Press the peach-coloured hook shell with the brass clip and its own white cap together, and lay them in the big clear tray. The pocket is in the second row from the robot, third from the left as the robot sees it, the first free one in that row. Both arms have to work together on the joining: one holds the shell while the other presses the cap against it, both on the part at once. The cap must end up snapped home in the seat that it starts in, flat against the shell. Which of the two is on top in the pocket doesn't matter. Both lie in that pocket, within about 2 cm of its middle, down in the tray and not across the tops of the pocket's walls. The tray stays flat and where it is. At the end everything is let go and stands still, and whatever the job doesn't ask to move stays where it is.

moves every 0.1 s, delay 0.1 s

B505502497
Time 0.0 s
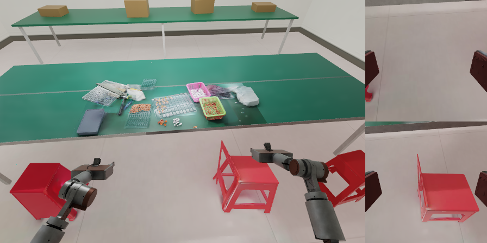C545 R606695389499567574600501500084e612657252 L398706373500566575600499501084e392659234 E500545

R503503497 L500497503 B509504495
R503503497 L500497503 B514507494
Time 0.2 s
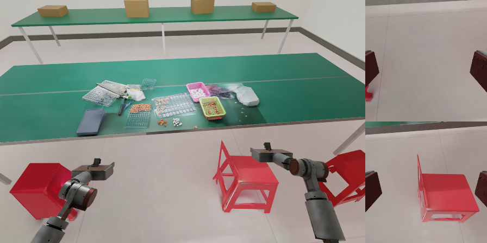C545 R606695389499567574600501500084e612657252 L398706373500566575600499501084e392659234 E500545

R502502499 L500497502 B516508493
R502502499 L500497502 B517510493
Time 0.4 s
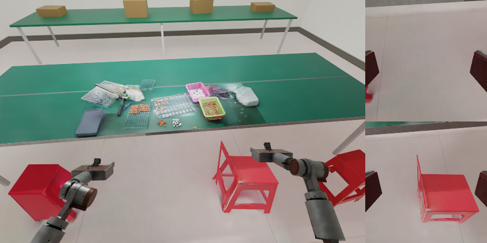C545 R606695389499567574600501500084e612657252 L398706373500566575600499501084e392659234 E500545

R502501498 L500498502 B517510492
B517510492
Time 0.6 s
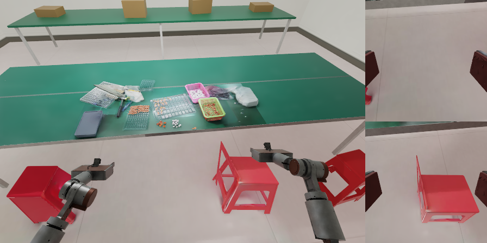C545 R606695389499567574600501500084e612657252 L398706373500566575600499501084e392659234 E500545

B518510492
B518510492
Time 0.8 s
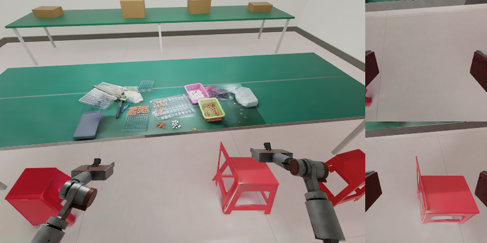C545 R606695389499567574600501500084e612657252 L398706373500566575600499501084e392659234 E500545

B518510492
B518509492
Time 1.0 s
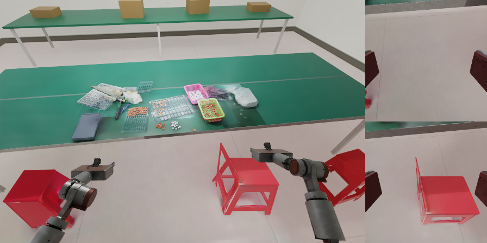C545 R606695389499567574600501500084e612657252 L398706373500566575600499501084e392659234 E500545

B517509492
B517509492
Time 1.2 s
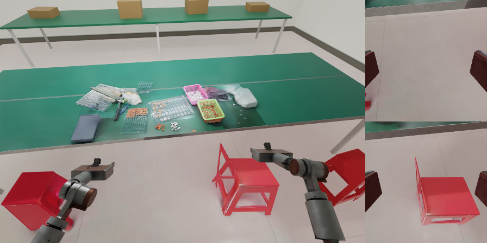C545 R606695389499567574600501500084e612657252 L398706373500566575600499501084e392659234 E500545

B517510492
B517510492
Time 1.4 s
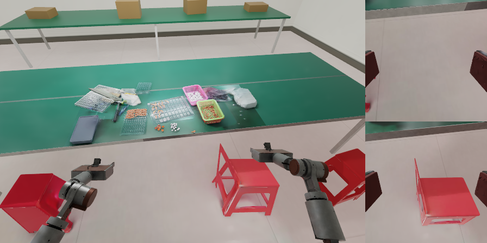C545 R606695389499567574600501500084e612657252 L398706373500566575600499501084e392659234 E500545

B518510492
B518510492
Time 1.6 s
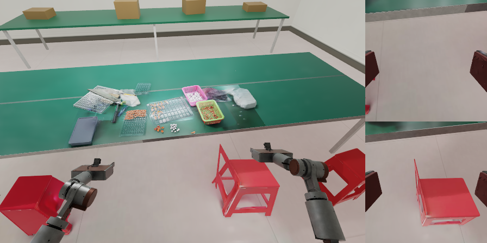C545 R606695389499567574600501500084e612657252 L398706373500566575600499501084e392659234 E500545

B518510492
B518510492
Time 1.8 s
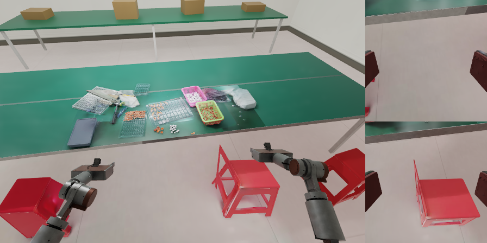C545 R606695389499567574600501500084e612657252 L398706373500566575600499501084e392659234 E500545

B517510492
B517510492
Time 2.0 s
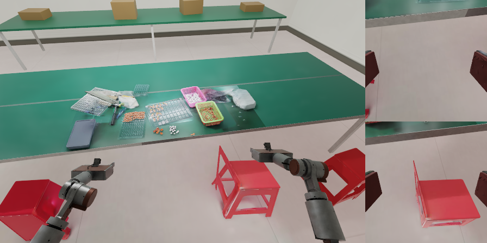C545 R606695389499567574600501500084e612657252 L398706373500566575600499501084e392659234 E500545

B517510492
B517510492
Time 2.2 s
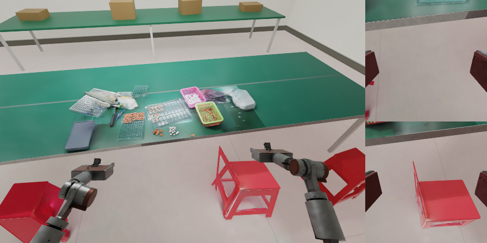C545 R606695389499567574600501500084e612657252 L398706373500566575600499501084e392659234 E500545

B518509492
B518509492
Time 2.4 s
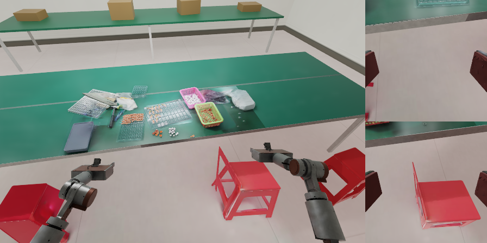C545 R606695389499567574600501500084e612657252 L398706373500566575600499501084e392659234 E500545

B518509492
B518510492
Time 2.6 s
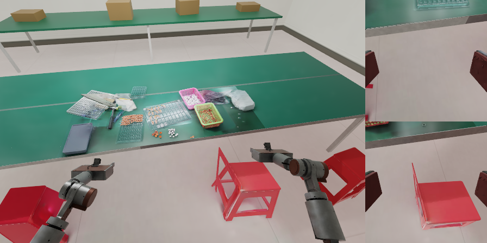C545 R606695389499567574600501500084e612657252 L398706373500566575600499501084e392659234 E500545

B517510492
B517510492
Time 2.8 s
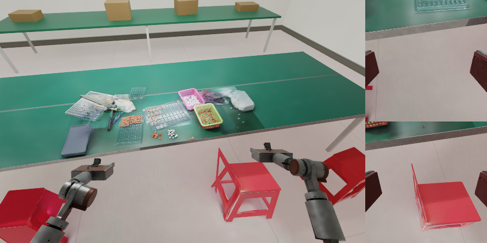C545 R606695389499567574600501500084e612657252 L398706373500566575600499501084e392659234 E500545

B517510492
B517510492
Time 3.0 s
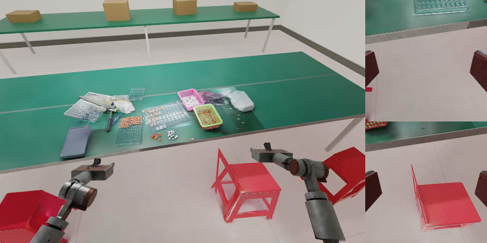C545 R606695389499567574600501500084e612657252 L398706373500566575600499501084e392659234 E500545

B517510493
B518510492
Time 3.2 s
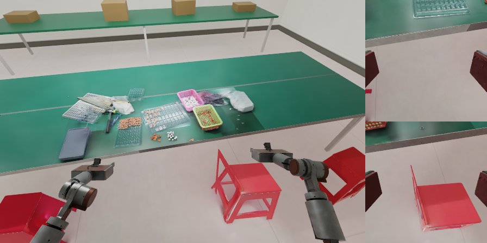C545 R606695389499567574600501500084e612657252 L398706373500566575600499501084e392659234 E500545

B518510492
B518510492
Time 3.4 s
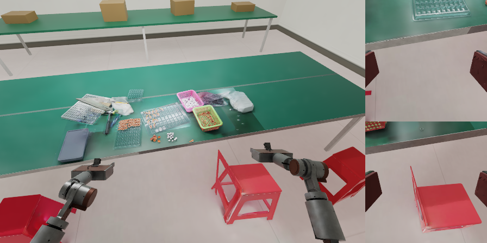C545 R606695389499567574600501500084e612657252 L398706373500566575600499501084e392659234 E500545

B517510492
B517510492
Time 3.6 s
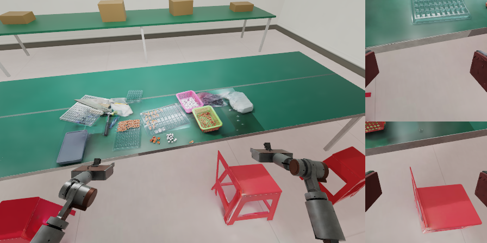C545 R606695389499567574600501500084e612657252 L398706373500566575600499501084e392659234 E500545

B517509492
B517509492
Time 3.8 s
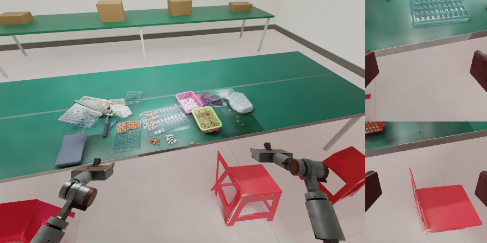C545 R606695389499567574600501500084e612657252 L398706373500566575600499501084e392659234 E500545

B517509492
B517510492
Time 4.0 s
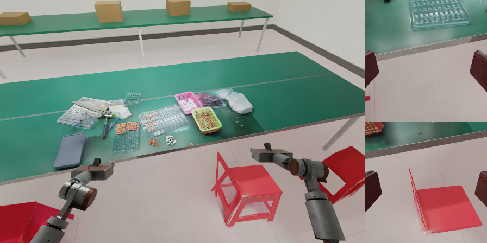C545 R606695389499567574600501500084e612657252 L398706373500566575600499501084e392659234 E500545

B517510492
B518510492
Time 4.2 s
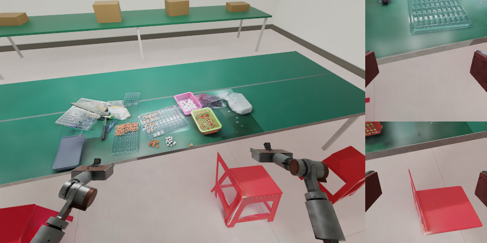C545 R606695389499567574600501500084e612657252 L398706373500566575600499501084e392659234 E500545

B518510492
B518510492
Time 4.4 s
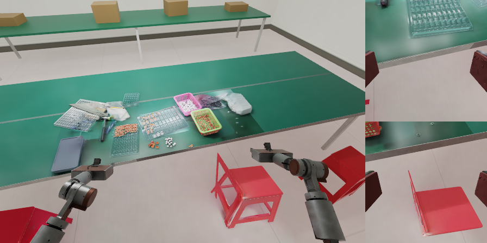C545 R606695389499567574600501500084e612657252 L398706373500566575600499501084e392659234 E500545

B517510492
B517510492
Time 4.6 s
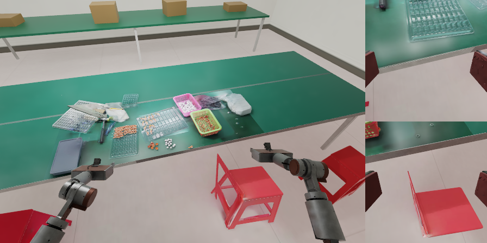C545 R606695389499567574600501500084e612657252 L398706373500566575600499501084e392659234 E500545

B517510492
B517510492
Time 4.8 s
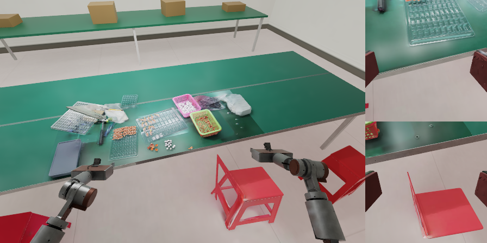C545 R606695389499567574600501500084e612657252 L398706373500566575600499501084e392659234 E500545

B517510492
B517510492
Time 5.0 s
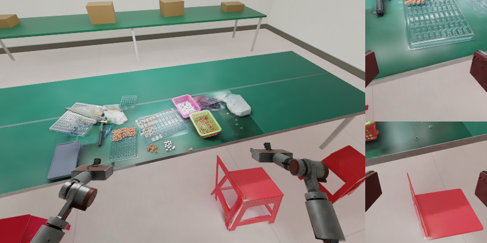C545 R606695389499567574600501500084e612657252 L398706373500566575600499501084e392659234 E500545

B517509492
B517509492
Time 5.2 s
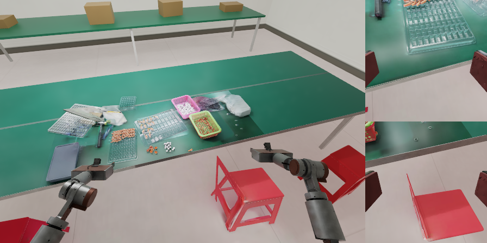C545 R606695389499567574600501500084e612657252 L398706373500566575600499501084e392659234 E500545

B517509493
B517510492
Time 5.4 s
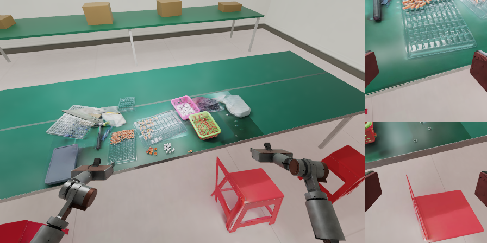C545 R606695389499567574600501500084e612657252 L398706373500566575600499501084e392659234 E500545

B517510492
B518510492
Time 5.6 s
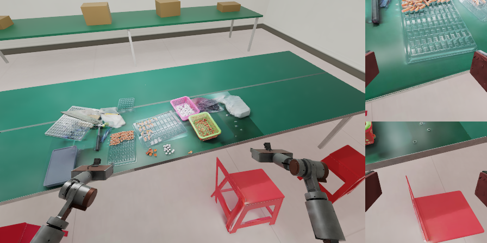C545 R606695389499567574600501500084e612657252 L398706373500566575600499501084e392659234 E500545

B518510492
B518510492
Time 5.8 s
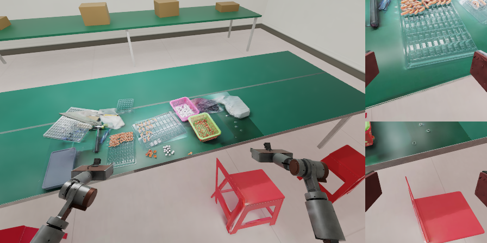C545 R606695389499567574600501500084e612657252 L398706373500566575600499501084e392659234 E500545

B517510492
B517510492
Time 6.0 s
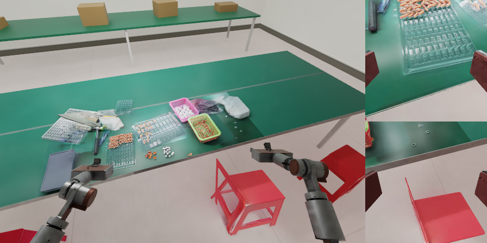C545 R606695389499567574600501500084e612657252 L398706373500566575600499501084e392659234 E500545

B517510492
B517510492
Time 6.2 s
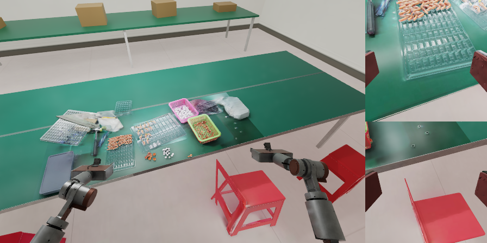C545 R606695389499567574600501500084e612657252 L398706373500566575600499501084e392659234 E500545

B517510492
B517510492
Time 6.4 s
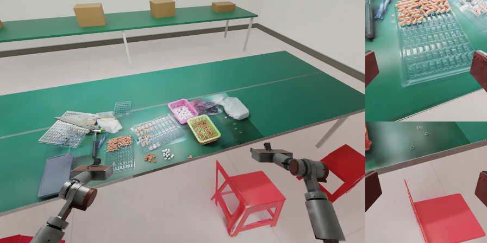C545 R606695389499567574600501500084e612657252 L398706373500566575600499501084e392659234 E500545

B517510492
B517509492
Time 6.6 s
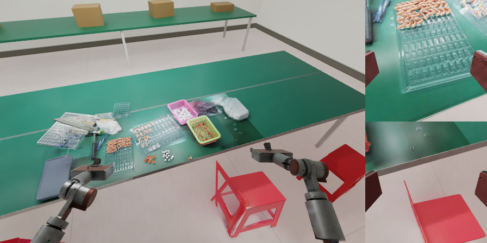C545 R606695389499567574600501500084e612657252 L398706373500566575600499501084e392659234 E500545

B517509492
B517509492
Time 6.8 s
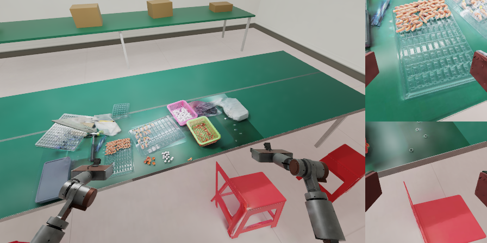C545 R606695389499567574600501500084e612657252 L398706373500566575600499501084e392659234 E500545

B517510492
B517510492
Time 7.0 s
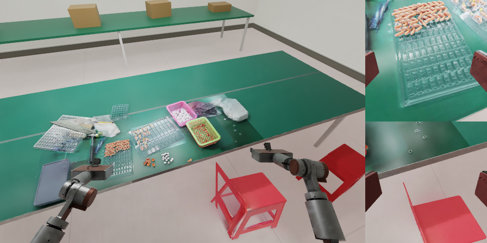C545 R606695389499567574600501500084e612657252 L398706373500566575600499501084e392659234 E500545

B517510492
B517510492
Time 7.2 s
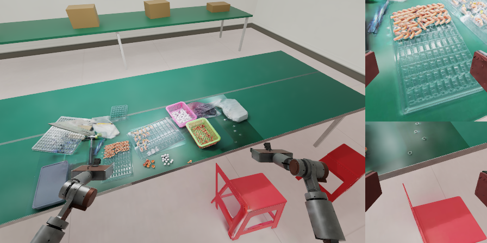C545 R606695389499567574600501500084e612657252 L398706373500566575600499501084e392659234 E500545

B517510492
B517510492
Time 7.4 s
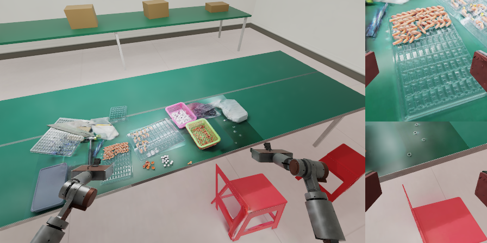C545 R606695389499567574600501500084e612657252 L398706373500566575600499501084e392659234 E500545

B517510492
B517510492
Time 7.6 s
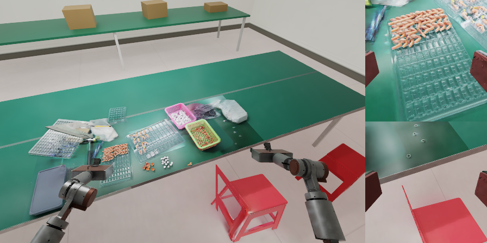C545 R606695389499567574600501500084e612657252 L398706373500566575600499501084e392659234 E500545

B517510492
B517510492
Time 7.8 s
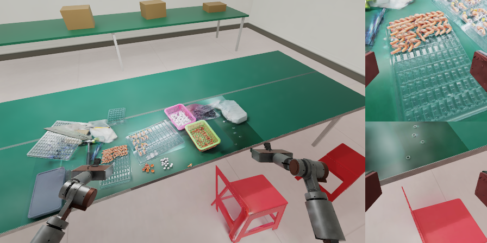C545 R606695389499567574600501500084e612657252 L398706373500566575600499501084e392659234 E500545

B517510492
B517510492
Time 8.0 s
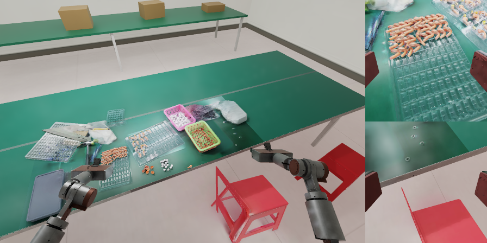C545 R606695389499567574600501500084e612657252 L398706373500566575600499501084e392659234 E500545

B517510492
B517510492
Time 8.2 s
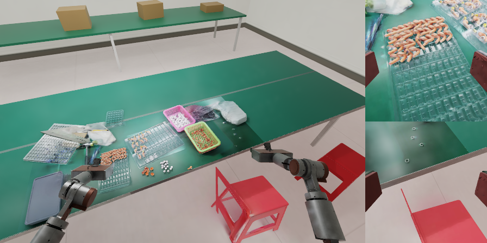C545 R606695389499567574600501500084e612657252 L398706373500566575600499501084e392659234 E500545

B517510492
B517510492
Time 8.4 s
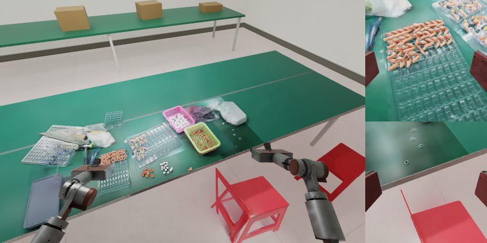C545 R606695389499567574600501500084e612657252 L398706373500566575600499501084e392659234 E500545

B517509493
B518509492
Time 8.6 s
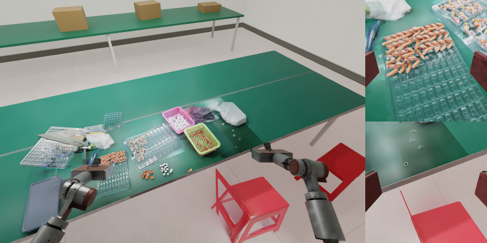C545 R606695389499567574600501500084e612657252 L398706373500566575600499501084e392659234 E500545

B518509492
B517510492
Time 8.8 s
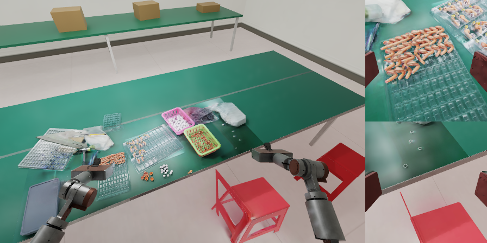C545 R606695389499567574600501500084e612657252 L398706373500566575600499501084e392659234 E500545

B517510492
B517510492
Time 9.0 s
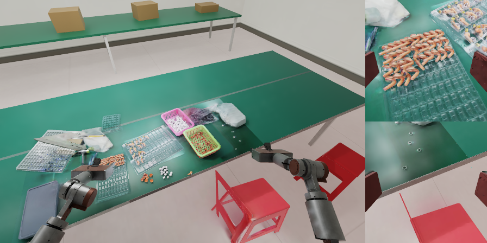C545 R606695389499567574600501500084e612657252 L398706373500566575600499501084e392659234 E500545

B517510492
B517510492
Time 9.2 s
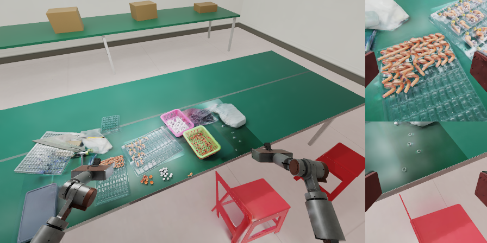C545 R606695389499567574600501500084e612657252 L398706373500566575600499501084e392659234 E500545

B517510492
B517510492
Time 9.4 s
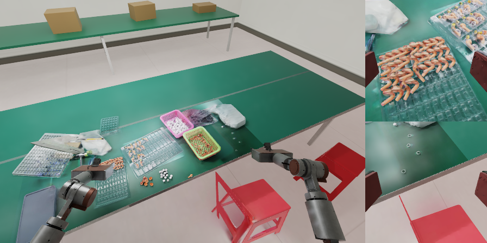C545 R606695389499567574600501500084e612657252 L398706373500566575600499501084e392659234 E500545

B517510492
B517510492
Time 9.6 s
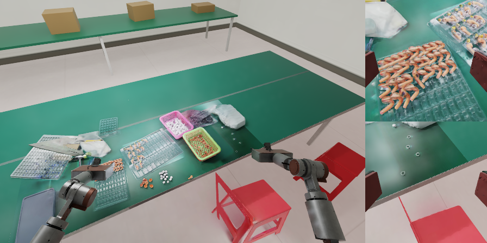C545 R606695389499567574600501500084e612657252 L398706373500566575600499501084e392659234 E500545

B517510492
B517510492
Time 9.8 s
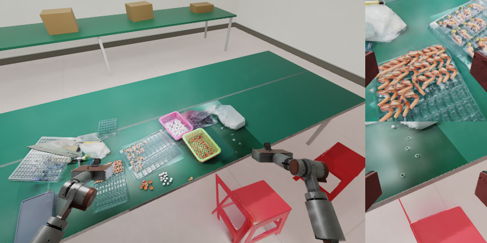C545 R606695389499567574600501500084e612657252 L398706373500566575600499501084e392659234 E500545

B512508495
B508505497
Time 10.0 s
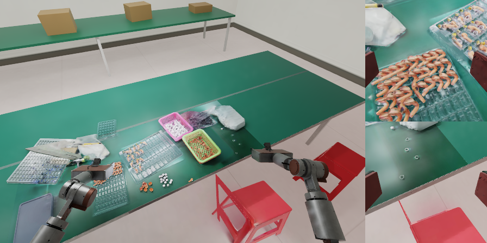C545 R606695389499567574600501500084e613657252 L398706373500566575600499501084e392659234 E500545

B504503498
hold
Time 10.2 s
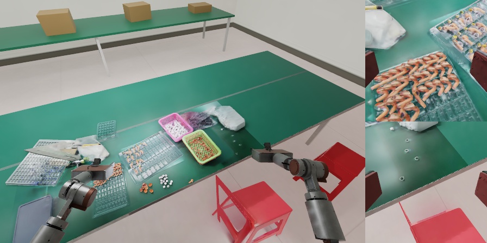C545 R606695389499567574600501500084e612657252 L398706373500566575600499501084e392659234 E500545

hold
hold
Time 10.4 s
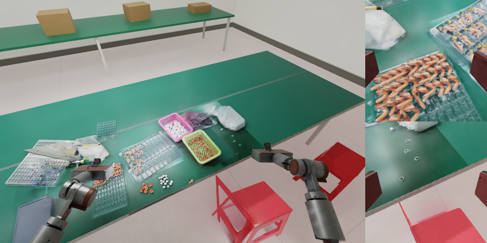C545 R606695389499567574600501500084e612657252 L398706373500566575600499501084e392659234 E500545

hold
L514507501498503500500e504501505
L552521504494510499500e514501517
L600534504489520499500e527500533
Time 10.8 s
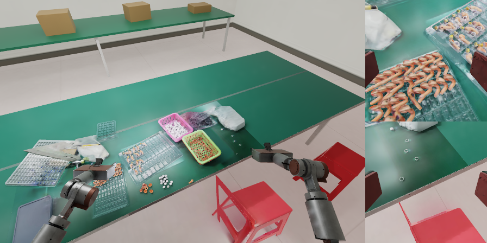C545 R606695389499567574600501500084e612657252 L404708374503568573600499496084e394659237 E500545

L638537499486529500500e539497546
L657528490487535502500e546492553
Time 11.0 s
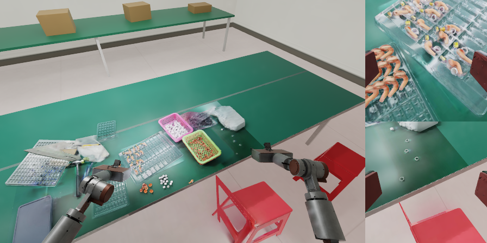C545 R606695389499567574600501500084e612657252 L429717374516575564598498478084e401659244 E500545

L659515479489540504500e549485555
L642503470492540506500e548480553
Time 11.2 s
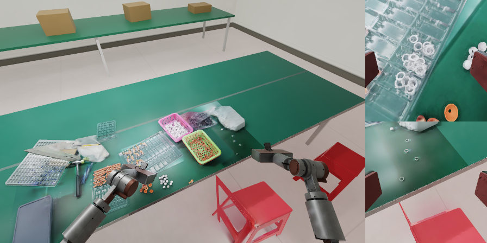C545 R606695389499567574600501500084e612657252 L464723370530581550587497451084e411657256 E500545

L615495468495536508500e543478546
L579493474497528507500e534479535
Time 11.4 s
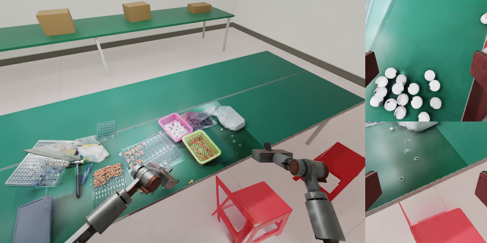C545 R606695389499567574600501500084e612657252 L492723363538586535569498428084e420653266 E500545

L544494484499517504500e520486521
L515497495500506502500e507495507
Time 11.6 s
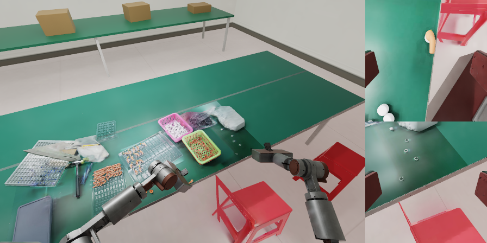C545 R606695389499567574600501500084e612657252 L507722358540588526555499416084e427649273 E500545

L502500499
hold
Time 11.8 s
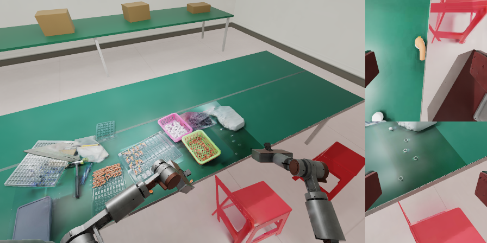C545 R606695389499567574600501500084e612657252 L509722357540588524552500415084e428648274 E500545

hold
hold
L501504501499500501460
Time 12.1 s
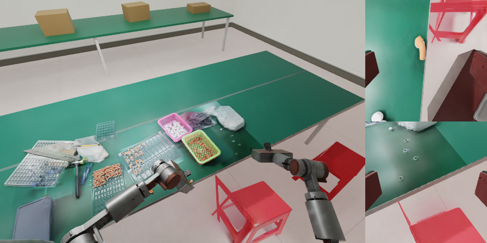C545 R606695389499567574600501500084e612657252 L509722357540588524552500415084e428648274 E500545

L501507501499500502460
L502506502499500502463e492495516
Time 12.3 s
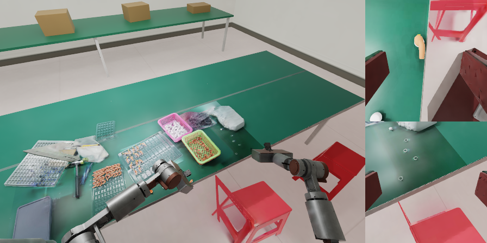C545 R606695389499567574600501500084e612657252 L509723357539589523552500414057e428647275 E500545

L501507501499499501479e488494520
L499506503500500502492
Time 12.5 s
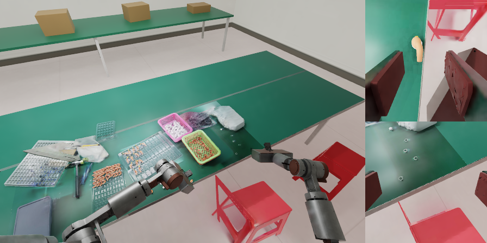C545 R606695389499567574600501500084e612657252 L510724357538590523552500415034e427646278 E500545

L501506502
L501505502499500501500
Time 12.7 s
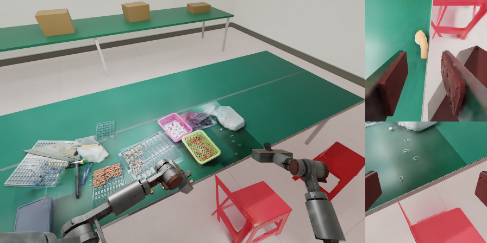C545 R606695389499567574600501500084e612657252 L509726357536590523553500415029e426645281 E500545

L501504501e493493516
L501503501499500501500e491492517
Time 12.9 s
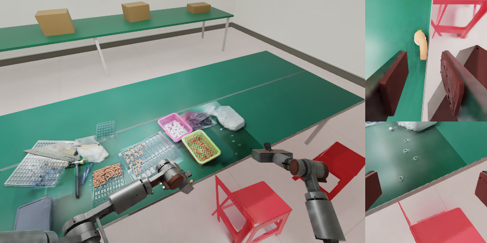C545 R606695389499567574600501500084e612657252 L510727357536591522553500415029e427644282 E500545

L500503502
L501502502
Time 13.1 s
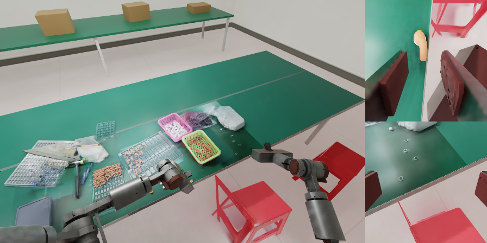C545 R606695389499567574600501500084e612657252 L509728358535591521552500415029e425643285 E500545

L501503501500499501500
L500503501
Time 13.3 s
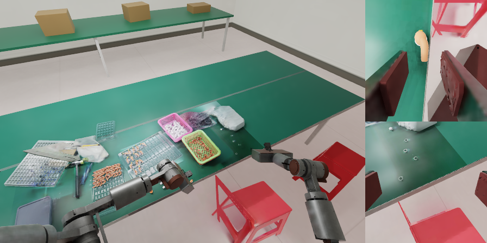C545 R606695389499567574600501500084e612657252 L510729358534591521553500415029e426642286 E500545

L500502501e498495508
L500503500499500501500e498495509
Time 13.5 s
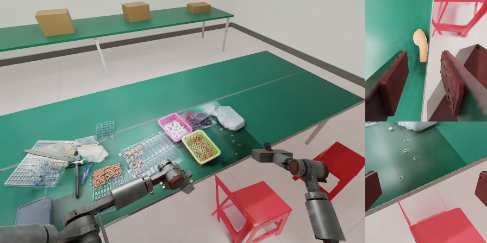C545 R606695389499567574600501500084e612657252 L510729358534592521553500415029e426642286 E500545

L500503501
L501502501
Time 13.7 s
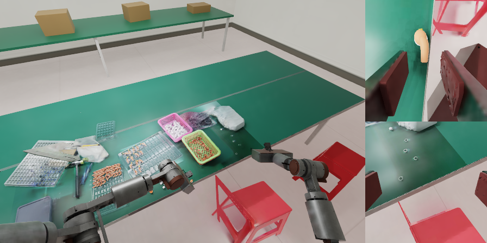C545 R606695389499567574600501500084e612657252 L510730358533592521553500415029e426641288 E500545

L501502501
L500503500499500501500
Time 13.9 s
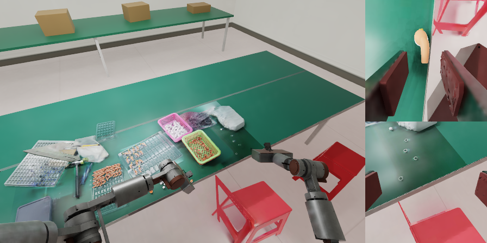C545 R606695389499567574600501500084e612657252 L510730358533592521553500415029e426640289 E500545

L501502500
L501502501
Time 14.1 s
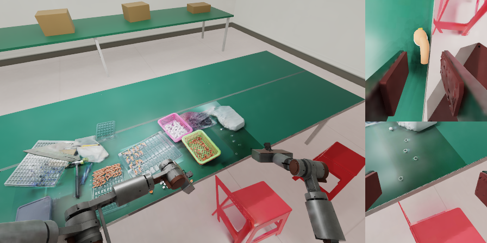C545 R606695389499567574600501500084e612657252 L510731358532592520553500415029e427640289 E500545

L500503501
hold
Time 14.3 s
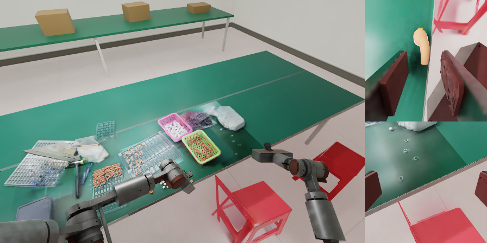C545 R606695389499567574600501500084e612657252 L510731358532593520553500415029e428639289 E500545

hold
hold
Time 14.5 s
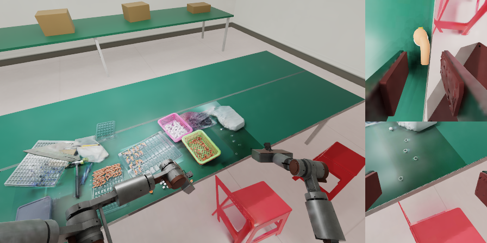C545 R606695389499567574600501500084e612657252 L510731359532593520553500415029e428639289 E500545

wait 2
L501500501500500501500
L502500501
L502500501500500501500
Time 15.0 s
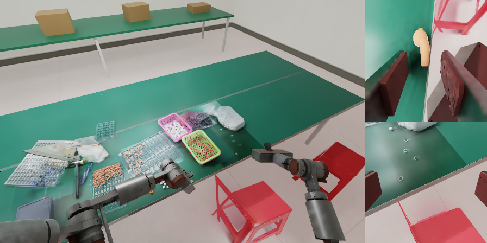C545 R606695389499567574600501500084e612657252 L510731359532593520553500415029e428639290 E500545

hold
hold
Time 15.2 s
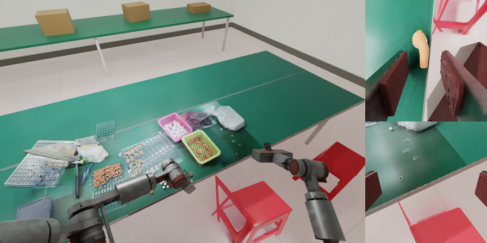C545 R606695389499567574600501500084e612657252 L511731359531593519553500415029e429638290 E500545

hold
hold
L500500500500500501471
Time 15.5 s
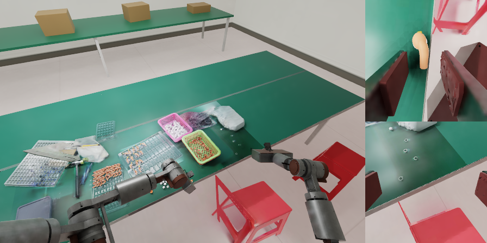C545 R606695389499567574600501500084e612657252 L511731359531593519553500415029e429638290 E500545

L500500500500500500471
L501500500500500500491
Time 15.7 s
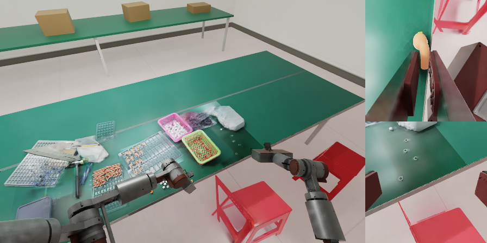C545 R606695389499567574600501500084e612657252 L511731359531593520553500415008e429638290 E500545

L500501499500500500493
L500501500500500500493
L500500500500500500493
L500494500
L500489500
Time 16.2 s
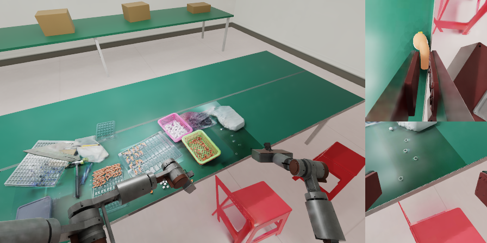C545 R606695389499567574600501500084e612657252 L511731359531593520553500415008e429638290 E500545

L500487500
L500491500
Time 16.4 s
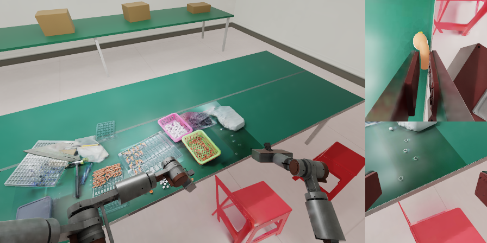C545 R606695389499567574600501500084e612657252 L511727359531593520553500415008e429638290 E500545

L499491500503502499493
L499487501506504498493
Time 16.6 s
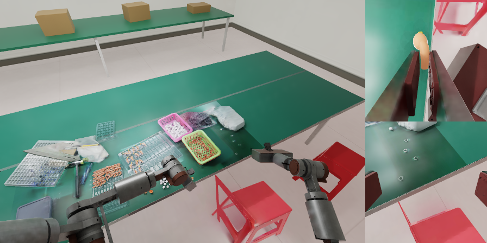C545 R606695389499567574600501500084e612657252 L512725360532592521553501415008e427639290 E500545

L498488500507505497493
L497488500507505497493
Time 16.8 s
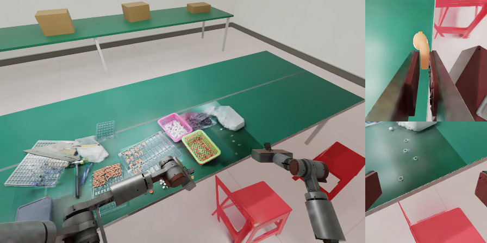C545 R606695389499567574600501500084e612657252 L511722360534591524550504414008e424641288 E500545

L497493500504502499493
L497494500504503498493
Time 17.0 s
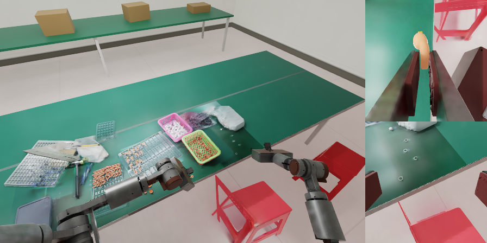C545 R606695389499567574600501500084e612657252 L511720360536589527547507412008e420643287 E500545

L497489501507505497493
L495488502508505497493e486511486
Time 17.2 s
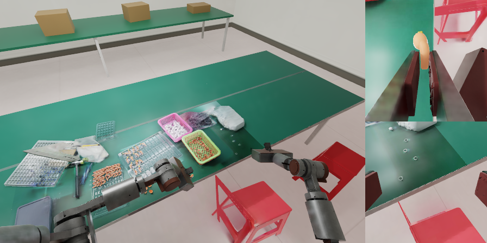C545 R606695389499567574600501500084e612657252 L510718360539587530545510411008e418644286 E500545

L496490501506505497493e490510486
L495492501506504497493
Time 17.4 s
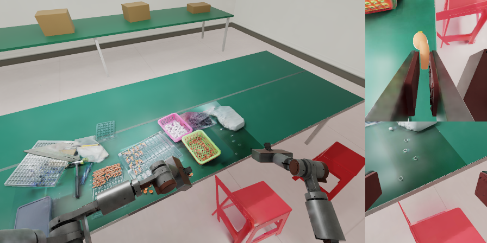C545 R606695389499567574600501500084e612657252 L510715360542585533541514410008e414646283 E500545

L494490502508505497493
L492489502509506497493
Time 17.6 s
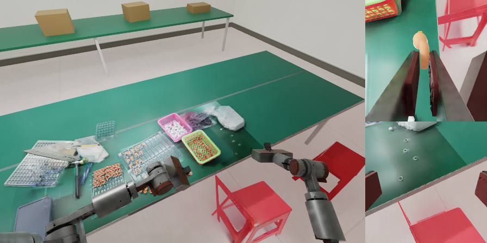C545 R606695389499567574600501500084e612657252 L509713361546582536539518410008e411648281 E500545

L494493501506504497493
L494494502506504497493e491508486
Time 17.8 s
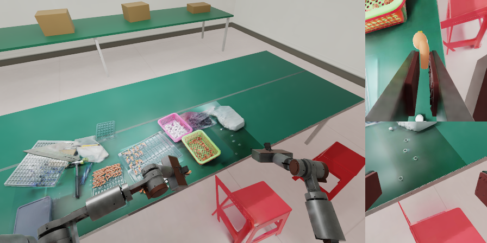C545 R606695389499567574600501500084e612657252 L507710362549578539536523409008e407649279 E500545

L493491503509506497493e488509483
L492491502509506496493
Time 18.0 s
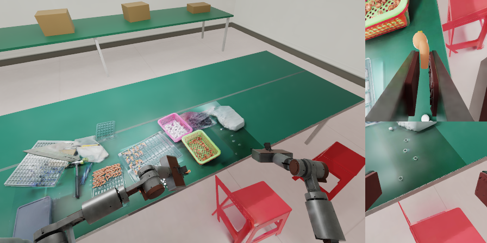C545 R606695389499567574600501500084e612657252 L506708362552575541532527409008e404650277 E500545

L491492502510507495493
L490492503511508495493
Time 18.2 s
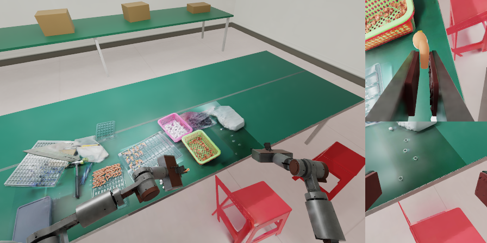C545 R606695389499567574600501500084e612657252 L504706363557570544529533410008e400651275 E500545

L492494502508506497493e486504490
L493495502509506496493e487503489
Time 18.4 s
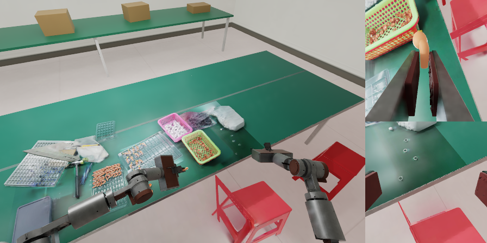C545 R606695389499567574600501500084e612657252 L502704364561564546524540411008e394652274 E500545

L494494502513508494493
L493497501514510494493
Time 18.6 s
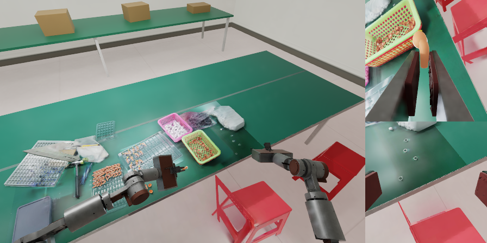C545 R606695389499567574600501500084e612657252 L502702364567558547521546414008e391652272 E500545

L495497501514510494493
L496500501507505497493e487496504
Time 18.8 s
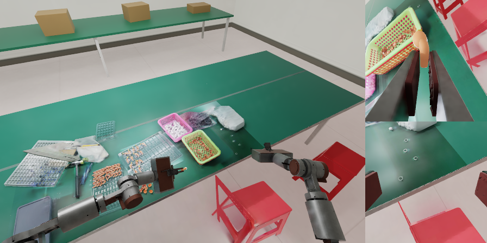C545 R606695389499567574600501500084e612657252 L501702364573549547517554418008e385651273 E500545

hold
hold
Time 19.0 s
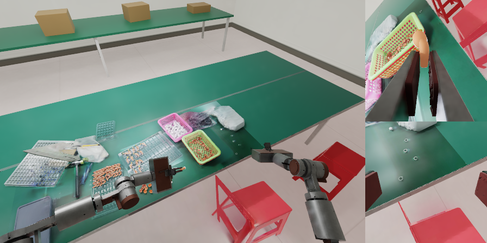C545 R606695389499567574600501500084e612657252 L500702364575546547515557419008e383650274 E500545

hold
hold
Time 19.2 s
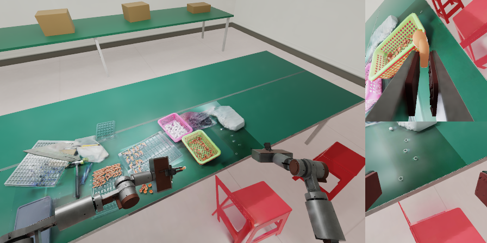C545 R606695389499567574600501500084e612657252 L500702364575546547515557419008e383650274 E500545

R494503500499499501500e499500501
R479509499497496504500e497500504
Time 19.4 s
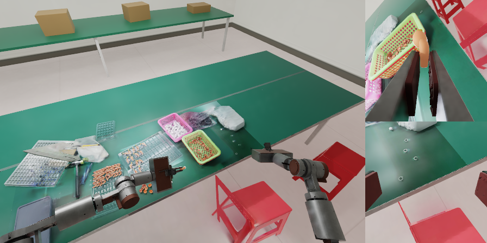C545 R606696389499567574600501500084e612657252 L500702364575546547516557419008e383650274 E500545

R460514497495492507500e494500507
R442518495494488510500e492499510
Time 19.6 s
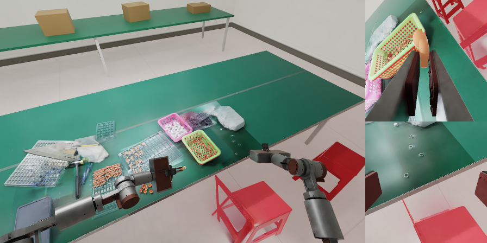C545 R600698389494569572600505504084e612656253 L500702364575546547516557419008e383650274 E500545

R427519492492485513500e490499514
R417516487491483515500e488498517
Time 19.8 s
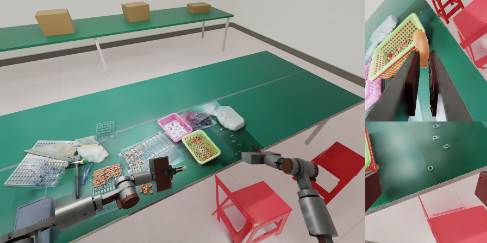C545 R586702387481572567598513514084e610656255 L500702364575546547516557419008e383650274 E500545

R412510483492481516500e487497517
R411504479492480517500e486496518
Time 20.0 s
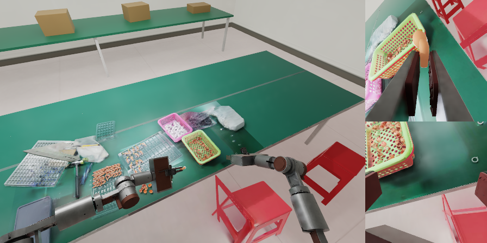C545 R568706384464573558593526526084e607656259 L500702364575546547516557419008e383650274 E500545

R414496477493481518500e486496519
R419489476494482518500e487495518
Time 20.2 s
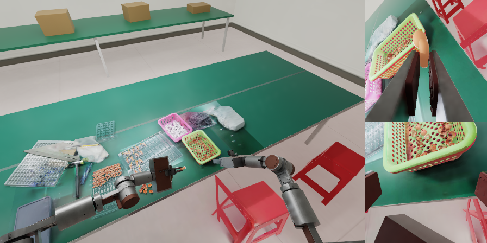C545 R549706379446570546584539538084e604655263 L500702364575546547516557419008e383650274 E500545

R427485475495482518500e487495518
R439481477496485516500e488495516
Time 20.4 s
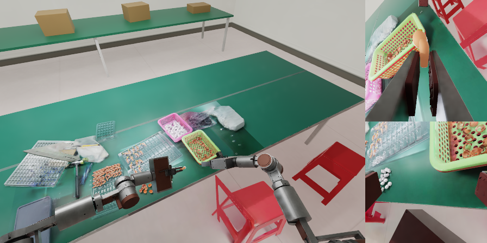C545 R531704373431564535571552547084e602654267 L500702364575546547516557419008e383650274 E500545

R450480481497488514500e490495514
R462482486498490512500e491495512
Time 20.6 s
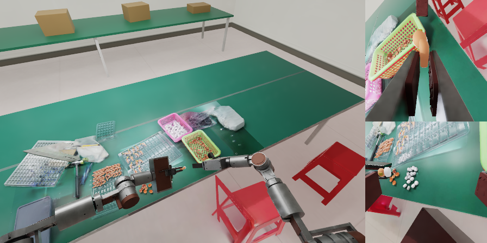C545 R519700368421556525560561553084e599653270 L500702364575546547516557419008e383650274 E500545

R474486490499493509500e493497509
R485491494500496505500e496498505
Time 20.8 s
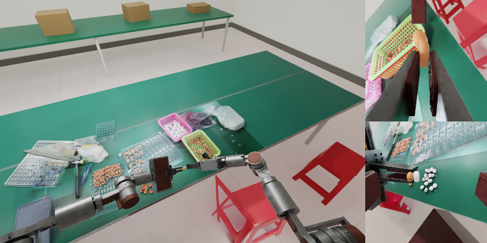C545 R512696365415549519551566556084e597652272 L500702364575546547516557419008e383650274 E500545

R495498498e499500502
hold
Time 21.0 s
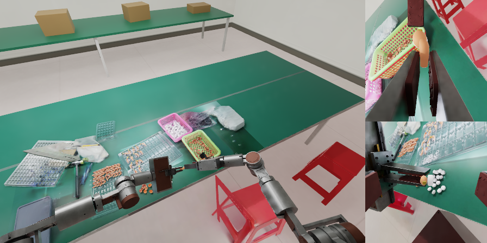C545 R509695364413547517548567557084e597651273 L500702364575546547516557419008e383650274 E500545

hold
hold
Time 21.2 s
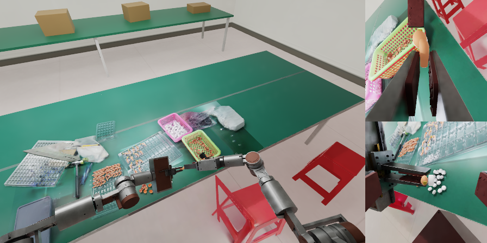C545 R509695364413547517547567557084e597651273 L500702364575546547516557419008e383650274 E500545

hold
R497502499500500500460
R495503499500500500460
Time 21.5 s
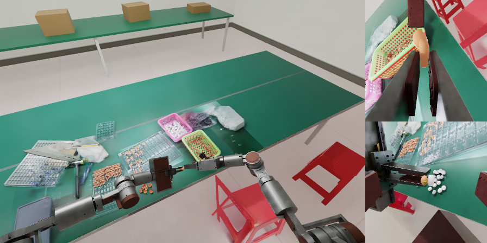C545 R509695364413547517547567557074e597651273 L500702364575546547516557419008e383650274 E500545

R495503500499500500463
R496503500499500500479
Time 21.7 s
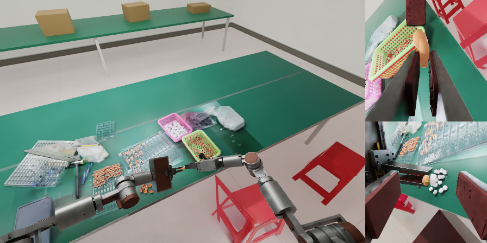C545 R508695364413547516547568557042e596651273 L500702364575546547516557419008e383650274 E500545

R496503500500500500493
R496503500
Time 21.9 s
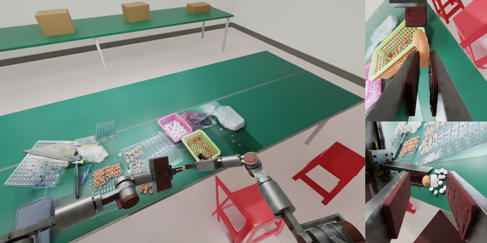C545 R507696364413547516547568556030e595651273 L500702364575546547516557419008e383650274 E500545

R497503500
R497502500
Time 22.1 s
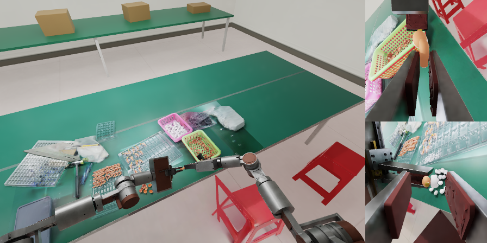C545 R506697364413547516547568556029e595651274 L500702364575546547516557419008e383650274 E500545

R497502499
R497502500
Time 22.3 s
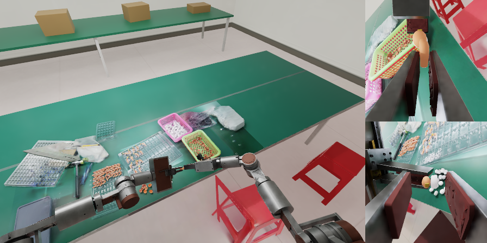C545 R506697364413547516547568556029e594651274 L500702364575546547516557419008e383650274 E500545

R498502500
R498502500
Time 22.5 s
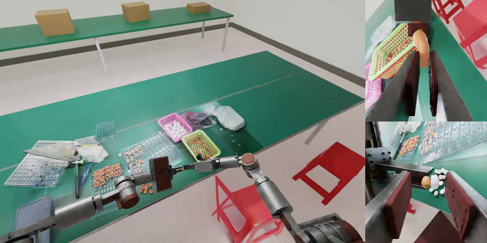C545 R505697364413547516547568556029e594651274 L500702364575546547516557419008e383650274 E500545

R498502500
R498502500
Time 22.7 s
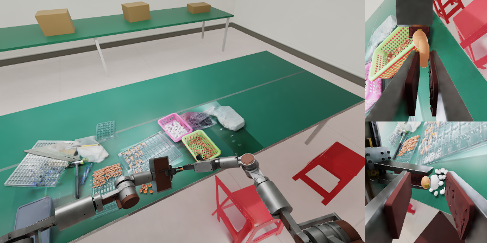C545 R505698364413547516547568556029e594651274 L500702364575546547516557419008e383650274 E500545

R497502499
R497501500
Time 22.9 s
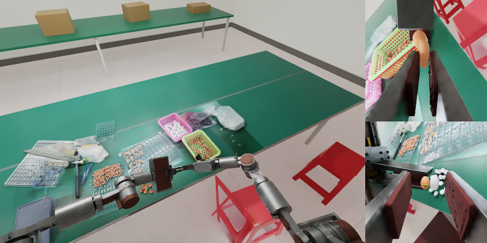C545 R504698364413547516547568556029e593651274 L500702364575546547516557419008e383650274 E500545

R498501500
R498502500
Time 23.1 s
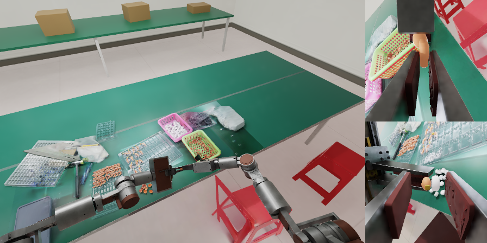C545 R504698364413547516547568556029e593651274 L500702364575546547516557419008e383650274 E500545

R498502500
hold
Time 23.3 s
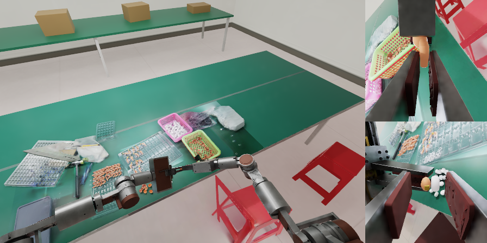C545 R503699364413547516547568556029e593651274 L500702364575546547516557419008e383650274 E500545

hold
hold
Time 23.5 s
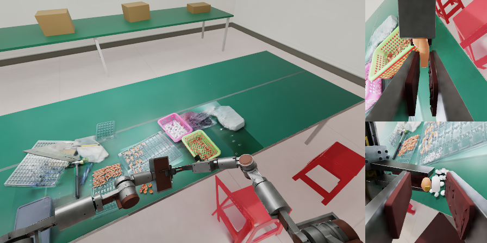C545 R503699364413547516547568556029e592651274 L500702364575546547516557419008e383650274 E500545

hold
R500501500500500501471
R500501500500500501471
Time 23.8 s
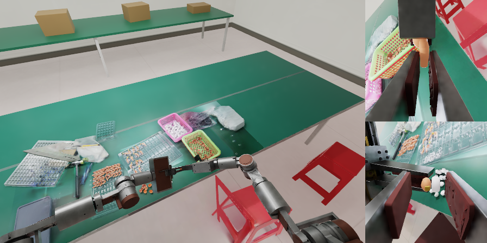C545 R503699364413547516547568557021e592651274 L500702364575546547516557419008e383650274 E500545

R500500500500500500487
R500500500500500500487
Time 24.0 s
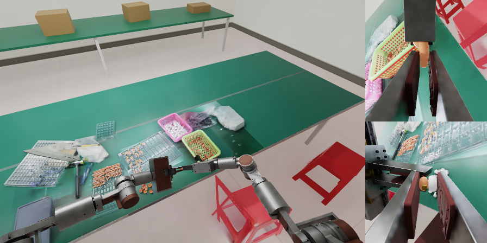C545 R503699364413547516547568557014e592651274 L500702364575546547516557419008e383650274 E500545

R500500500500500500487
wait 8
R500500500500500500527
R500500500500500500527
R500501500500500500514
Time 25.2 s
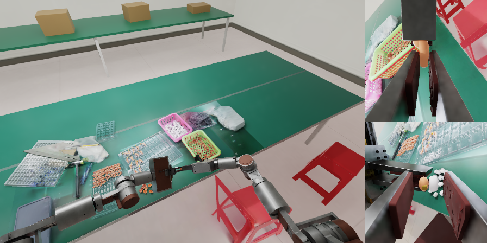C545 R503699364413547516547568557032e592651274 L500702364575546547516557419008e383650274 E500545

hold
hold
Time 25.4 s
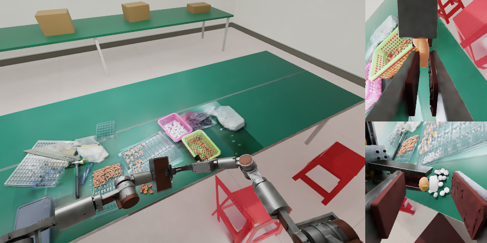C545 R503699364413547516547568557039e592651274 L500702364575546547516557419008e383650274 E500545

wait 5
R514492499e509503495
R544475495500500501500e529507487
R566466490e543508480
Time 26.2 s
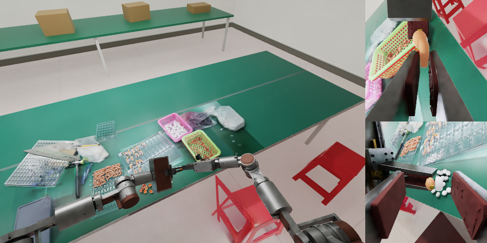C545 R507695363413546516546568557039e595651272 L500702364575546547516557419008e383650274 E500545

R555476488500500499500e536506483
R524492493e516502492
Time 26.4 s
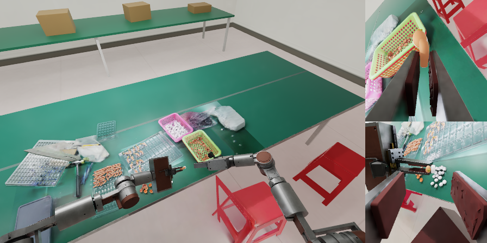C545 R521688361413546516546568557039e603653269 L500702364575546547516557419008e383650274 E500545

R505500498
hold
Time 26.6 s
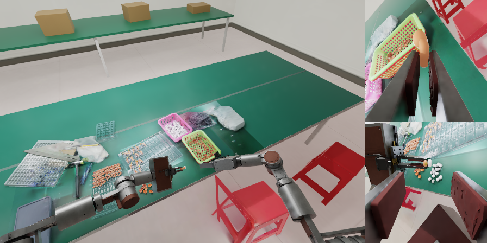C545 R525687360413546517547568557039e607653268 L500702364575546547516557419008e383650274 E500545

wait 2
L499500501e501501498
L497502505498497501493e503501499
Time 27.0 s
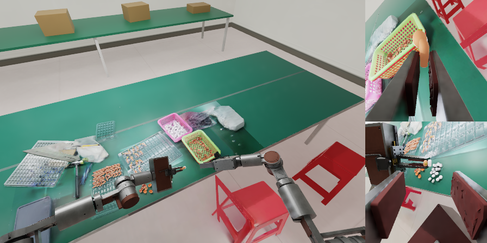C545 R525687360413546516547568557039e607653268 L500702365575546547515557419008e383650274 E500545

L495504511495494501493e506501502
L492505516495494501493e508500503
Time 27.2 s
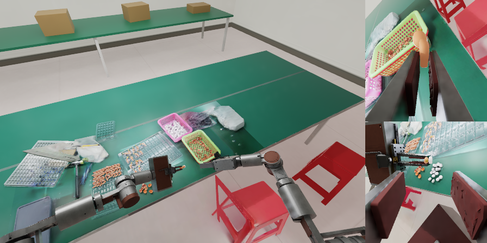C545 R525687360413546516547568557039e607653268 L499702366573548548518555418008e384650274 E500545

L490506520492491500493e510500504
L487507523490488500493e513500505
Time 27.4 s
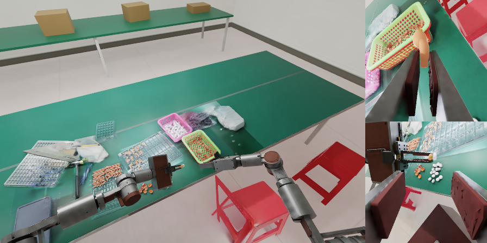C545 R525687360413546516547568557039e607653268 L497704369570551550523550417008e386650275 E500545

L484508526489486500493e515500505
L481509528487484500493e517499506
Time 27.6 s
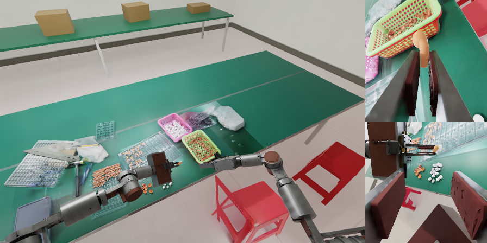C545 R525687360413546516547568557039e607653268 L494706374565555552532543415008e388650276 E500545

L478509528486481500493e519499507
L476509527486479499493e520498507
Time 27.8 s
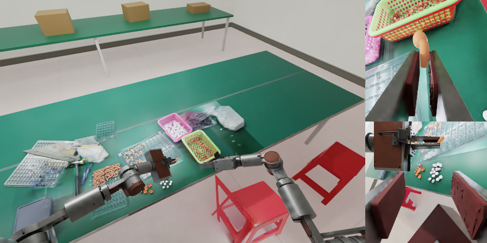C545 R525687360413546516547568557039e607653268 L489708381558561554544533416008e392650277 E500545

L474510525485478499493e521498507
L472510522485476498493e522497507
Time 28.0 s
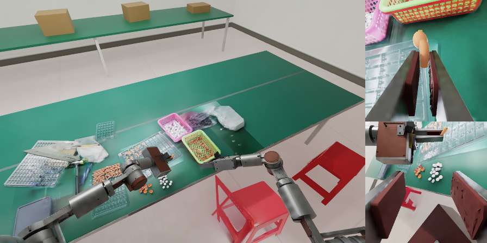C545 R525687360413546516547568557039e607653268 L483711386549567556558524422008e396649279 E500545

L471510518485473498493e523497507
L470510514485473498493e524496507
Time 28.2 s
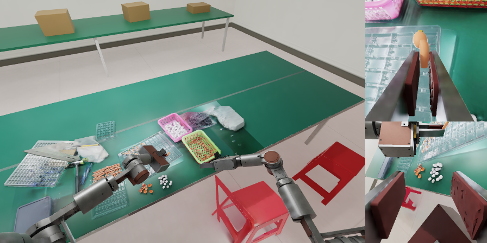C545 R525687360413546516547568557039e607653268 L477713391539573557573513433008e401649280 E500545

L471509510485472497493e524495507
L472509504486471497493e523494507
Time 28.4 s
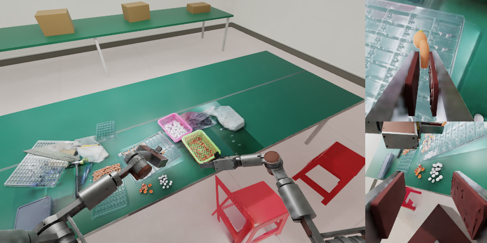C545 R525687360413546516547568557039e607653268 L470715394528579555586505450008e406647282 E500545

L473509500487472498493e523494506
L476508496488472498493e523493506
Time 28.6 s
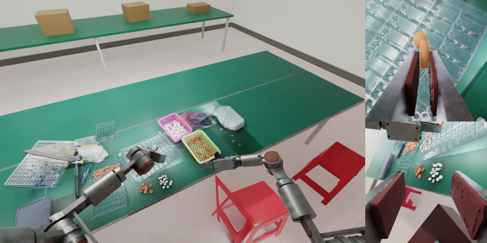C545 R525687360413546516547568557039e607653268 L463717395517584552596499471008e411646283 E500545

L479506491489472498493e522493505
L481506488489473498493e521493504
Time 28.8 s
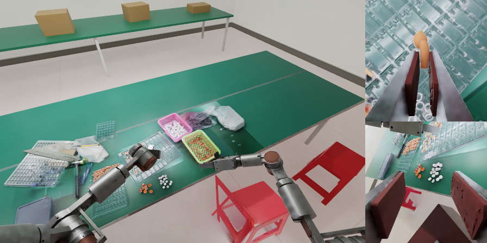C545 R525687360413546516547568557039e607653268 L458719393507588547600495494008e416645285 E500545

L483505486490475499493e520493504
L486503484492477500493e518494503
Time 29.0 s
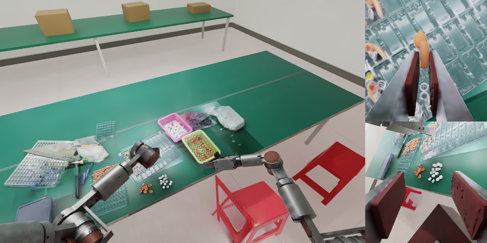C545 R525687360413546516547568557039e607653267 L453720391499591541599495516008e420643286 E500545

L490503484493480500493e516494502
L492502484493483500493e514494502
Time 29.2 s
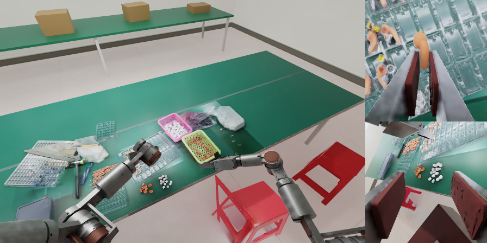C545 R525687360413546516547568557039e607653267 L450720388492593535594496533008e424642286 E500545

L494501485495485500493e512495501
L496501487496488500493e510497500
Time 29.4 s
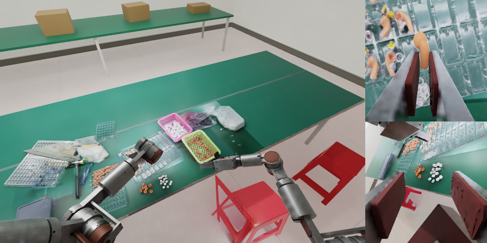C545 R525687360413546516547568557039e607653267 L448721385487595530589498546008e427640287 E500545

L498501490497492500493e507497501
L499501494498496500493e504498501
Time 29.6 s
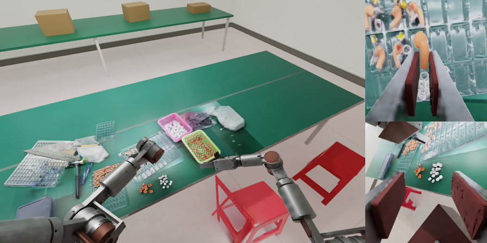C545 R525687360413546516547568557039e607653267 L447721382485595526585499553008e429640287 E500545

L500501497e502499501
L501501498
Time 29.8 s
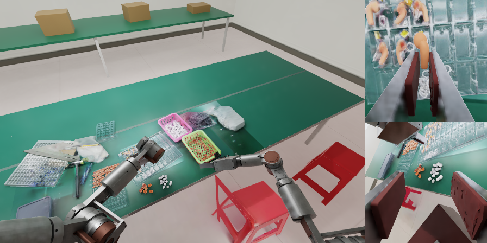C545 R525687360413546516547568557039e607653267 L447721382484595525583500555008e429640287 E500545

L501501498
L501501498
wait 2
L500504500498500499493
L500507500497499499493
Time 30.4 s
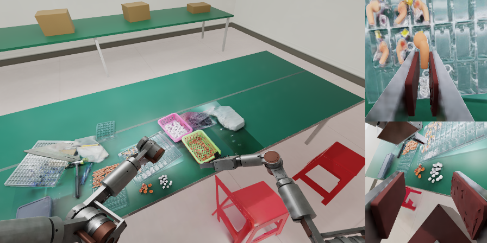C545 R525687360413546516547568557039e607653267 L447721381484596524583500555008e430639287 E500545

L500506501498499498493
L500506502498499498493e483497513
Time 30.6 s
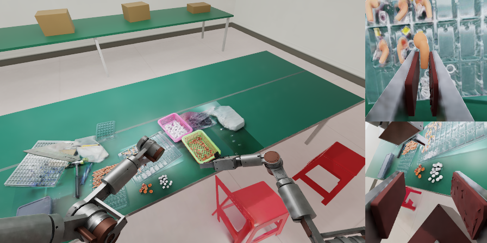C545 R525687360413546516547568557039e607653267 L447722381484596522583501556008e429638289 E500545

L499506501498499499493e480496515
L497505501498500499493
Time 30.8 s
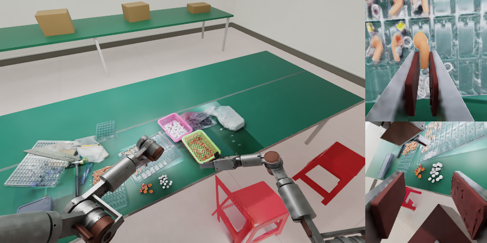C545 R525687360413546516547568557039e607653267 L447724381486597520582500557008e426637292 E500545

L499504501
L500503501499500499493
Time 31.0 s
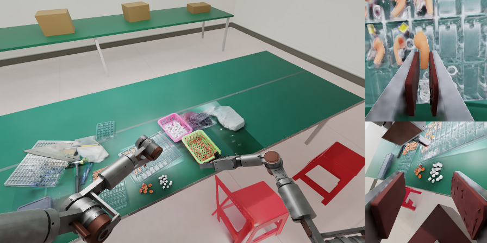C545 R525687360413546516547568557039e607653267 L446725381486597519582501557008e424637293 E500545

L500503500498500499493e489495510
L500503500e487495512
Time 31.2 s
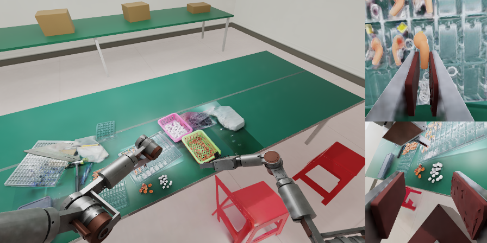C545 R525687360413546516547568557039e607653267 L447726381487598518582501557008e424636294 E500545

L498503501499500500493
L500503501
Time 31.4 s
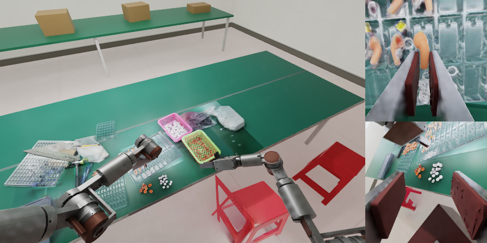C545 R525687360413546516547568557039e607653267 L446726381487598516582501557008e421635297 E500545

L500502501499499499493
L500503500e492496508
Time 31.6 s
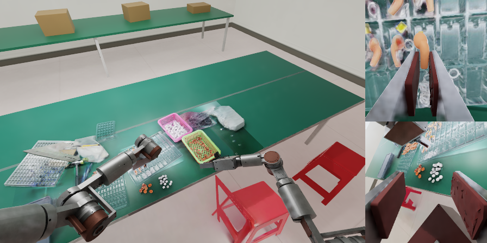C545 R525687360413546516547568557039e607653267 L446727381487598516582501557008e421634298 E500545

L500502501e491495508
L499502501499500499493
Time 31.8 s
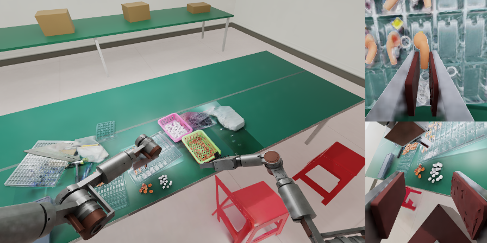C545 R525687360413546516547568557039e607653267 L447727381488598515582501558008e420633299 E500545

L500503500
L500503501499500499493
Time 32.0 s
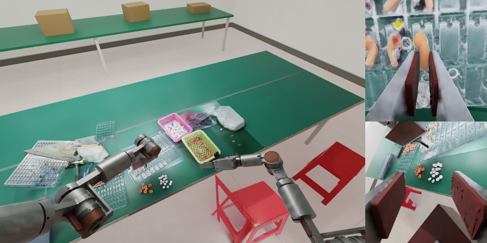C545 R525687360413546516547568557039e607653267 L447728381489598515582501558008e419632300 E500545

L500502500e496494508
L500502500499500500493e495494508
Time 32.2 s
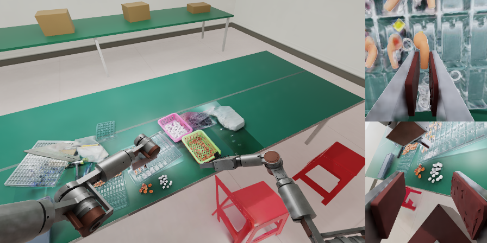C545 R525687360413546516547568557039e607653267 L446729381490599514581501558008e419632301 E500545

L499503501499500500493
hold
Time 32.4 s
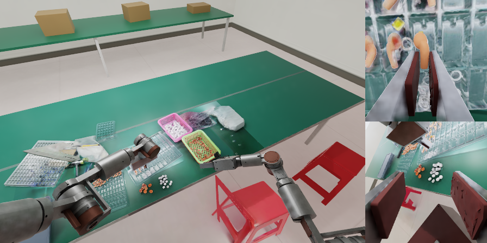C545 R525687360413546516547568557039e607653267 L446729381490599513581501558008e418631302 E500545

hold
hold
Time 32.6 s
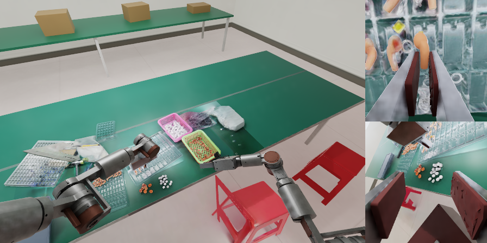C545 R525687360413546516547568557039e607653267 L446729382489599513581501558008e418630303 E500545

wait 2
L500501500499499499514
L500501500499500499509
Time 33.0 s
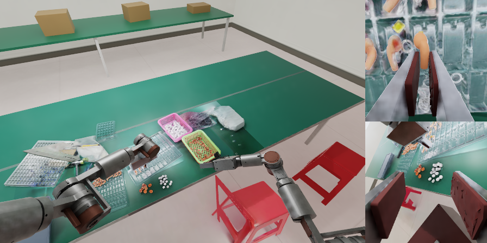C545 R525687360413546516547568557039e607653267 L446729382490599512581501558012e418630303 E500545

hold
hold
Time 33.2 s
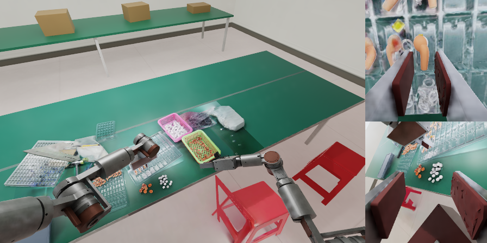C545 R525687360413546516547568557039e607653267 L446730382490599512581501558018e418630303 E500545

hold
hold
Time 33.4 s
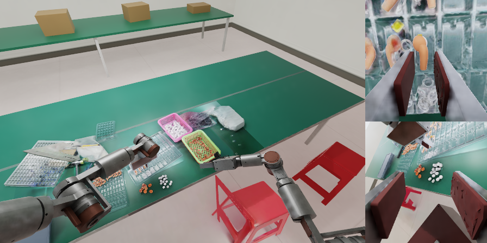C545 R525687360413546516547568557039e607653267 L446729382490599512581501558017e418630303 E500545

hold
L500494500
L500488500
L500487499
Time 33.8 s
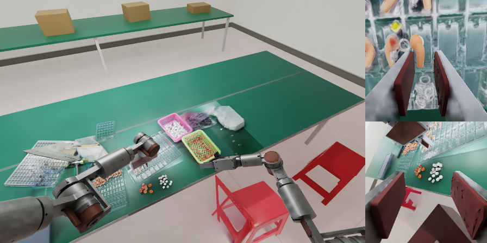C545 R525687360413546516547568557039e607653267 L447727383491599513581500558017e417630303 E500545

L499487499
L500487500
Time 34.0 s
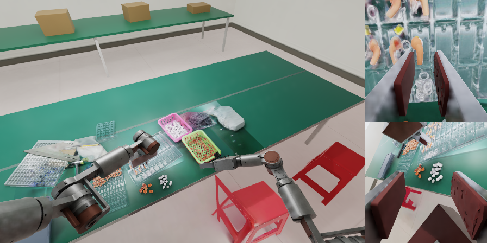C545 R525687360413546516547568557039e607653267 L447724383491599513581500558017e416631303 E500545

L500493500e490497505
L500493499502500502500e487501502
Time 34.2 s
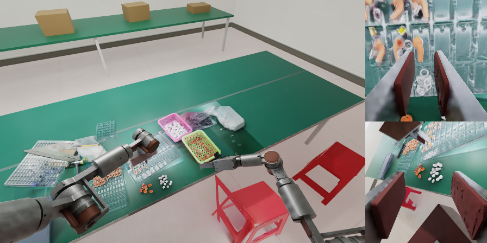C545 R525687360413546516547568557039e607653267 L447722382491599512581500558017e415631303 E500545

L499490497503500503500
L499488497504500503500
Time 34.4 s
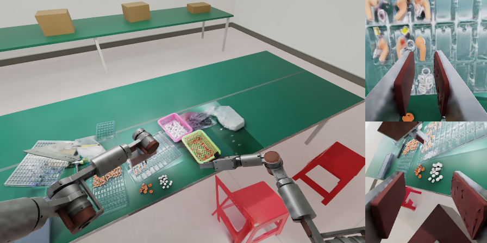C545 R525687360413546516547568557039e607653267 L447720382489598514581500558017e412631303 E500545

L500488496504500503500
L500488496503500503500
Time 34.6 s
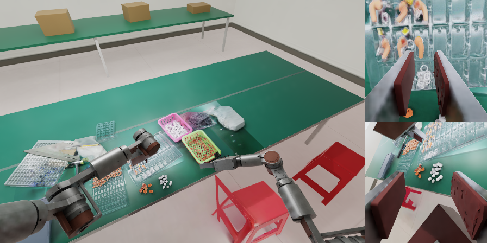C545 R525687360413546516547568557039e607653267 L447716382488598517581500558017e412633301 E500545

L500488497503500503500e491502499
L501487498504500503500e490502500
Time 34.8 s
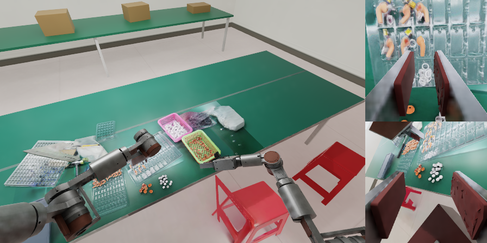C545 R525687360413546516547568557039e607653267 L447714381485597520581500558017e410634300 E500545

L499489498504500502500
L499495499
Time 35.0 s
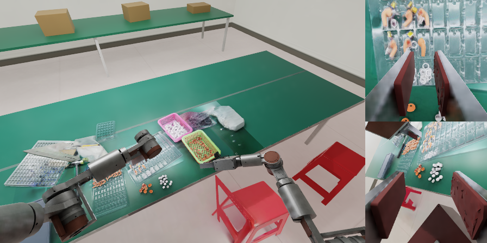C545 R525687360413546516547568557039e607653268 L447711381483596523581500559017e409634300 E500545

hold
hold
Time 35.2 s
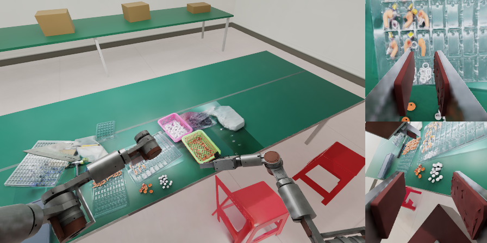C545 R525687360413546516547568557039e607653268 L447710381483596524581500559017e408635300 E500545

hold
hold
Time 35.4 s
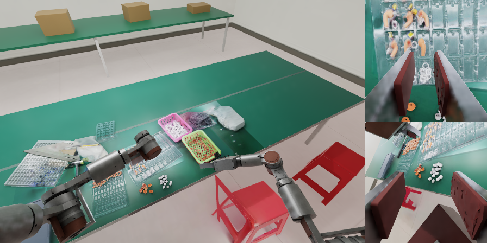C545 R525687360413546516547568557039e607653268 L447710381483596524581500559017e408635300 E500545

hold
hold
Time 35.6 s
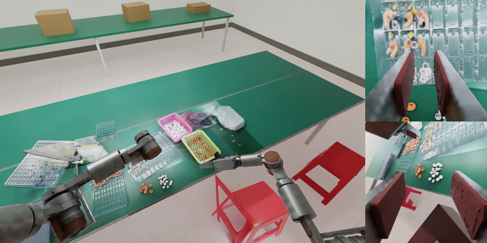C545 R525687360413546516547568557039e607653268 L447710381483596524581500559017e408635300 E500545

hold
hold
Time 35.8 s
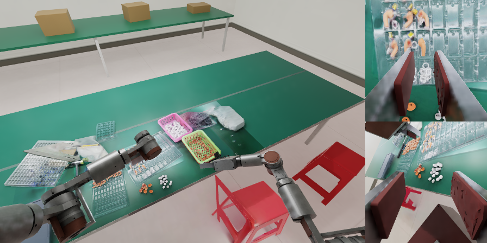C545 R525687360413546516547568557039e607653268 L447710381483596524581500559017e408635300 E500545

hold
hold
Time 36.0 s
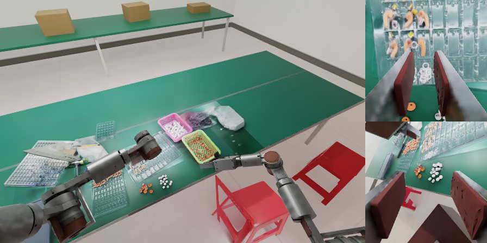C545 R525687360413546516547568557039e607653268 L447710381483596524581500559017e408635300 E500545

hold
hold
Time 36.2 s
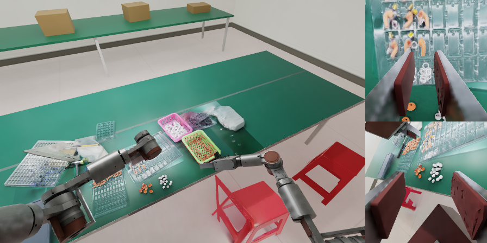C545 R525687360413546516547568557039e607653268 L447710381483596524581500559017e408635300 E500545

hold
hold
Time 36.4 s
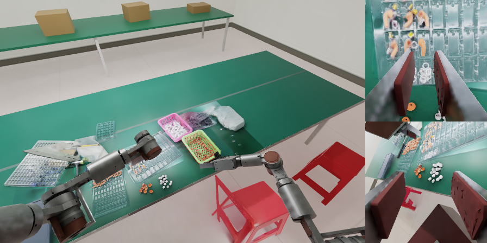C545 R525687360413546516547568557039e607653268 L447710381483596524581500559017e408635300 E500545

done
